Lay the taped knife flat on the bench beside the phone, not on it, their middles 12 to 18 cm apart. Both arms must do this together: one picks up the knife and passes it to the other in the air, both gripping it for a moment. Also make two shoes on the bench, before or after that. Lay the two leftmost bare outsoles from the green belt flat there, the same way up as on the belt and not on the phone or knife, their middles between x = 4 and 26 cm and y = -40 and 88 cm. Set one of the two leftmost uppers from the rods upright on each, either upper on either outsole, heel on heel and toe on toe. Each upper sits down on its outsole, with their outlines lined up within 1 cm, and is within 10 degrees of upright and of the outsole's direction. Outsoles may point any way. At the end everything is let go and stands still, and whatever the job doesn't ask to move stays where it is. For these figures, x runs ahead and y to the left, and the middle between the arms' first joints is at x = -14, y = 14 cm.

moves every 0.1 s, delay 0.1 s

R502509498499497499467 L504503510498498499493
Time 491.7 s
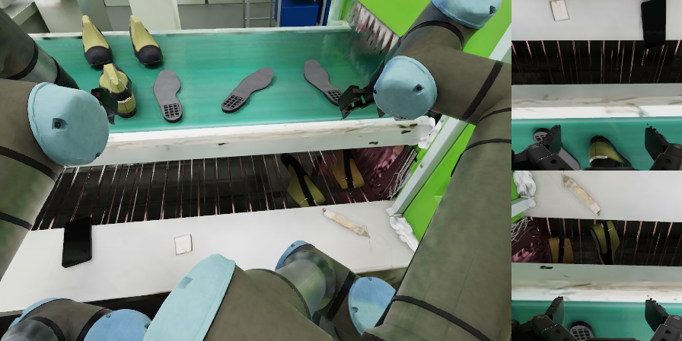C548 R562597389493589545401499486087 L413590371493586550401498489088

R505519496498495499467 L507505519495497498493
R511540492496489498468 L516511542490494497494
R514554489495486497484 L521514556486492496500
R517566486494482496500 L526518568484489495500
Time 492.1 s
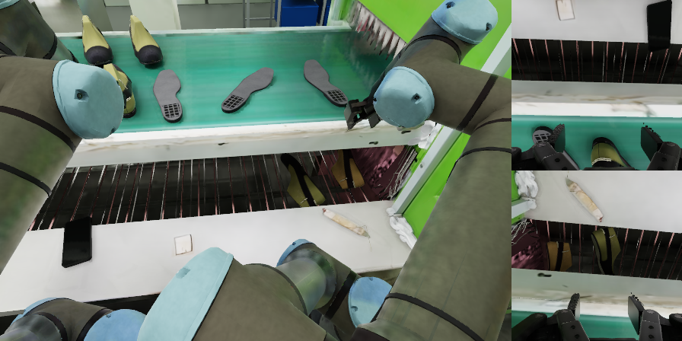C548 R564606388491591541403500478055 L417592380493590543401500484081

R518567486494482495500 L526518568484489494500
R519568486493481495500 L527518568484489494500
R518569486493481495500 L527518569483489495500
R518569486493481496500 L524517565484490495500
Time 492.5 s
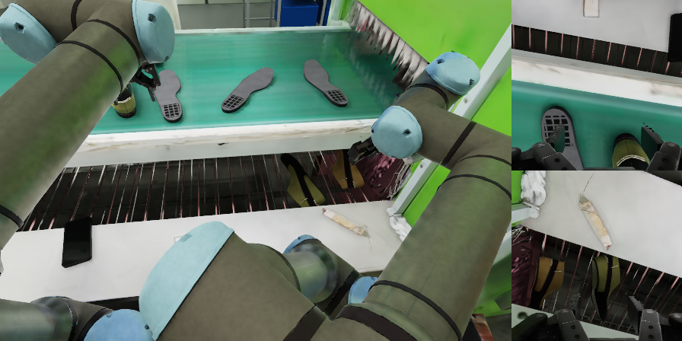C548 R570630383488594531410503456055 L426598404495597523404502471081

R518569486494481496500 L523517562485490495500
R519569486493481496500 L519514550488492496500
R519569486493482496500 L516512541490493497500
R518564487493483496500 L510508526494496498500
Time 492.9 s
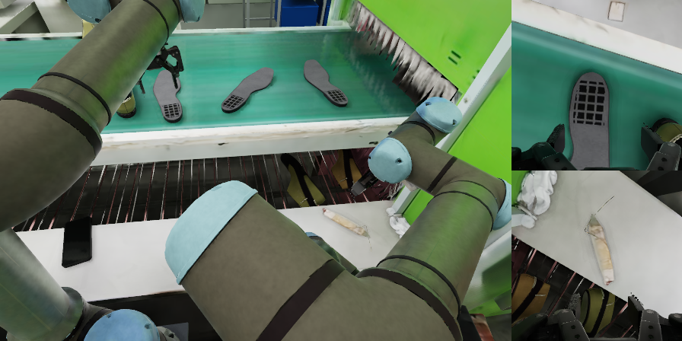C548 R577655377487597520424503435055 L434604424498600505408501460081

R516560488494484496500 L507505519496497498500
R513547490496487497500 L503503509
R510539492497490498500 L501501505
R507525495498493499500
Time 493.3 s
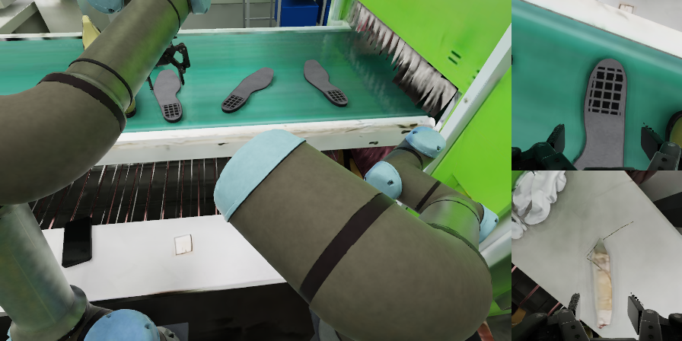C548 R582675373488599511437501422055 L437605431500600500410500457081

R505519496498495499500
R503508498
R501503499
hold
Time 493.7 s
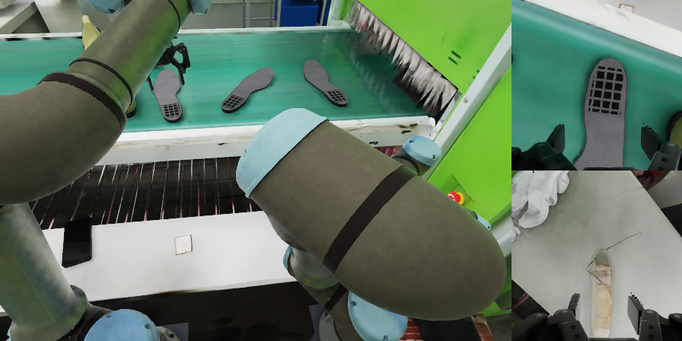C548 R584681372489599508442500419055 L437605431500600500410500457081

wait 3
R500508500 L500508499
R500516501 L499516499
R498526501500499500500 L499526499
R498529502 L499527499
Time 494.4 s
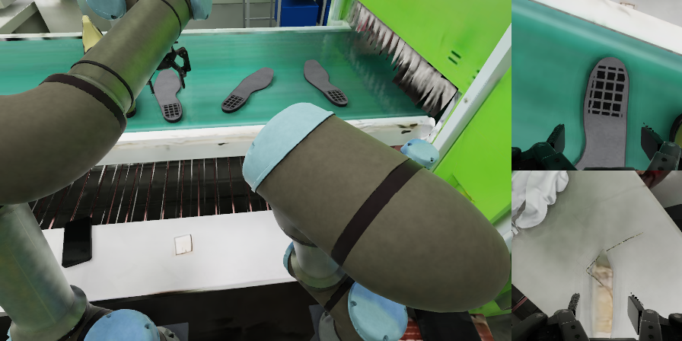C548 R584684372489599508442500419055 L437609431500600500410500457081

R497528501 L500526499
R497524501 L500522499
R497517500 L500516499
R498513500 L500512499
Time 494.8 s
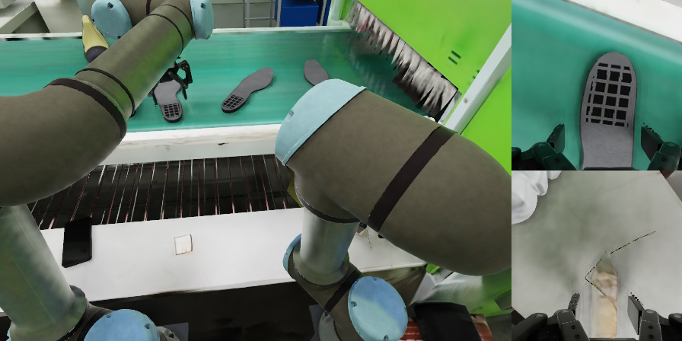C548 R583694373489599508442500418055 L437619431500600500410500457081

R499507500 L500506499
R499504500 L500502499
hold
hold
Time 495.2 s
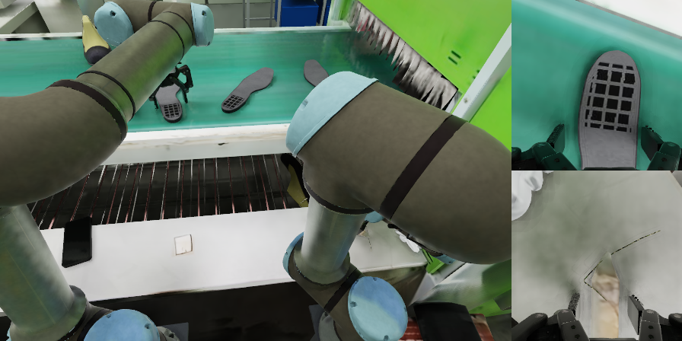C548 R583696373489599508442500418055 L437620431500600500410500457081

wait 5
R500500500500500500460 L500500500500500500460
R500500500500500500460 L500500500500500500460
R500499500500500500460 L500499500500500500460
R500499500500500500461 L500499500500500500460
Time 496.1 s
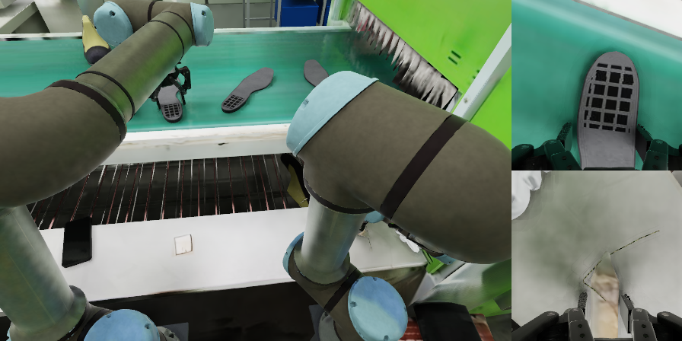C548 R583696373489599508442500418035 L437620431500600500410500457067

R500490500500499500468 L500490500499500500460
R500481500500499500468 L500480500499500500460
R489467501500495500468 L503467488501498501490
R478462500500492500490 L506462476502496502490
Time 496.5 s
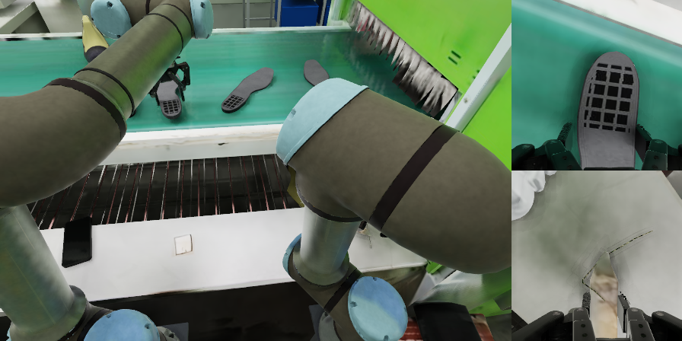C548 R582692373488599508443500418031 L437616430500600500410500457067

R455466499500483499490 L512467452503493504490
R441477498500477499490 L514478439503490504490
R429484497500473500490 L515487427503488503490
R430485497500473500490 L514487428504487503490
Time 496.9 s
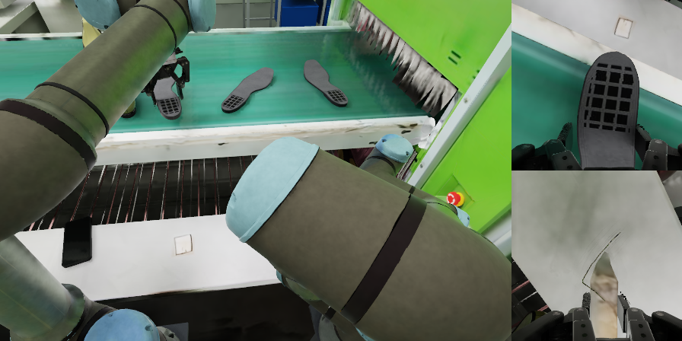C548 R566682372487599505462500407031 L440606413496600503414498448066

R429484497500473500490 L514489427503487502490
R429484498500473500490 L514490426503487502490
R429484497500473500490 L512492426502486501490
R429485497500473500490 L511493426502486501490
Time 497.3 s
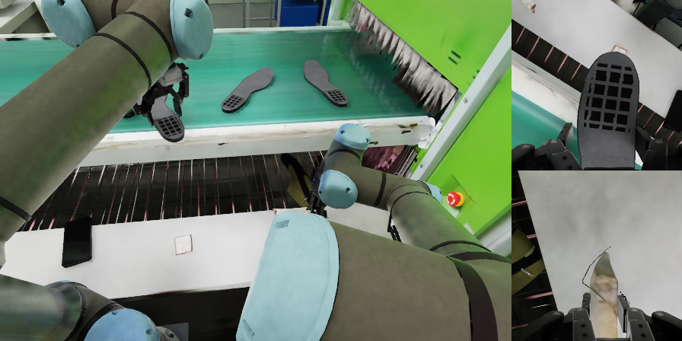C548 R540676371486599500495499400031 L445602386493600506424498435066

R433486497500474500490 L508501427502485500490
R439487498500477500490 L507509427501485499490
R451489498500482500490 L504529435501485499490
R460491498500485500490 L504543444500487498490
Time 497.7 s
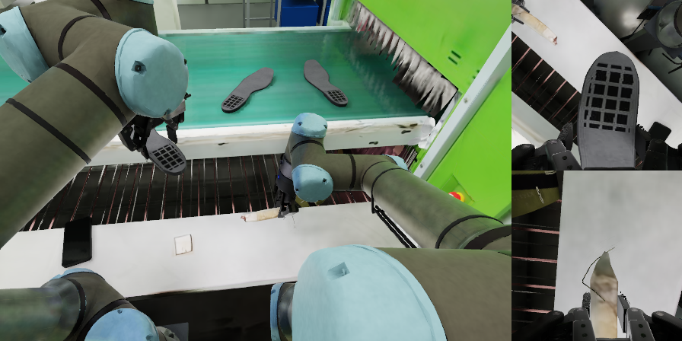C548 R514671371487599495528499404031 L448604357492600506439500421066

R474494499500490500490 L501561463499491498490
R481496500500492500490 L499567476499494498490
R491498500500497500490 L497573490499497498490
R496499501 L496574494499498498490
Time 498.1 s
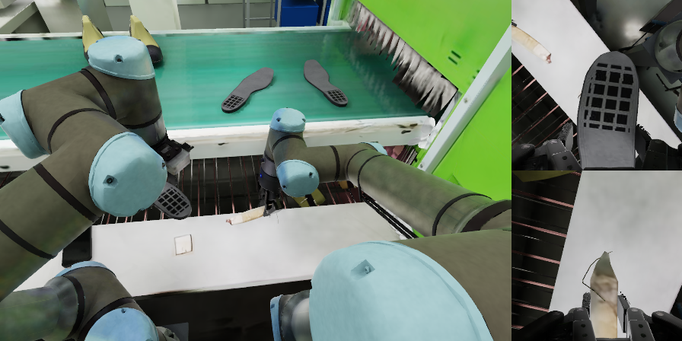C548 R507670370488599494538499407031 L448624347494600505446501416066

L496575498498498498490
L495575499498498498490
L496575499498498498490
L495576499
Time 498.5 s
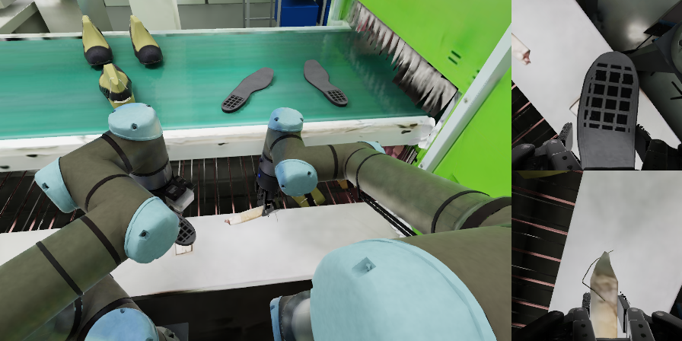C548 R507670370488599494538499408031 L447651346497600503449501414066

L495575498498499498490
L495573498
L496564498498499498490
L497555498
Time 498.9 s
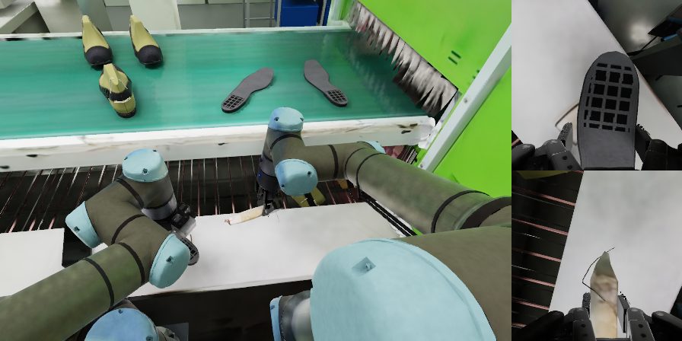C548 R507669370488599494538499408031 L445678345499600501449500414066

L497543499
L498537499
L499526499
L500519499
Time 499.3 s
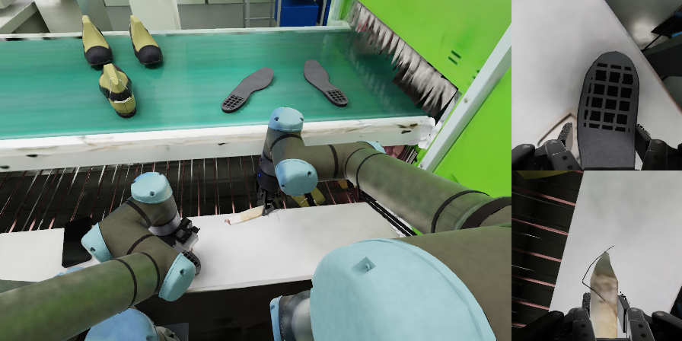C548 R507669370488599494538499408031 L444693345500600500450500414066

L500509500
L500504500
hold
hold
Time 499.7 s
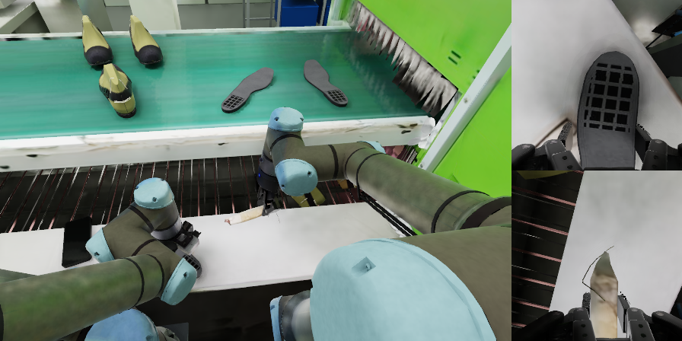C548 R507669370488599494538499408031 L444697345500600500450500413066

hold
hold
hold
hold
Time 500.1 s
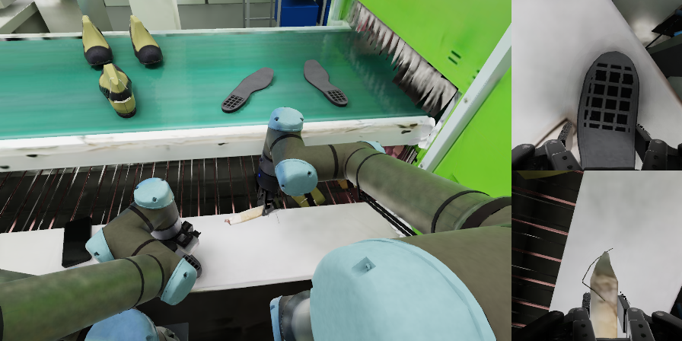C548 R507669370488599494538499408031 L444697345500600500450500413066

hold
hold
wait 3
L500500500500499500515
L500500500500499500515
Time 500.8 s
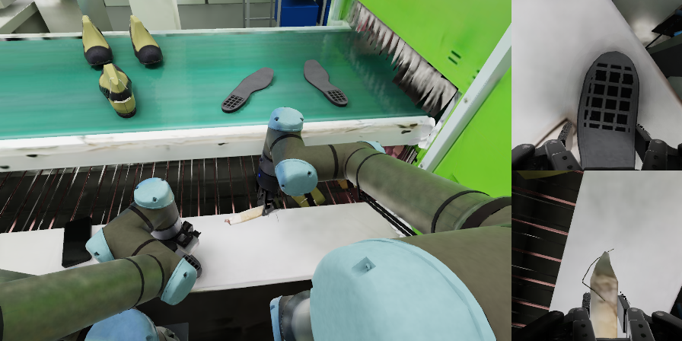C548 R507669370488599494538499408031 L444697345500600500450500413066

L500490500500500500515
L500481500500501500513
L510468503503517499500
L520464504505532499500
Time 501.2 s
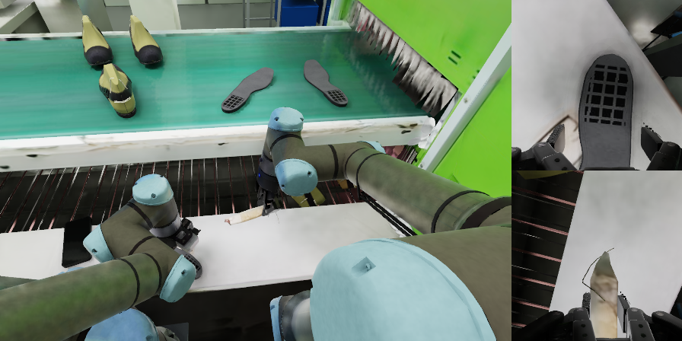C548 R507669370488599494538499408031 L445692345499600500449500414081

L530463506508549499500
L532466506509553499500
L534470508509556499500
L535470509509555499500
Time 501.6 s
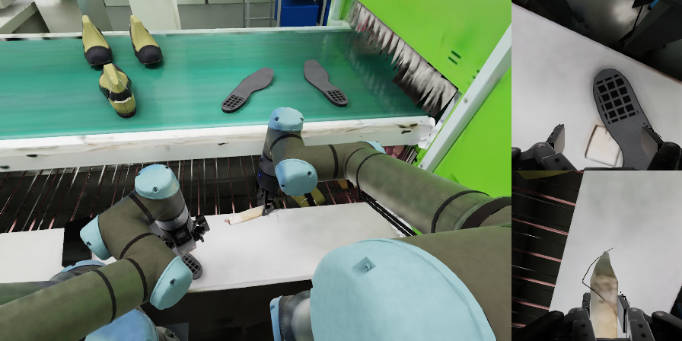C548 R507669370488599494538499408031 L454680347503600509411507456081

L537471512509555499500
L538471514509555499500
L541472519509556499500
L542473522509556500500
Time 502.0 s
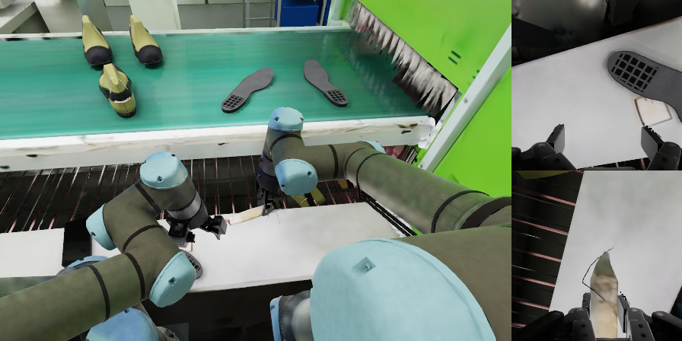C548 R507669370488599494538499408031 L470668352514598515406509532081

L541476524508552500500
L538477523507548500500
L531483520506539500500
L526486517505533499500
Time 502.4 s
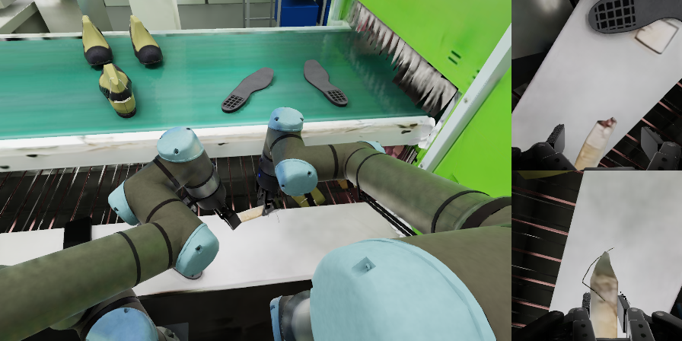C548 R507669370488599494538499408031 L482661359522597513437504578081

L517491511503521500500
L512493507502515500500
L505497502501506500500
L502499501500503499500
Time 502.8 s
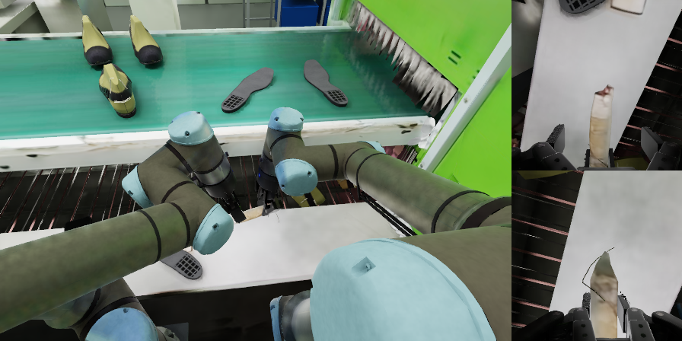C548 R507669370488599494538499408031 L488657363525596510460500592081

hold
hold
hold
L501510501501501500479
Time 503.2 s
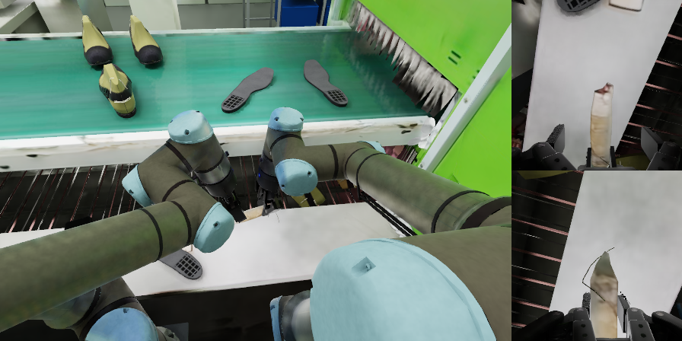C548 R507669370488599494538499408031 L489657363526596510461501592081

L502519502501501500479
L504530502500501501479
L505532502500501501493
L505528501
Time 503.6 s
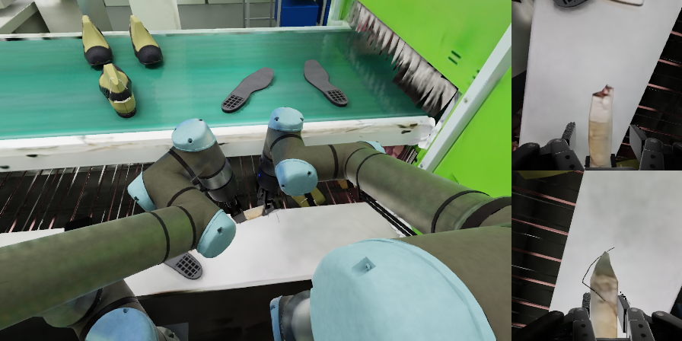C548 R507669370488599494538499408031 L490665364526596510462500593060

L503520501
L502509500
L500505500
hold
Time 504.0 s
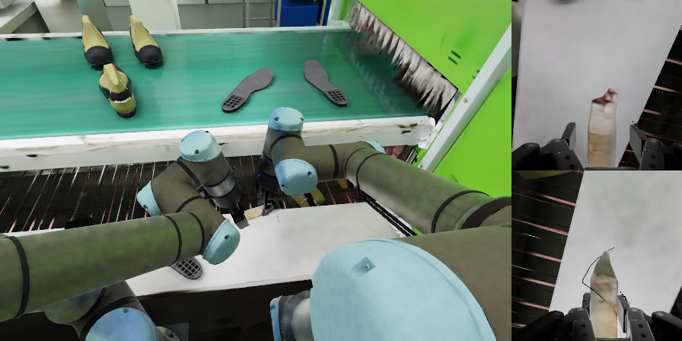C548 R507669370488599494538499408031 L491670365526596510463500593060

hold
hold
L499501499499500500460
L500500500499500500460
L500500500500500500460
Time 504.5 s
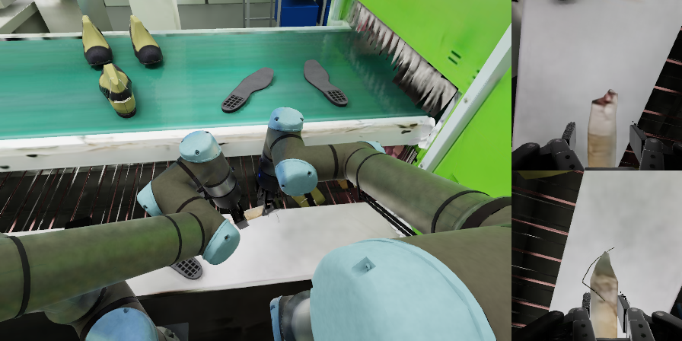C548 R507669370488599494538499408031 L491670364526596510463500593053

L501499500500500500460
L500500500500500500468
L500500500500500500469
L500500500500500500469
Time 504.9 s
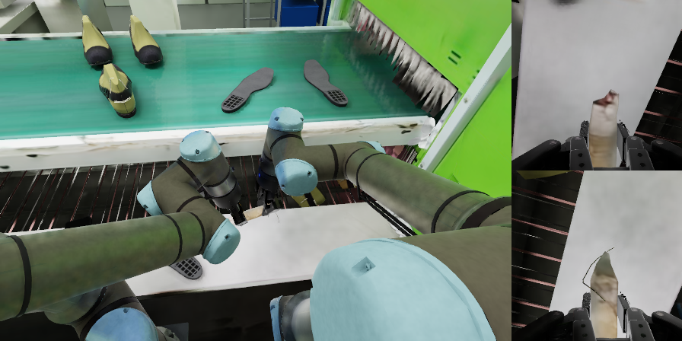C548 R507669370487599494538499407031 L491670364525596510463501593032

hold
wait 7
R500500500500500500540
R500499500500500500540 L500499500
R501490500500500500540
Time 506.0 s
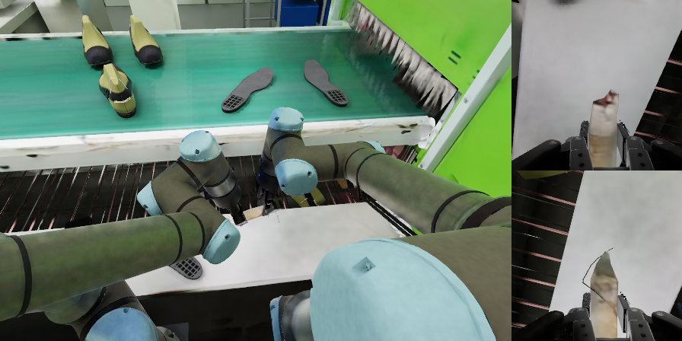C548 R507669370488599494538499407038 L491671364525596509463501593032

R502481501500500500540
R501460501500511500529 L492499497
R500446501499522499516 L483499494
R496432501499537498500 L463501488500496500490
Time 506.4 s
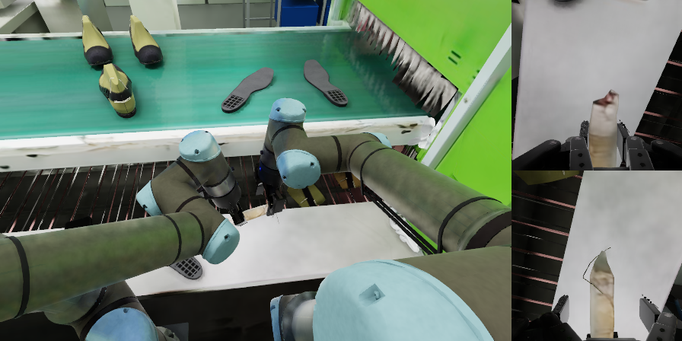C548 R507661370487599494532499405079 L490670364525596510463500593032

R494430500498543498500 L451502485500493500490
R493428500498547497500 L437503483500486500490
R493427500498547498500 L432503484501483500490
R491429509498549497500 L427504485500479500490
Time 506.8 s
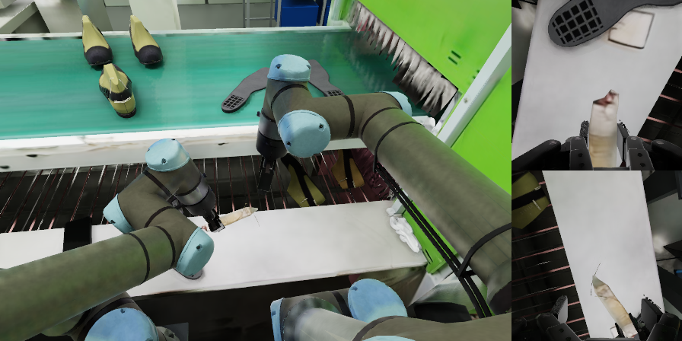C548 R505635371489599498479496402080 L472671359524596512453500588032

R490431516498551497500 L427505485500479500490
R487441534497552497500 L427505485500478500490
R486451545497552497500 L428505484500479500490
R484469560497546498500 L427505485500479500490
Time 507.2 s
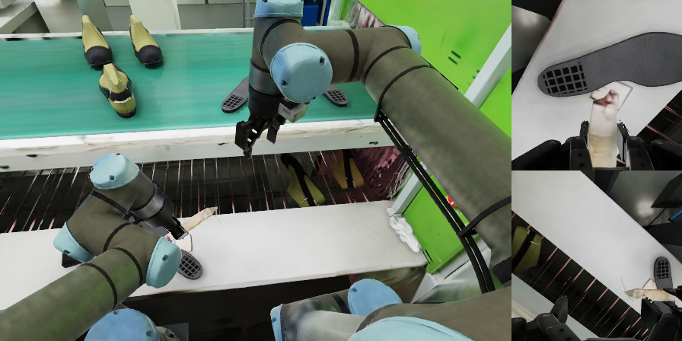C548 R501612378493600502425496434080 L445672354520596519431500573032

R485481565498541498500 L427505485500479500490
R485494571498534498500 L427505484500479500490
R485498571498532498500 L428505484500479500490
R485501572498529498500 L428505484500479499490
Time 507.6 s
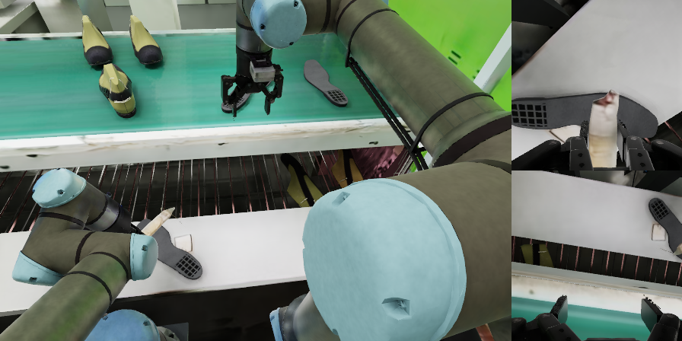C548 R496605402496600502402497478080 L419674349514596523415500552032

R485501571498530499500 L428504486501479500490
R486502567498528499500 L427504486500479500490
R487502562498526499500 L427504486500479500490
R491502549499521499500 L427504485500479500490
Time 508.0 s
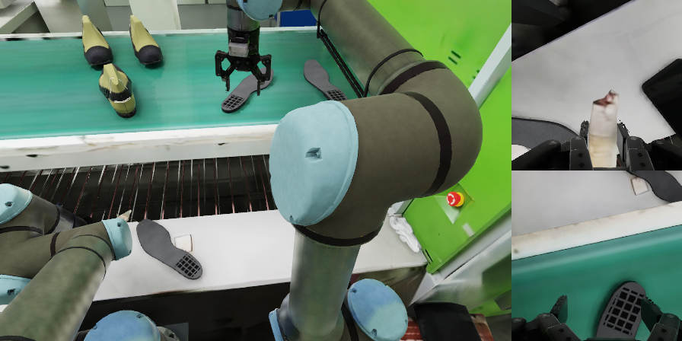C548 R491605426498600501401498514080 L393676344508596526404500528032

R493501540499517499500 L427505485500479500490
R495502526499511499500 L428505485500479500490
R496501520499508499500 L427505485500479500490
R498502509500504499500 L427504485500479500490
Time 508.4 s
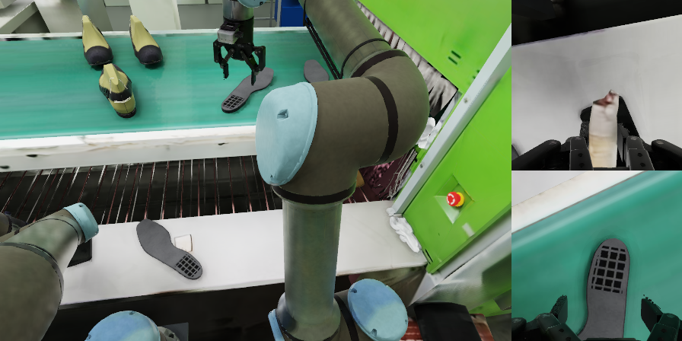C548 R489605440500600500406500533080 L367677338501596527400500502032

R499501504 L427504485500479500490
L433510486500481500490
L440516487500483500490
L462528492500489500490
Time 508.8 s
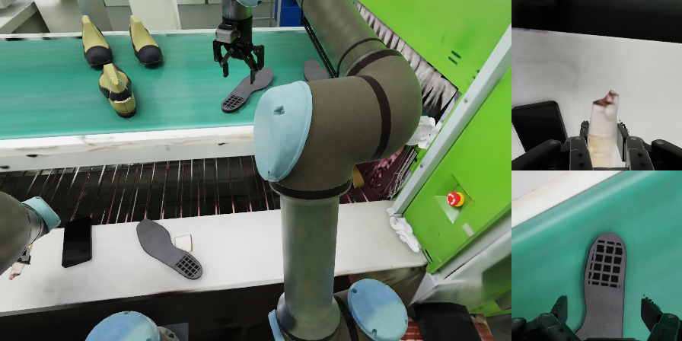C548 R488605442500600500407500536080 L342680334494596526403500477032

L479535496500494500490
L496535499
L499529499
L501520499
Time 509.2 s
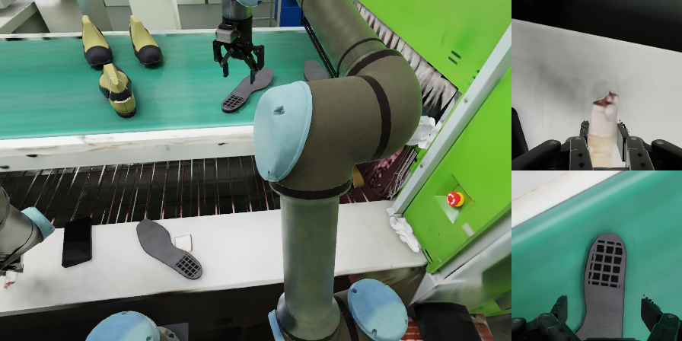C548 R488605442500600500407500536080 L334691332492596526405500470032

L501516499
L500508499
L500504499
hold
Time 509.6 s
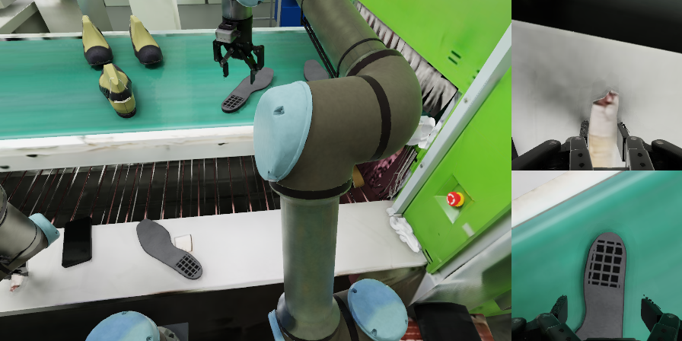C548 R488605442500600500407500536080 L334695332492596526405500470032

hold
hold
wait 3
R500508500 L500500500500500500524
R501516500 L500500500500500500524
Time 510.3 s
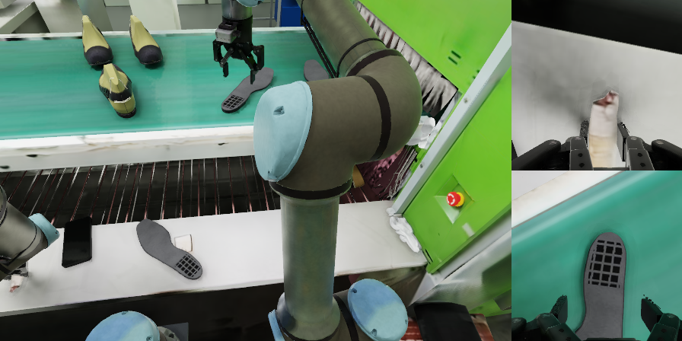C548 R488605442500600500407500536080 L334696332492596526405500470032

R501526500 L501495499500500500524
R502527500 L501490497500500500518
R501526500 L502485496500500500506
R501522499 L501483496
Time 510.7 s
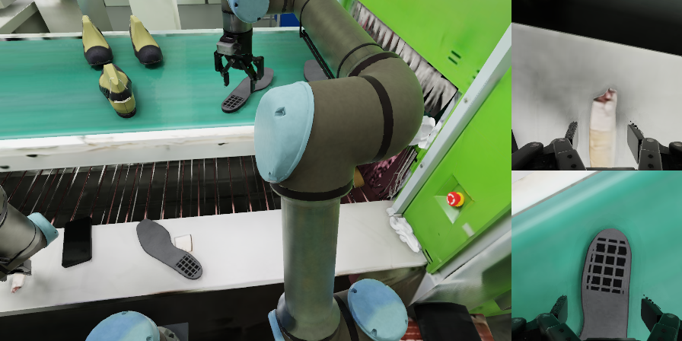C548 R489614442500600500407500536080 L334694331492596526405500470055

R500516499 L501484497
R500512499 L500486497
R500505499 L500492499
R500502499 L500496500
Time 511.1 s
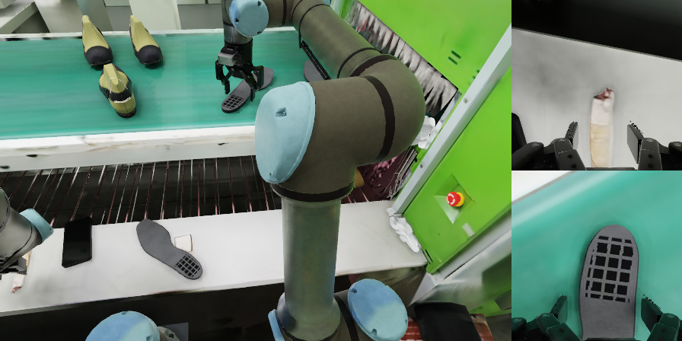C548 R489620442500600500407500536080 L335689330492596526405500470055

hold
hold
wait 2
R500499499500500501460
R500499499500500501460
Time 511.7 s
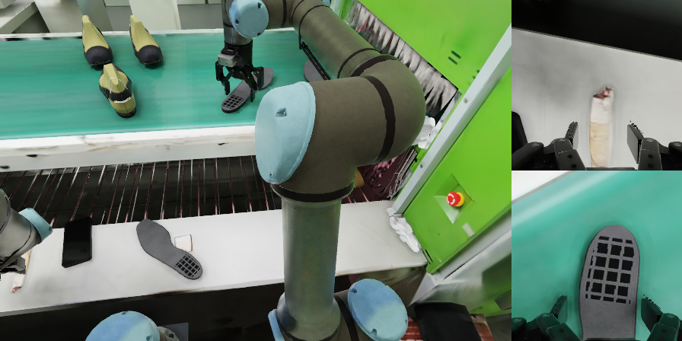C548 R489620442500600500407500536080 L334688330492596526405500470055

R500499500500500500460
R501499500500500500460
R501490500500500500460
R500482500500500500460
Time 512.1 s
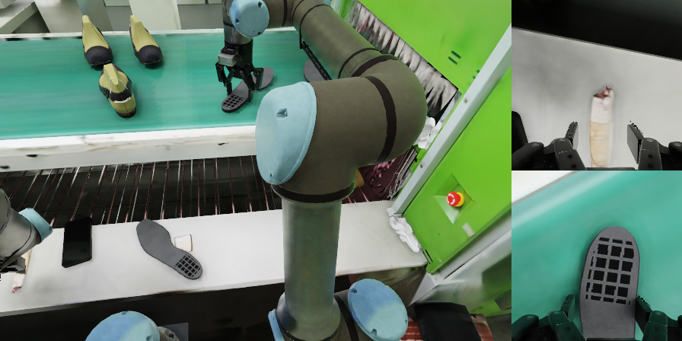C548 R489620442500600500407500536066 L334688330492596526405500470055

R500469486500494500490
R500466472500487500490
R500475447500476500490
R500487434500470500490
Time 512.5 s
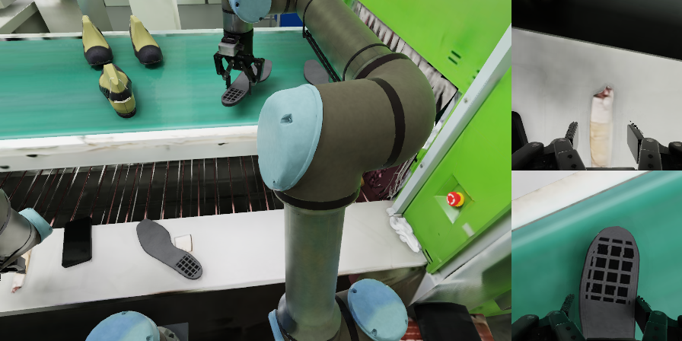C548 R489610435500600500404500526066 L335688330492596526405500470055

R500496424500467500490
R499496426500467500490
R499496425500467500490
R499496425500466500490
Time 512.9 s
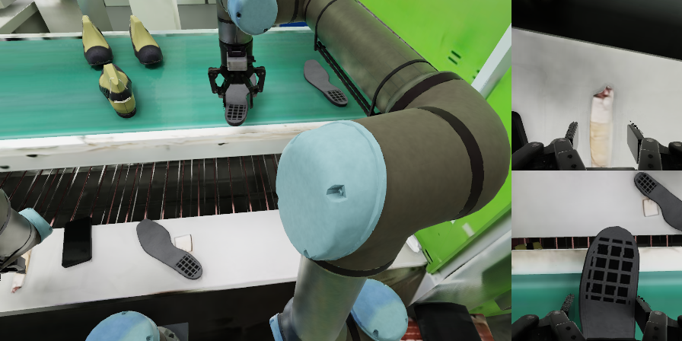C548 R488607406500600499402500481066 L335688330492596526405500470055

R500496425501466500490
R499496425501466500490
R499500425500467500490
R500502425500467500490
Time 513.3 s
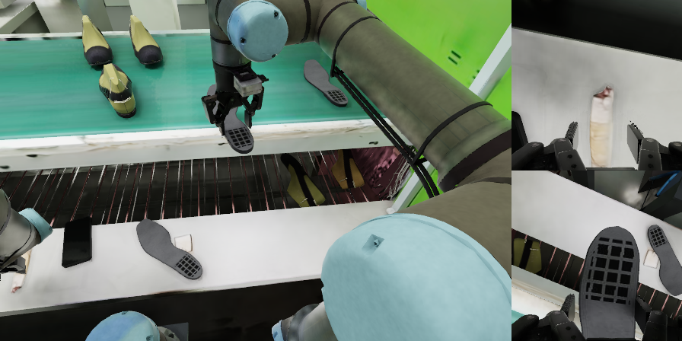C548 R488606382500600500415500447066 L335688330492596526405500470055

R500517430500469500490
R500528434500470500490
R499549450500478500490
R499560463500483500490
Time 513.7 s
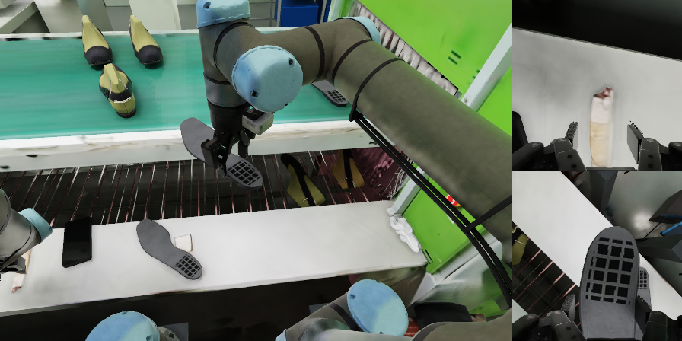C548 R487615355500600500444500417065 L335688330492596526405500470055

R499571481500492500490
R500573491500495500490
R500574498
R500575499
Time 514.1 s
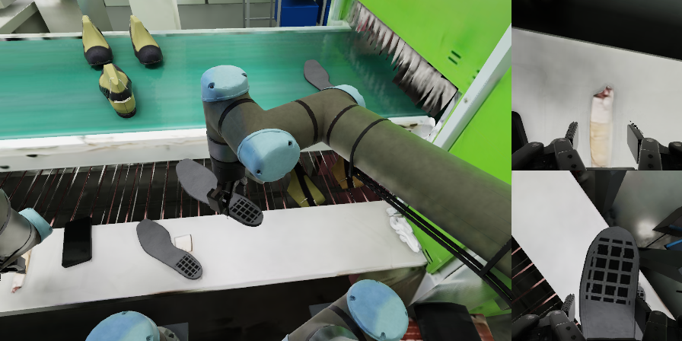C548 R487638350500600500451500413065 L335688330492596526405500470055

R500575500
R500576500
R500574500
R500573500
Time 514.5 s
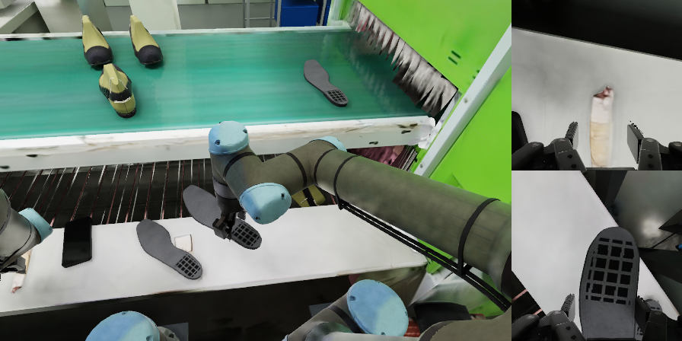C548 R487665350499600500451500413065 L335688330492596526405500470055

R500563499
R500556499
R500543499
R500537499
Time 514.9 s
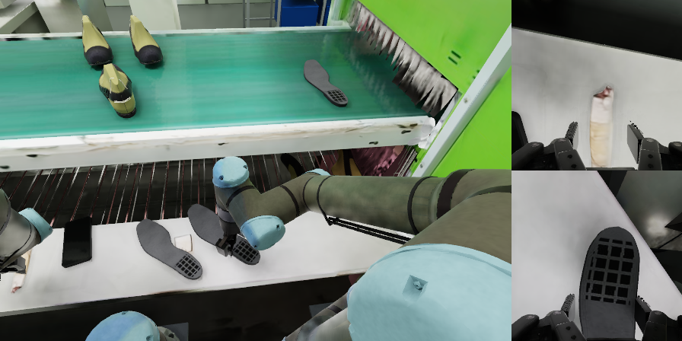C548 R487687350499600500451500413065 L335688330492596526405500470055

R500525499
R500519500
R501510500
R501505500
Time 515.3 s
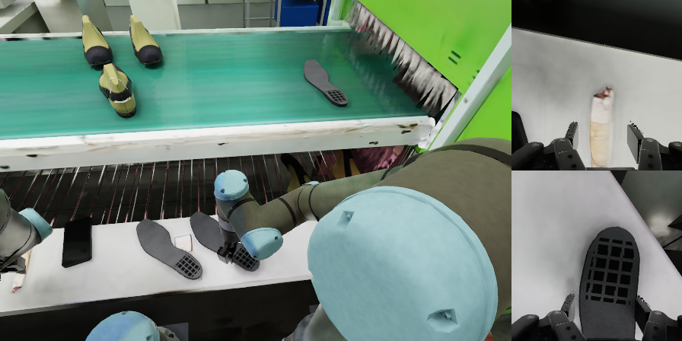C548 R487696350499600500451500413065 L335688330492596526405500470055

hold
hold
hold
R500500500500500500522
R500500500500500500522
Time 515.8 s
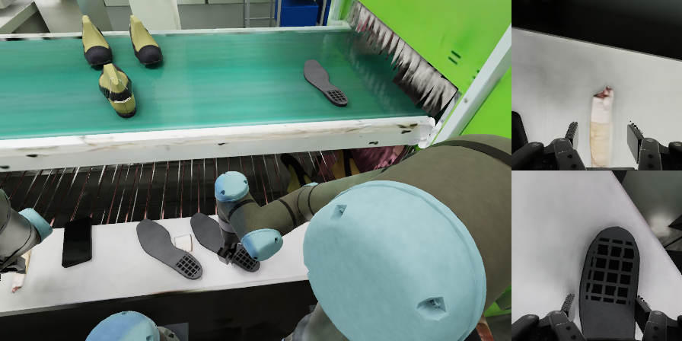C548 R487696350500600500451500413065 L335688330492596526405500470055

R500491500500500500522
R500481500500500500518
R510472518506506500500
R520471535511511500500
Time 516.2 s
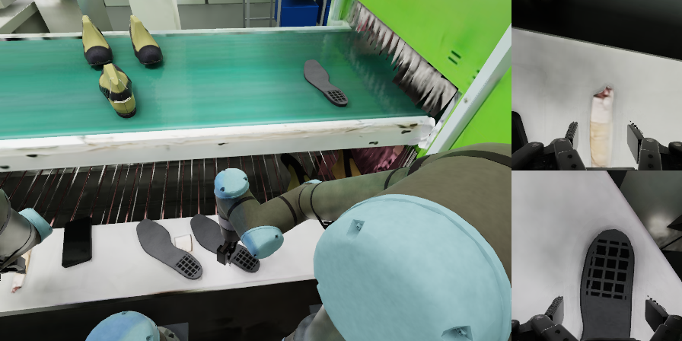C548 R487692350500600500451500413087 L335688330492596526405500470055

R532478554518517500500
R535486558520518500500
R538497562522519500500
R538501562522519499500
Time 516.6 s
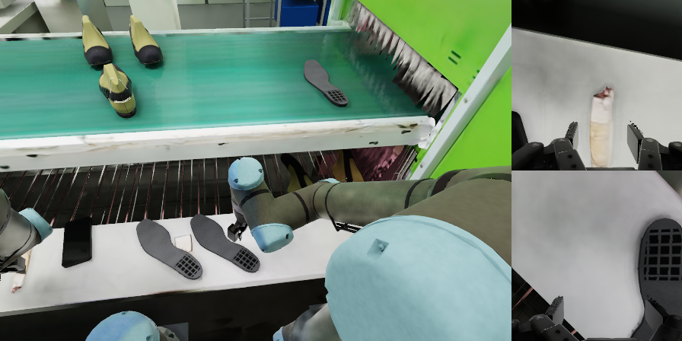C548 R498685368502598522435517426087 L335688330492596526405500470055

R539505562523519499500
R539506562523520499500
R540508561523520499500
R540510561523520498500
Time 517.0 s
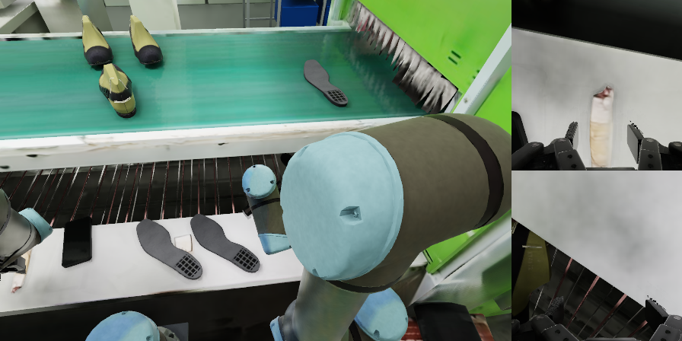C548 R512686391511587547420536452087 L335688330492596526405500470055

R540511560522519498500
R539511561522518499500
R537510556518515499500
R534510551515512499500
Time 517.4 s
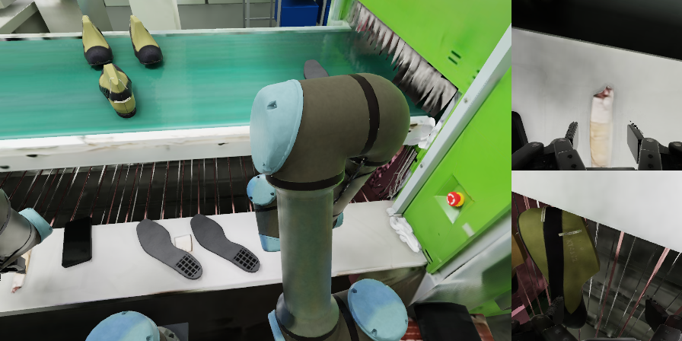C548 R526689413526571565413547483087 L335688330492596526405500470055

R528508541509508499500
R523508534506505499500
R515504522
R510503515
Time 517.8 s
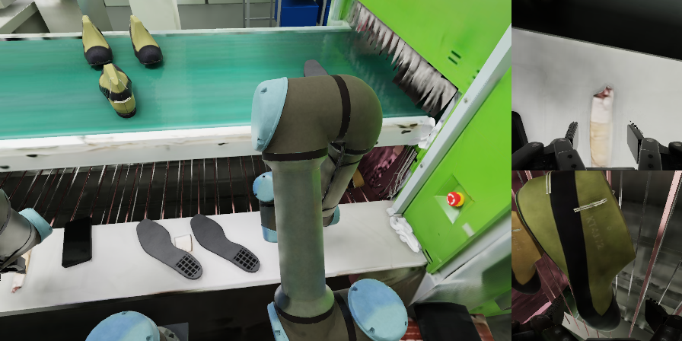C548 R536692427534563570413549498087 L335688330492596526405500470055

R504501507
R502501503
hold
hold
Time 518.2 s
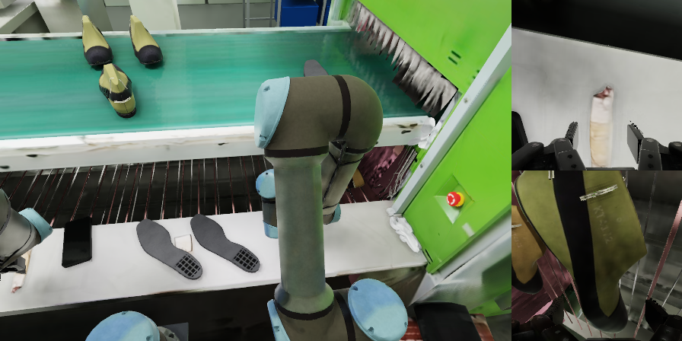C548 R538692430534562571413550498087 L335688330492596526405500470055

hold
R504507506499500502500
R508514512498500504500
R511518518498500505500
R510518518498499503500
R508514515
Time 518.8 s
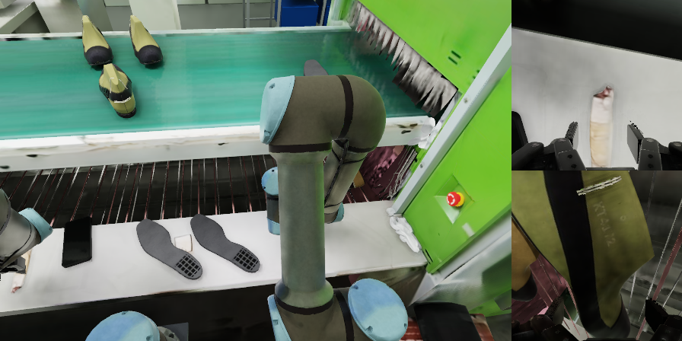C548 R541697435531565569411545497087 L335688330492596526405500470055

R506511512
R503505506
R501502503
hold
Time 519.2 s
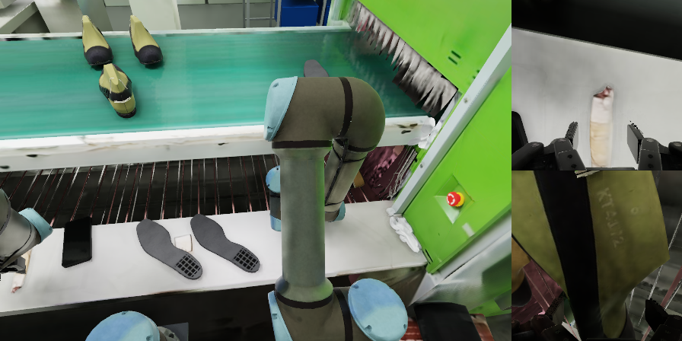C548 R542700438530566569411545496087 L335688330492596526405500470055

hold
R500500500500500500460 L500500500500500500530
R500500500500500500460 L500500500500500500530
R500500500500500500460 L510497502500500500530
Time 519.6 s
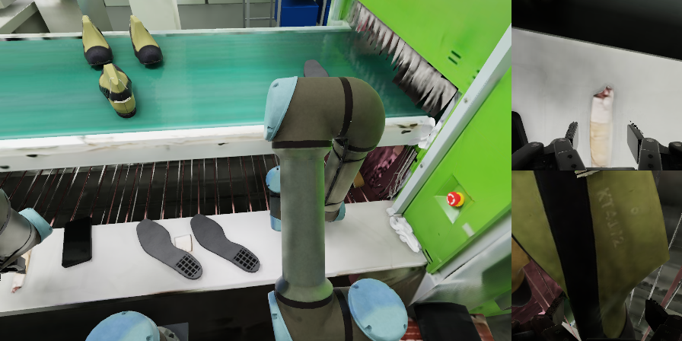C548 R542700438530566569411545496073 L335688330492596526405500470067

R500500501500500500460 L520495503500499499518
R500495501502499500460 L544488507500498498507
R500490502504498499460 L559485509500497497500
R496477501507495497490 L571480511500496497500
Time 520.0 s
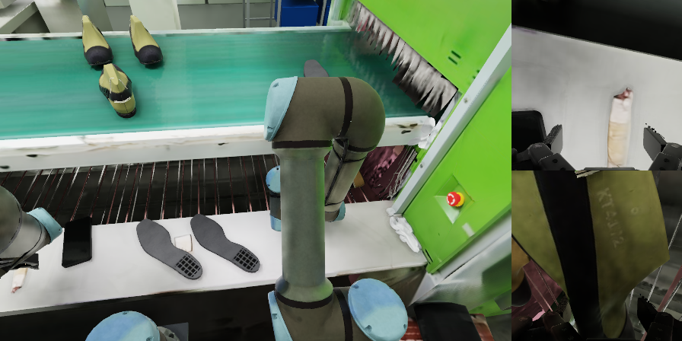C548 R542699438530564571411545496073 L348685332493596526405502468085

R491468499510493496490 L571481511500496497500
R480454495513487493490 L572479511500496497500
R472447493514483491490 L572480512500496497500
R466448478511483494490 L571479512500496497500
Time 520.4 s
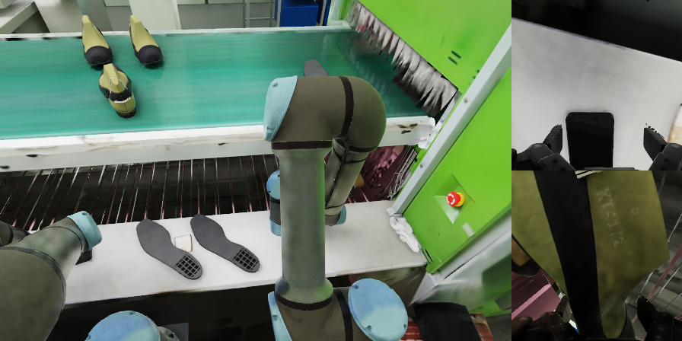C548 R538688437525554580415552492073 L370679335496597525407505464085

R465455464508485500490 L572480512500496497500
R466470447498491510490 L571480511500497497500
R467480443491494516490 L571480511500496497500
R470490443481499523490 L567480511500496497500
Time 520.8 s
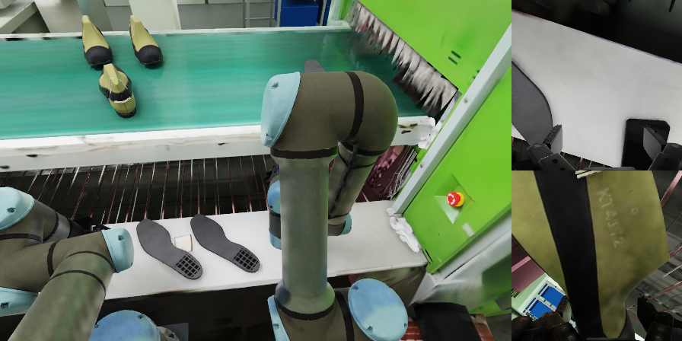C548 R526674423510550586415550481073 L396671339498597525409509460085

R473494449477500525490 L565480511500496497500
R476497455472502528490 L562481510500497497500
R477499457469503529490 L562480511500497497500
R478499460467504531490 L564480511500497497500
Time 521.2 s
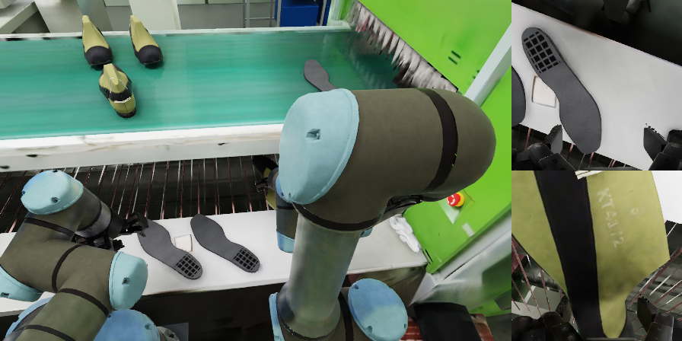C548 R515673403487577563404507471073 L422664343501597525411512455085

R478498461466503532490 L567479511500496497500
R479498463466503533490 L570479511500496496500
R478498463467503533490 L572479511500496496500
R478498464468503533490 L572481511500497497500
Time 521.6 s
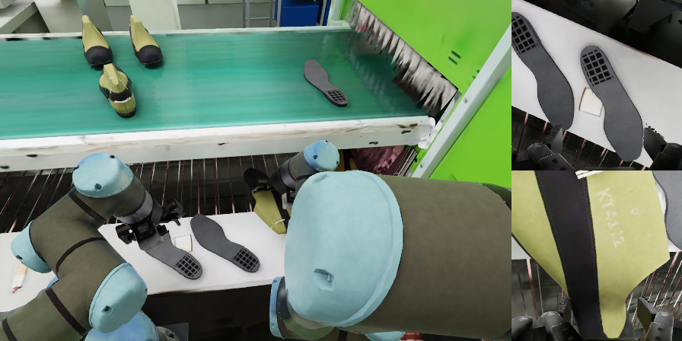C548 R507674390459585532409463481073 L444657346504597525414516451085

R478498463468503533490 L573481511499496497500
R480497466470502532490 L573484511499496497500
R482498469473502530490 L574486511499496497500
R487499477479502524490 L572492509499497498500
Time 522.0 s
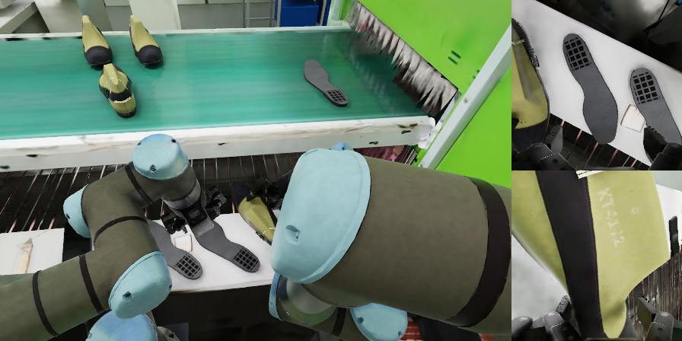C548 R500673377427568503432427506073 L470651350506597524417519447085

R490499482484502519490 L568495508499497498500
R493499489490501512490 L555499506499497499500
R494499492493501509490 L545501505
R497499497496500504490 L529501503500498500500
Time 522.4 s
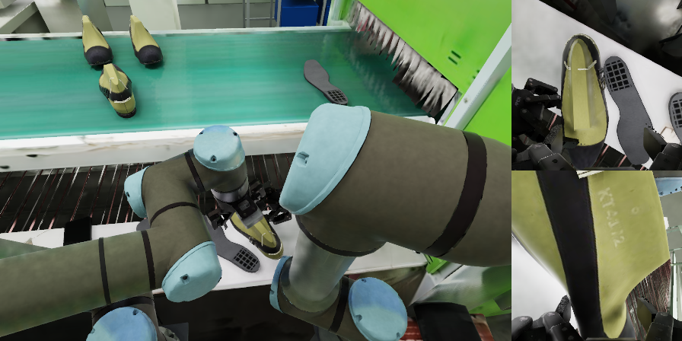C548 R496673370413549492451416522073 L494649352507597523420519444085

L521500503
L509498502
L505499501
hold
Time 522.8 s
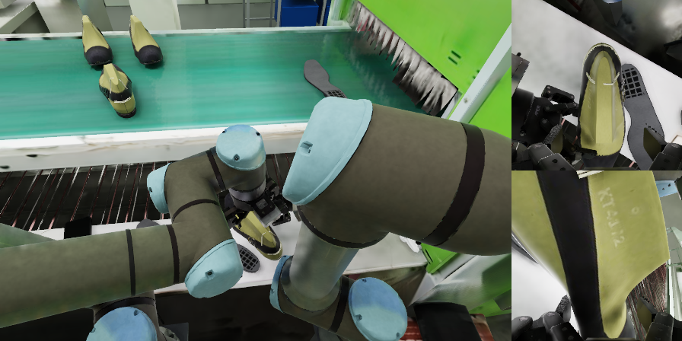C548 R495673370412547492452415524073 L499650353507597523420520443085

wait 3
L500510504499500499500
L499520506
L498535509498501500500
L498540510498501501500
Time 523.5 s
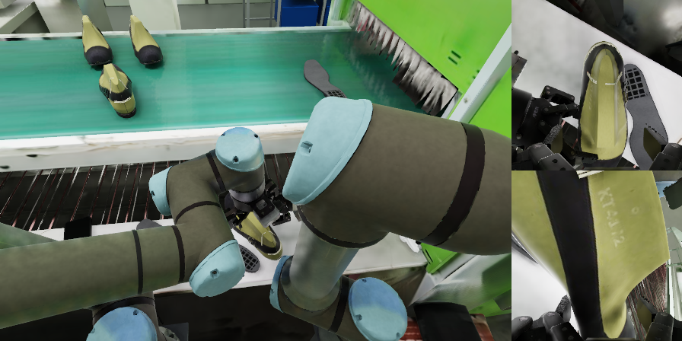C548 R495673370412547492452415524073 L499655355509597522420520443085

L499540510
L501536508
L501527505
L501521503
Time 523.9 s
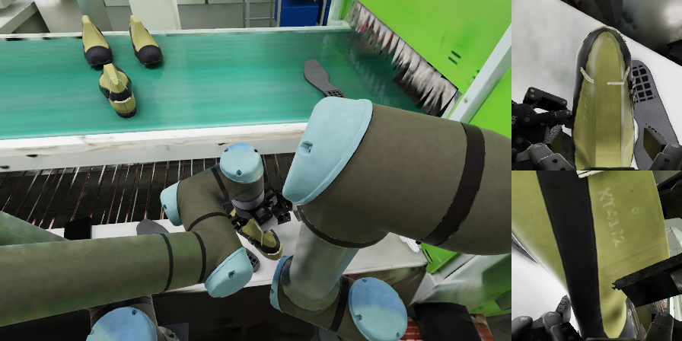C548 R495673370412547492452415524073 L500666358508597521420519443085

L500510501
L499505500
hold
hold
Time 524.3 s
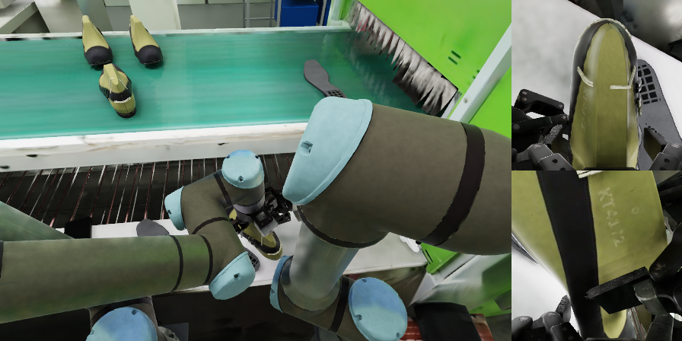C548 R495673370412547492452415524073 L500670358508597521420519443085

L499501500499500500460
L499501500499500500460
L500500500499500500460
L501500500500500500460
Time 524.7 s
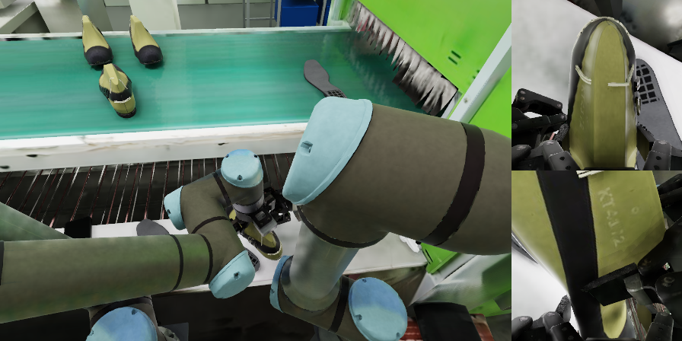C548 R495673370412547492452415524073 L499670358508598520420518443071

L501500500500500500460
L501500500500500500460
hold
R500500500501500500514
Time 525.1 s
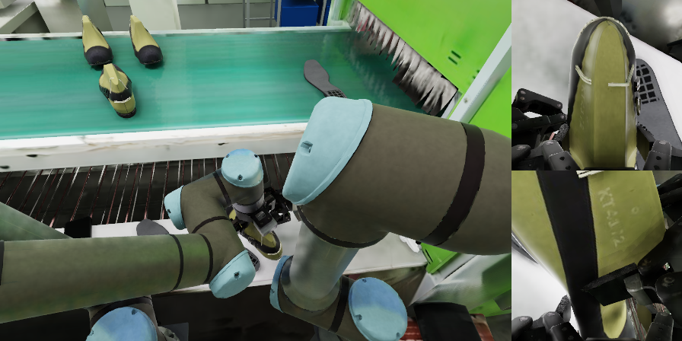C548 R495673370412547492452415524073 L499670358508598520420518443071

R501500500501500500514
R509496501500500500514
R517492501500500500511
R531487505501500497500
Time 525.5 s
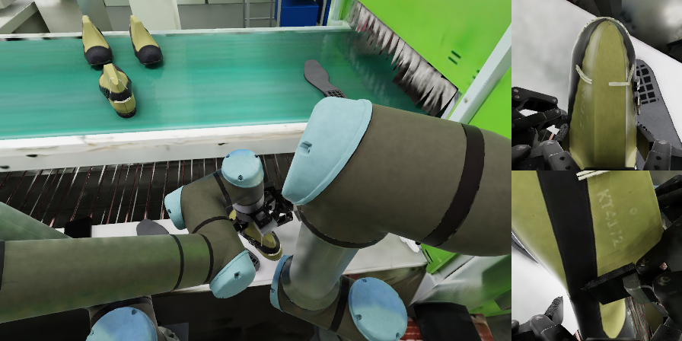C548 R498671370412547492453415524087 L499670358508598520420518443071

R539487508503500494500
R547500523508501481500 L495500500
R548515533514502471500 L490501499500498501490
R551524543518503463500 L479502498500496502490
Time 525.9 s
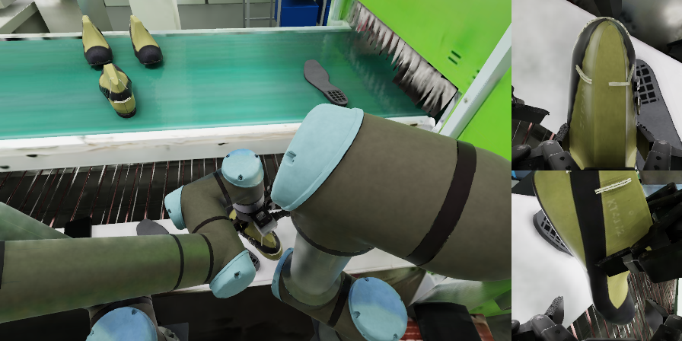C548 R511670375419559495442421519087 L499670358508598520420518443071

R552525543518503462500 L471502498500494504490
R553524543519504463500 L456503497499492506490
R553525542520504463500 L447503496499490507490
R553524539520504465500 L435505495499488508490
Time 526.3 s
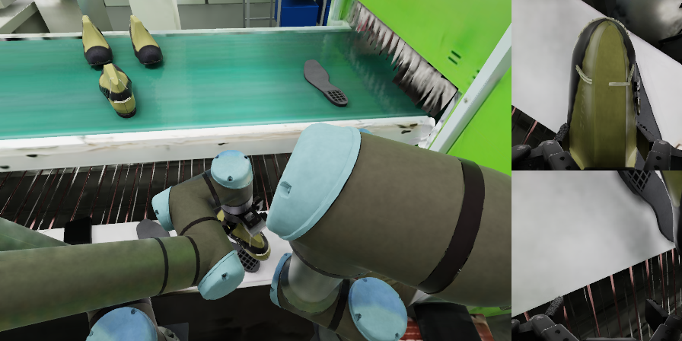C548 R530678391455588516412454507087 L488671357501598520423513437071

R553524537520504465500 L431505494499487508490
R553523535521505466500 L432508495499488509490
R553523536522505466500 L438509496498488508490
R548520536520506469500 L452514498498491506490
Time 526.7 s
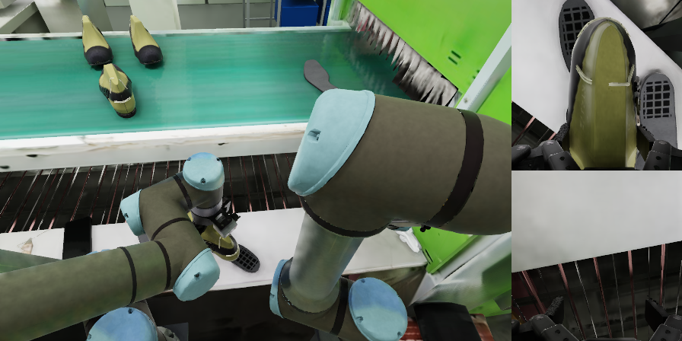C548 R549687405497591541400494506087 L464673356488598518433505426071

R544519535518506472500 L462516500498493504490
R543515540516507474500 L476514500499496503490
R545513545515508473500 L482509500499497502490
R542508552512509476500 L491504499
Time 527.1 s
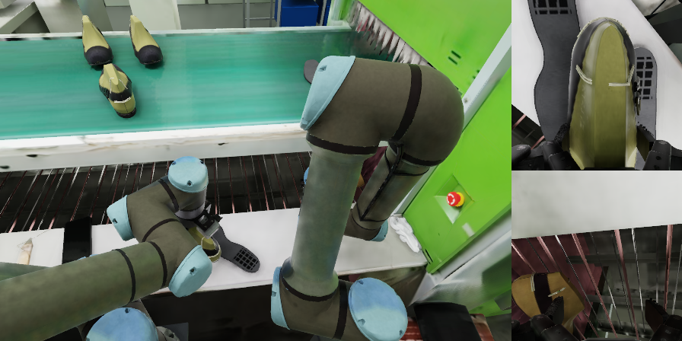C548 R568693421536571561407531518087 L452678356482597515439501420071

R538506554509509479500 L494503500
R530502552506508484500 L498501499
R526501547504507487500 L498501499
R520498542502506491500 L499501499
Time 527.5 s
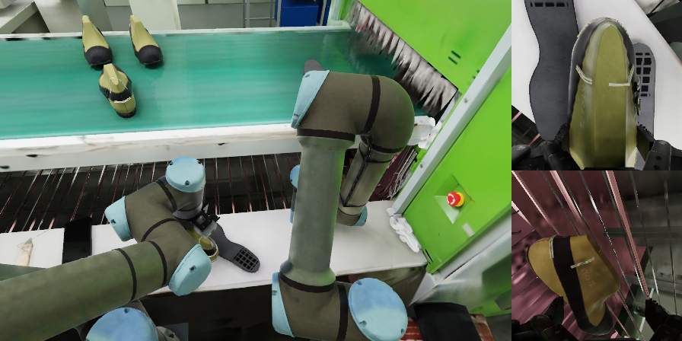C548 R579694437555556562417548530087 L450678356482597514440500420071

R519497542500506493500
R516497538499505495500
R516498535499505496500
R512499523499503497500
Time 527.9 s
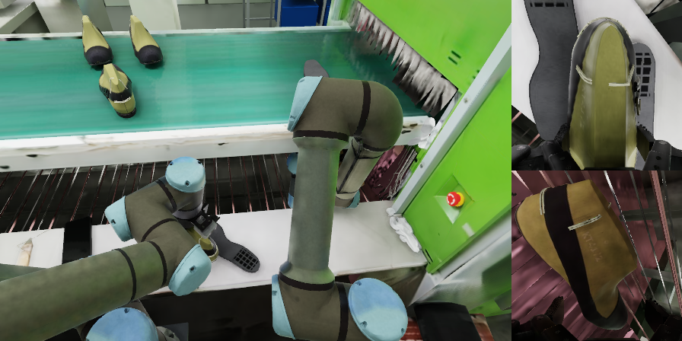C548 R586693454564551558424555536087 L450678356482597514440500420071

R510499515
R506500505
R504501502
hold
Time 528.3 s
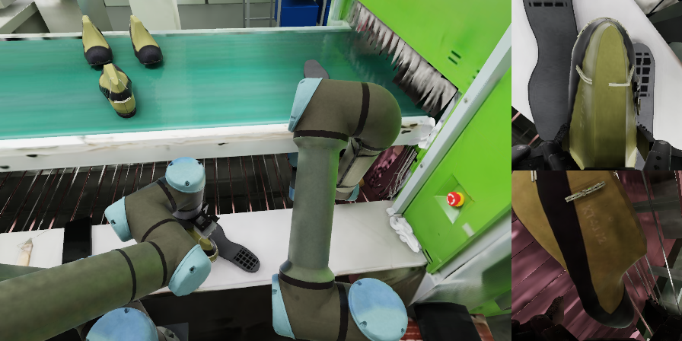C548 R589693458565550557426556537087 L450678356481597514440500420071

hold
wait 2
R507506504499498501500 L495501498
R513512508497496503500 L490503495
R517516513496495504500 L482505491
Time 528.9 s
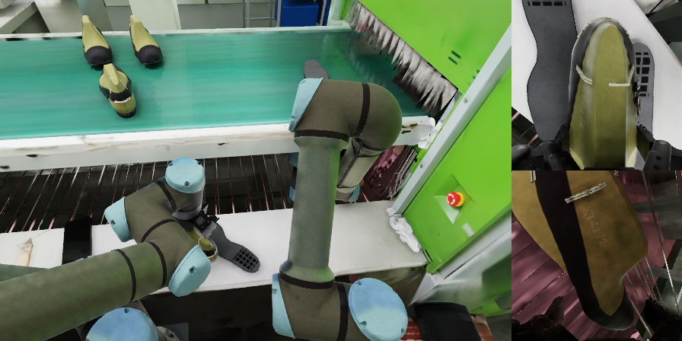C548 R590694458564551557425556535087 L449679355481597514440500420071

R516515514496495505500 L478506489500500501490
R513512513497496503500 L474507487
R510509510498496503500 L473508486
R504505505 L481510490
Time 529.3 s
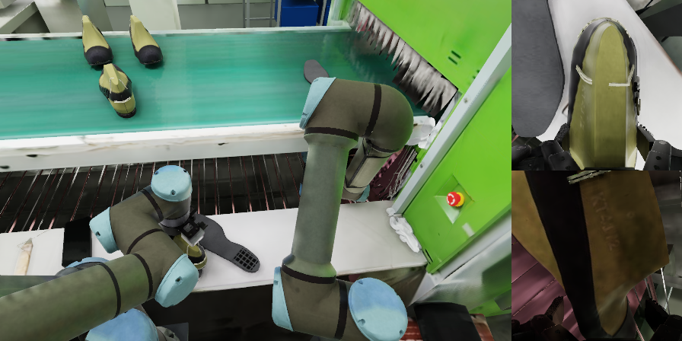C548 R595699463558556558420553528087 L442681352480597514440499420071

R502502502 L489512494
L497511499
L498509499
L500504500
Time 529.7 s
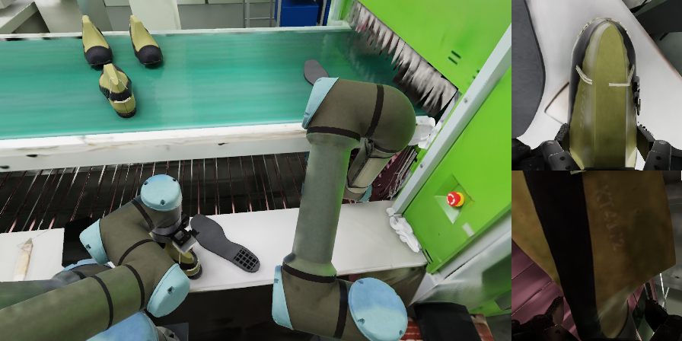C548 R596700464557557559419552527087 L437685349481597514440499420071

hold
hold
hold
R500500500499500500460 L500500500500500501514
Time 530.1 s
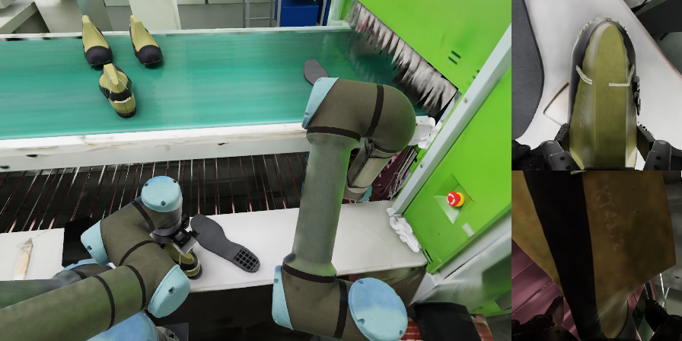C548 R596700464557557559419552527087 L437686349480597514440499420071

R500500500499500500460 L500500500500500501514
R500499500500500500460 L500500500500500501514
R499498500501500500460 L500499500500500500512
R500493500502501498460
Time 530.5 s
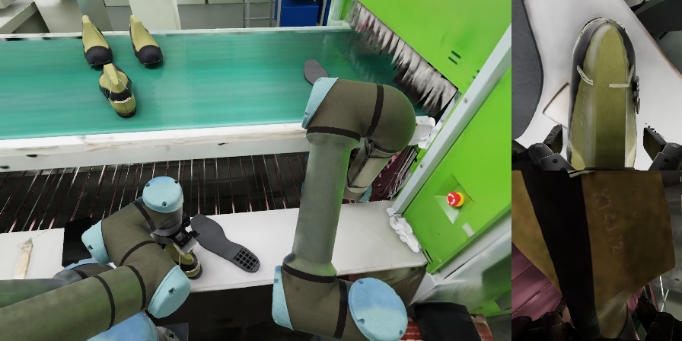C548 R596700464557558558419553527074 L437686349479597514440499420085

R500489500503501497460 L501500500
R493482496505502496490
R484480492506501496490
R469485485504501497490
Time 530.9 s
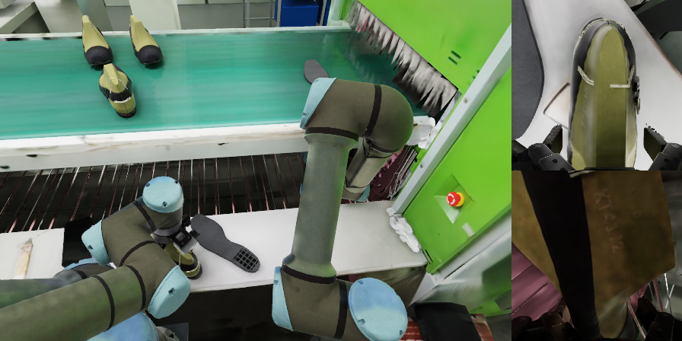C548 R595697463560554560421554530074 L438686349480597514440499420085

R461491482502501499490
R454497480
R455498481501501501490
R455498481
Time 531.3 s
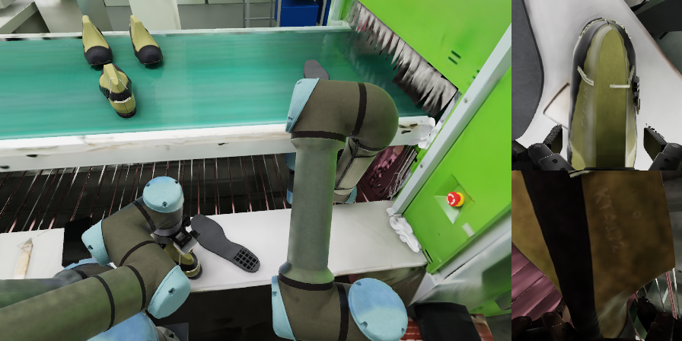C548 R581695456561552560423555532074 L438686349480597514440499420085

R455498481
R453496481502500500490
R453496481502499501490
R451494482503497501490
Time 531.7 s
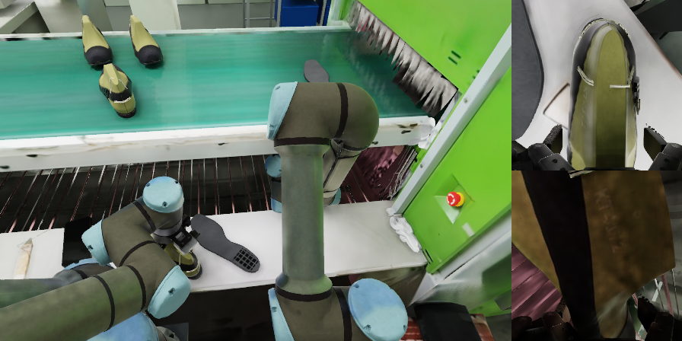C548 R564695450561551560422554532074 L438686349480597514440499420085

R452494482502495501490
R449491484503493501490
R448489484503491501490
R444484486505486500490
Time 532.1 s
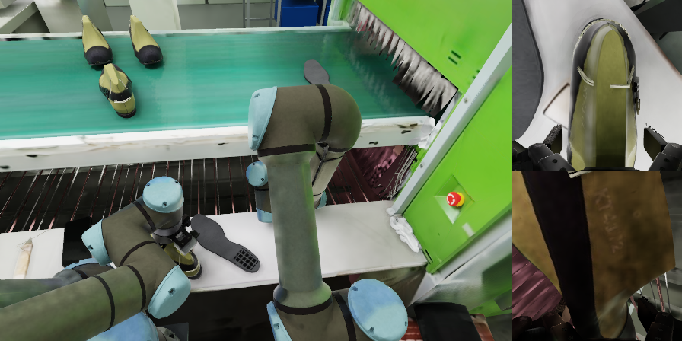C548 R546694443556551566420552528074 L438686349480597514440499420085

R441480487505481500490
R440471487506473499490
R441463485505467498490
R451461470501467499490 L501491499
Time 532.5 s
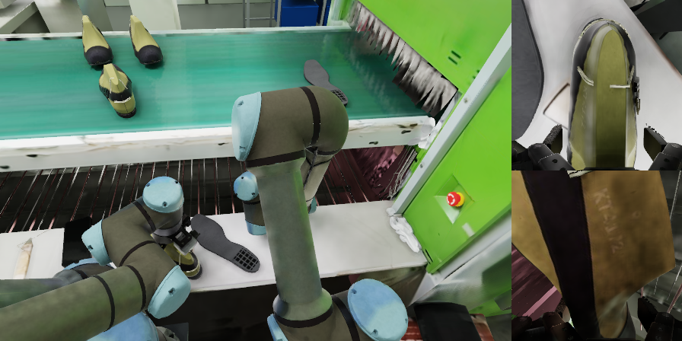C548 R525687439537546581415552509074 L438686349480597514440499420085

R459464457496471501490 L503483498
R473479441487481510490 L507468497
R480492436480488516490 L509462496
R488502439472497524490 L518456496501502498500
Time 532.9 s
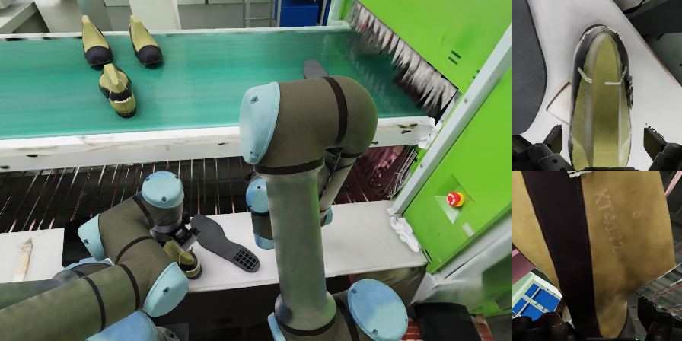C548 R511677422506555583414546477074 L439679348479597514440498420085

R489502447469500527490 L526456497501503498500
R490498455467505530490 L544462501501506495500
R489496457466506530490 L556469504502507494500
R487493458466508530490 L567477506502510492500
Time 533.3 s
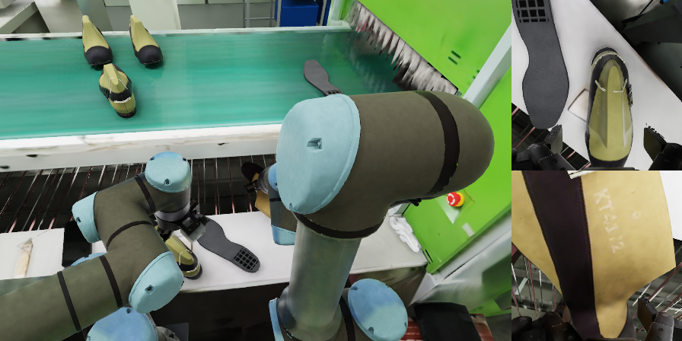C548 R507678403483581556406503467074 L450665347483597515436501423085

R486493457466508532490 L569478506503510493500
R485493456467507534490 L570479506502511493500
R485493457468507535490 L570479506503510493500
R486492461471506534490 L565481506502510493500
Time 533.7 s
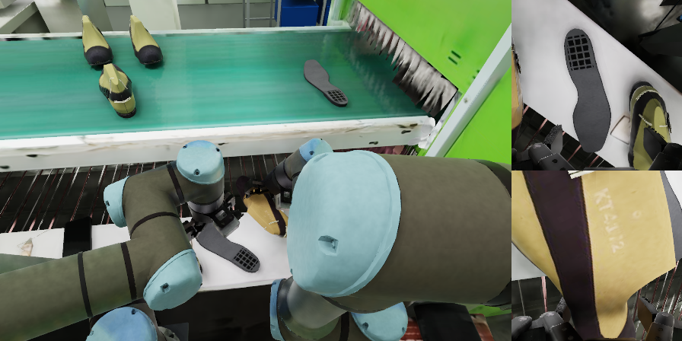C548 R501677387452585522412454486074 L474657349494598520427510432085

R487491463473506532490 L560482506502509493500
R491492472479505526490 L547485505502507494500
R493493478484505521490 L539487504502506495500
R494495486490503513490 L526492502501504497500
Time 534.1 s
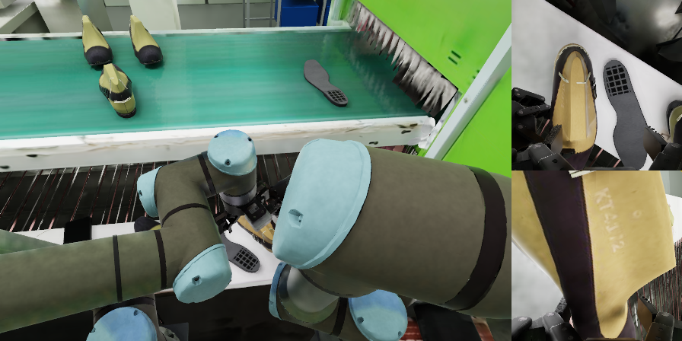C548 R497674373422563501438423513074 L496651351505597522421518441085

R493497488493502510490 L519493502501503498500
R495498494496500504490 L509496501
R498499498 L504497501
hold
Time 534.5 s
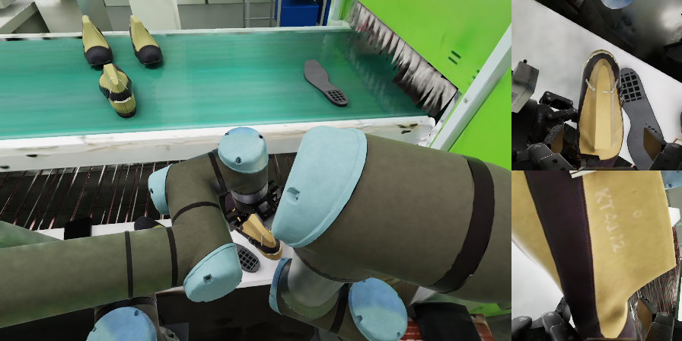C548 R495673370417556498445419519074 L500650351508597523420520443085

hold
hold
L500510503
L500520506499501499500
L500535509
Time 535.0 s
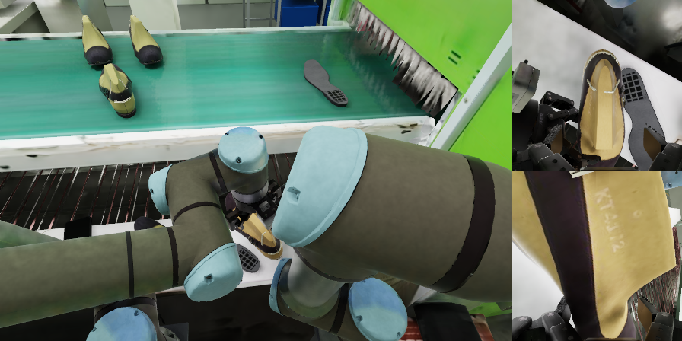C548 R495673370417556498444419519074 L501652352508597523420520443085

L500540510497501500500
L500540509
L500536508
L501527505
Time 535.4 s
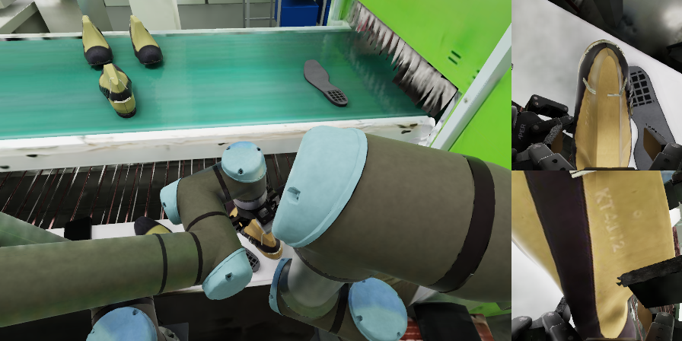C548 R495673371417556498444419519074 L501665356509597521420519443085

L501521503
L500510501
L499505500
hold
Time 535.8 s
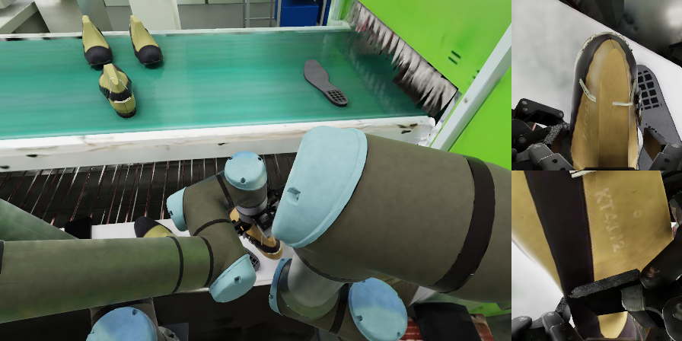C548 R495673371417556498444419519074 L502670357509597521420519443085

hold
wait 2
L499501499500501500460
L499500499500501500460
L500500500500500499460
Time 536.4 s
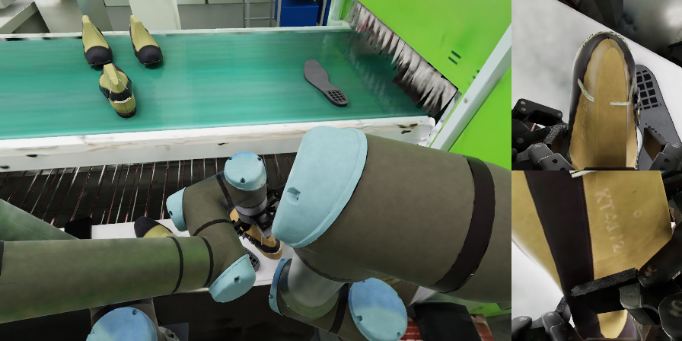C548 R495673370417556498444419519074 L501670357508598520419519444078

L500499500500500499460
L500499500500500499460
L500499500500500500460
L501499500500500500460
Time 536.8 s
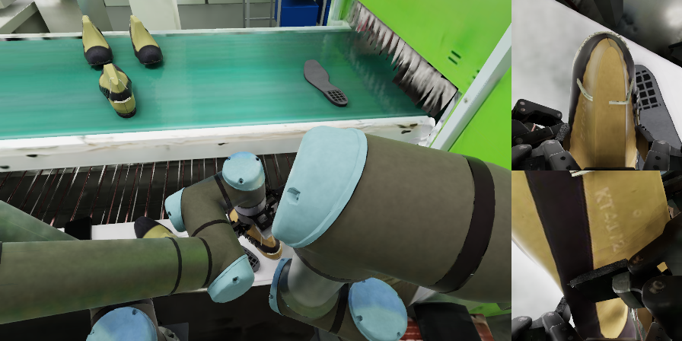C548 R495673370417556498445419519074 L501670357509597520419519444070

hold
R500500500501500500514
R500500500501500500514
R507495500500500500514
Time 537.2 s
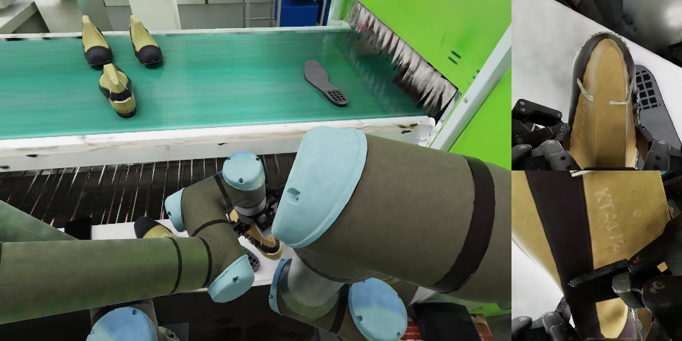C548 R495673370417556498445419519075 L501670357509598520419519444070

R514491500500500500511
R528484502
R534482502
R548487507 L498502502500497502490
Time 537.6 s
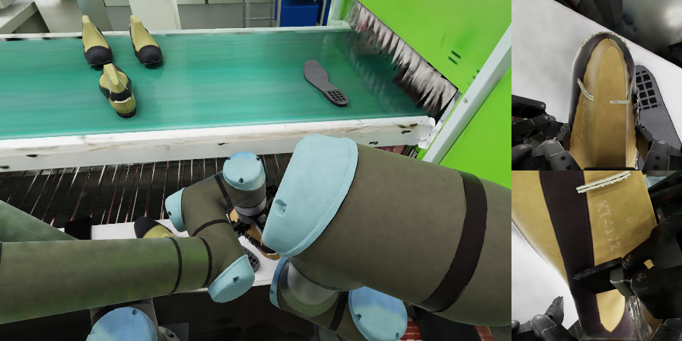C548 R501670371417556499445419519087 L501670357509598520419519444070

R555496509 L496505502500494504490
R558505512 L491510504498488508490
R554509511 L488514504497485511490
R543509510 L485516506497482513490
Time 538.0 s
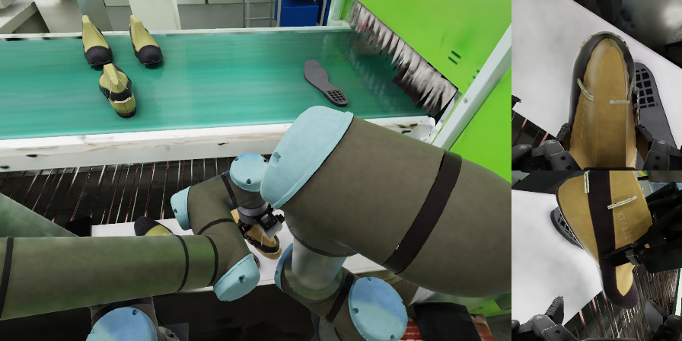C548 R522669374417556499445419518087 L499673358499598519425512434070

R535507508 L485516506497481513490
R523505505 L488512505498485510490
R518504503 L491509504498489507490
R509502501 L495505501499495503490
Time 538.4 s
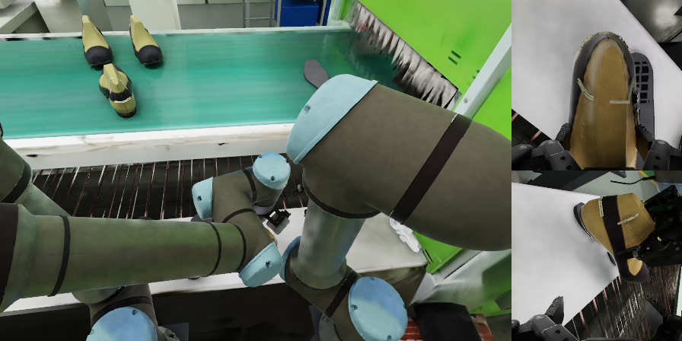C548 R532671376417556499445419518087 L495677359483597515437501422070

R504501501 L498502501
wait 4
L495502497
L490503495
L482505490
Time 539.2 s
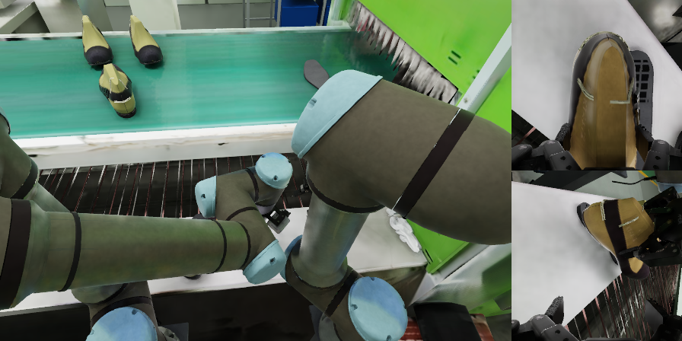C548 R533671377417556499445419518087 L493678359481597514440500420070

L478506488
L474509486
L474510486501500500490
L481511490
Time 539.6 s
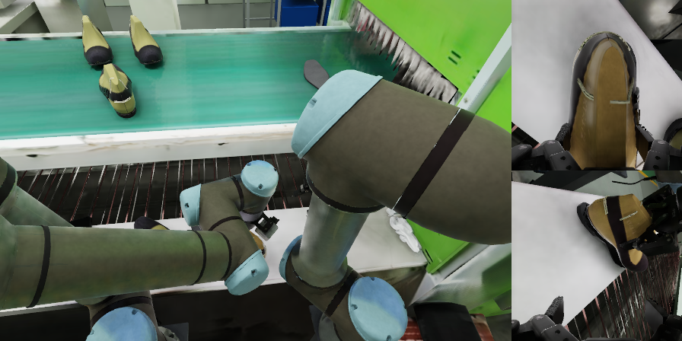C548 R533671377417556499445419518087 L484681355481597514440500420070

L489512494
L497511498
L497510499
L499505500
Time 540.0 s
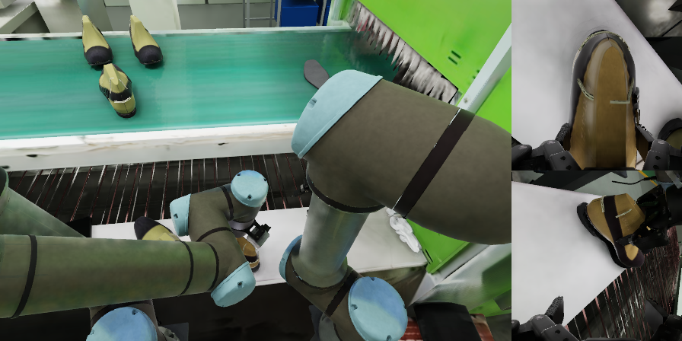C548 R533671377417556499445419518087 L482685353481597514440500420070

L499503500
hold
hold
L499501499500500500516
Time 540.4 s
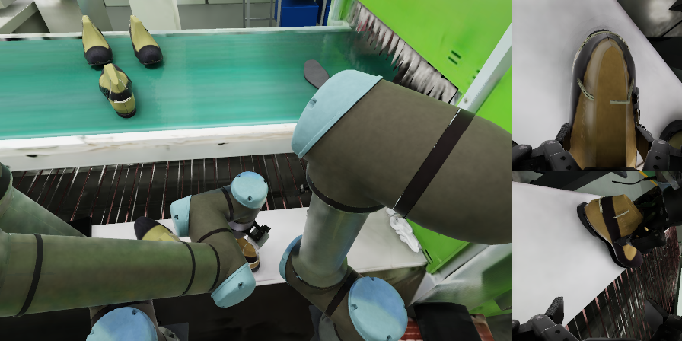C548 R533671377417556499445419518087 L482686353481597514440500420070

L499500499500500500516
L501491498500500500516
L503482497500500500513
L507468496
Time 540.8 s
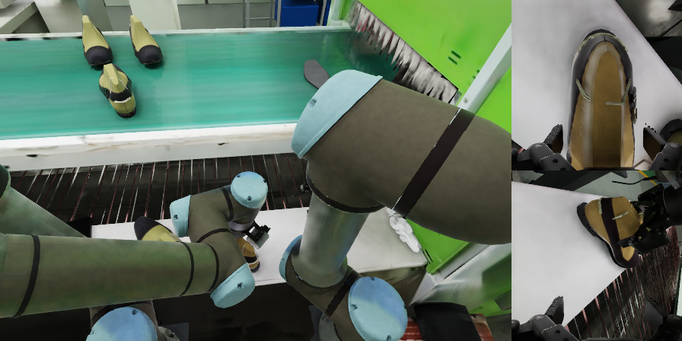C548 R533671377417556499445419518087 L482684353481597514440500420085

L508462494
L509452493
L508449493
L508444494
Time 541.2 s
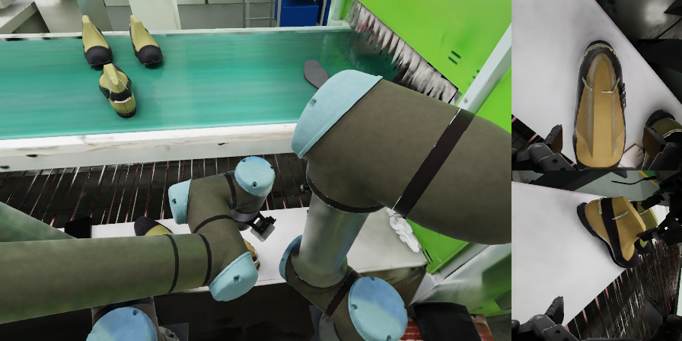C548 R533671377417556499445419518087 L484670351481597514440500420085

L507443495
L506450496
L504459497
L502473497
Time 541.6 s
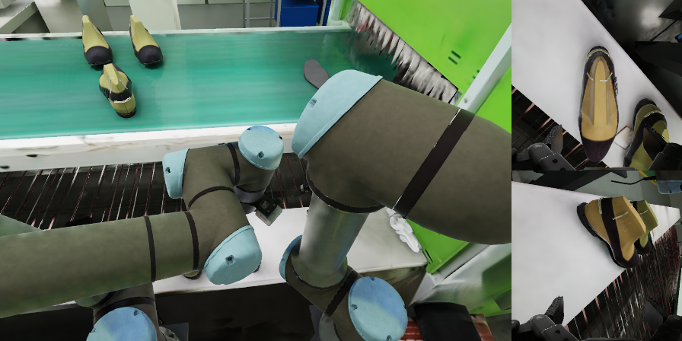C548 R533671377417556499445419518087 L487651350481597514440500420085

L502480498
L501491499
L501495500
hold
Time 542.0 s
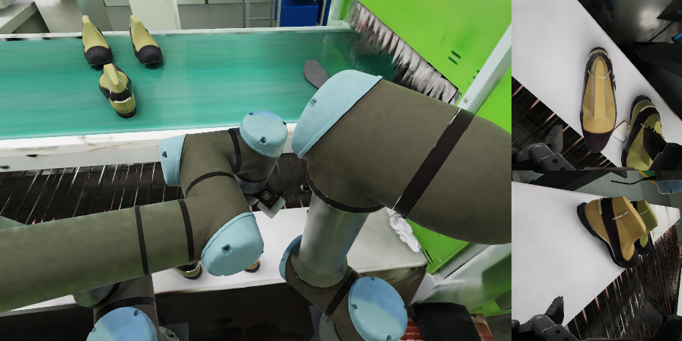C548 R533671377417556499445419518087 L487645349481597514440500420085

hold
hold
hold
hold
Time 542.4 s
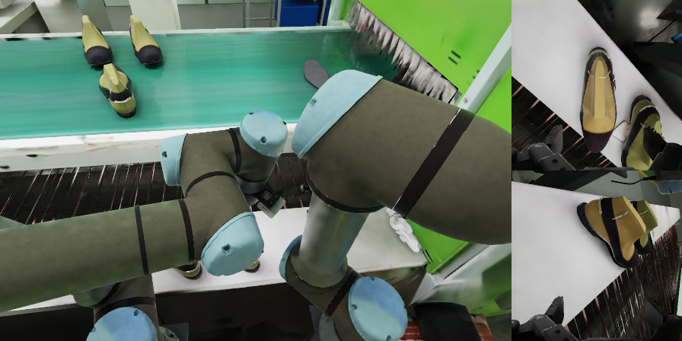C548 R533671377417556499445419518087 L487645349481597514440500420085

hold
hold
hold
hold
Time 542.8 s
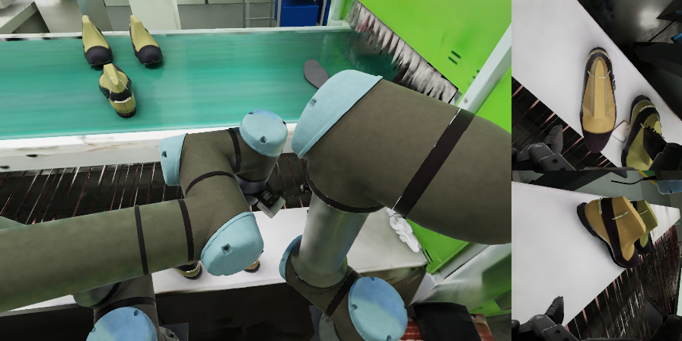C548 R533671377417556499445419518087 L487644349481597514440500420085

hold
hold
hold
hold
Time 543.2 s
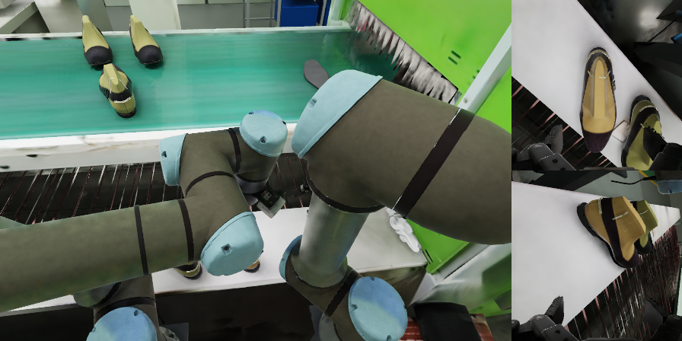C548 R533671377417556499445419518087 L487644349481597514440500420085

done
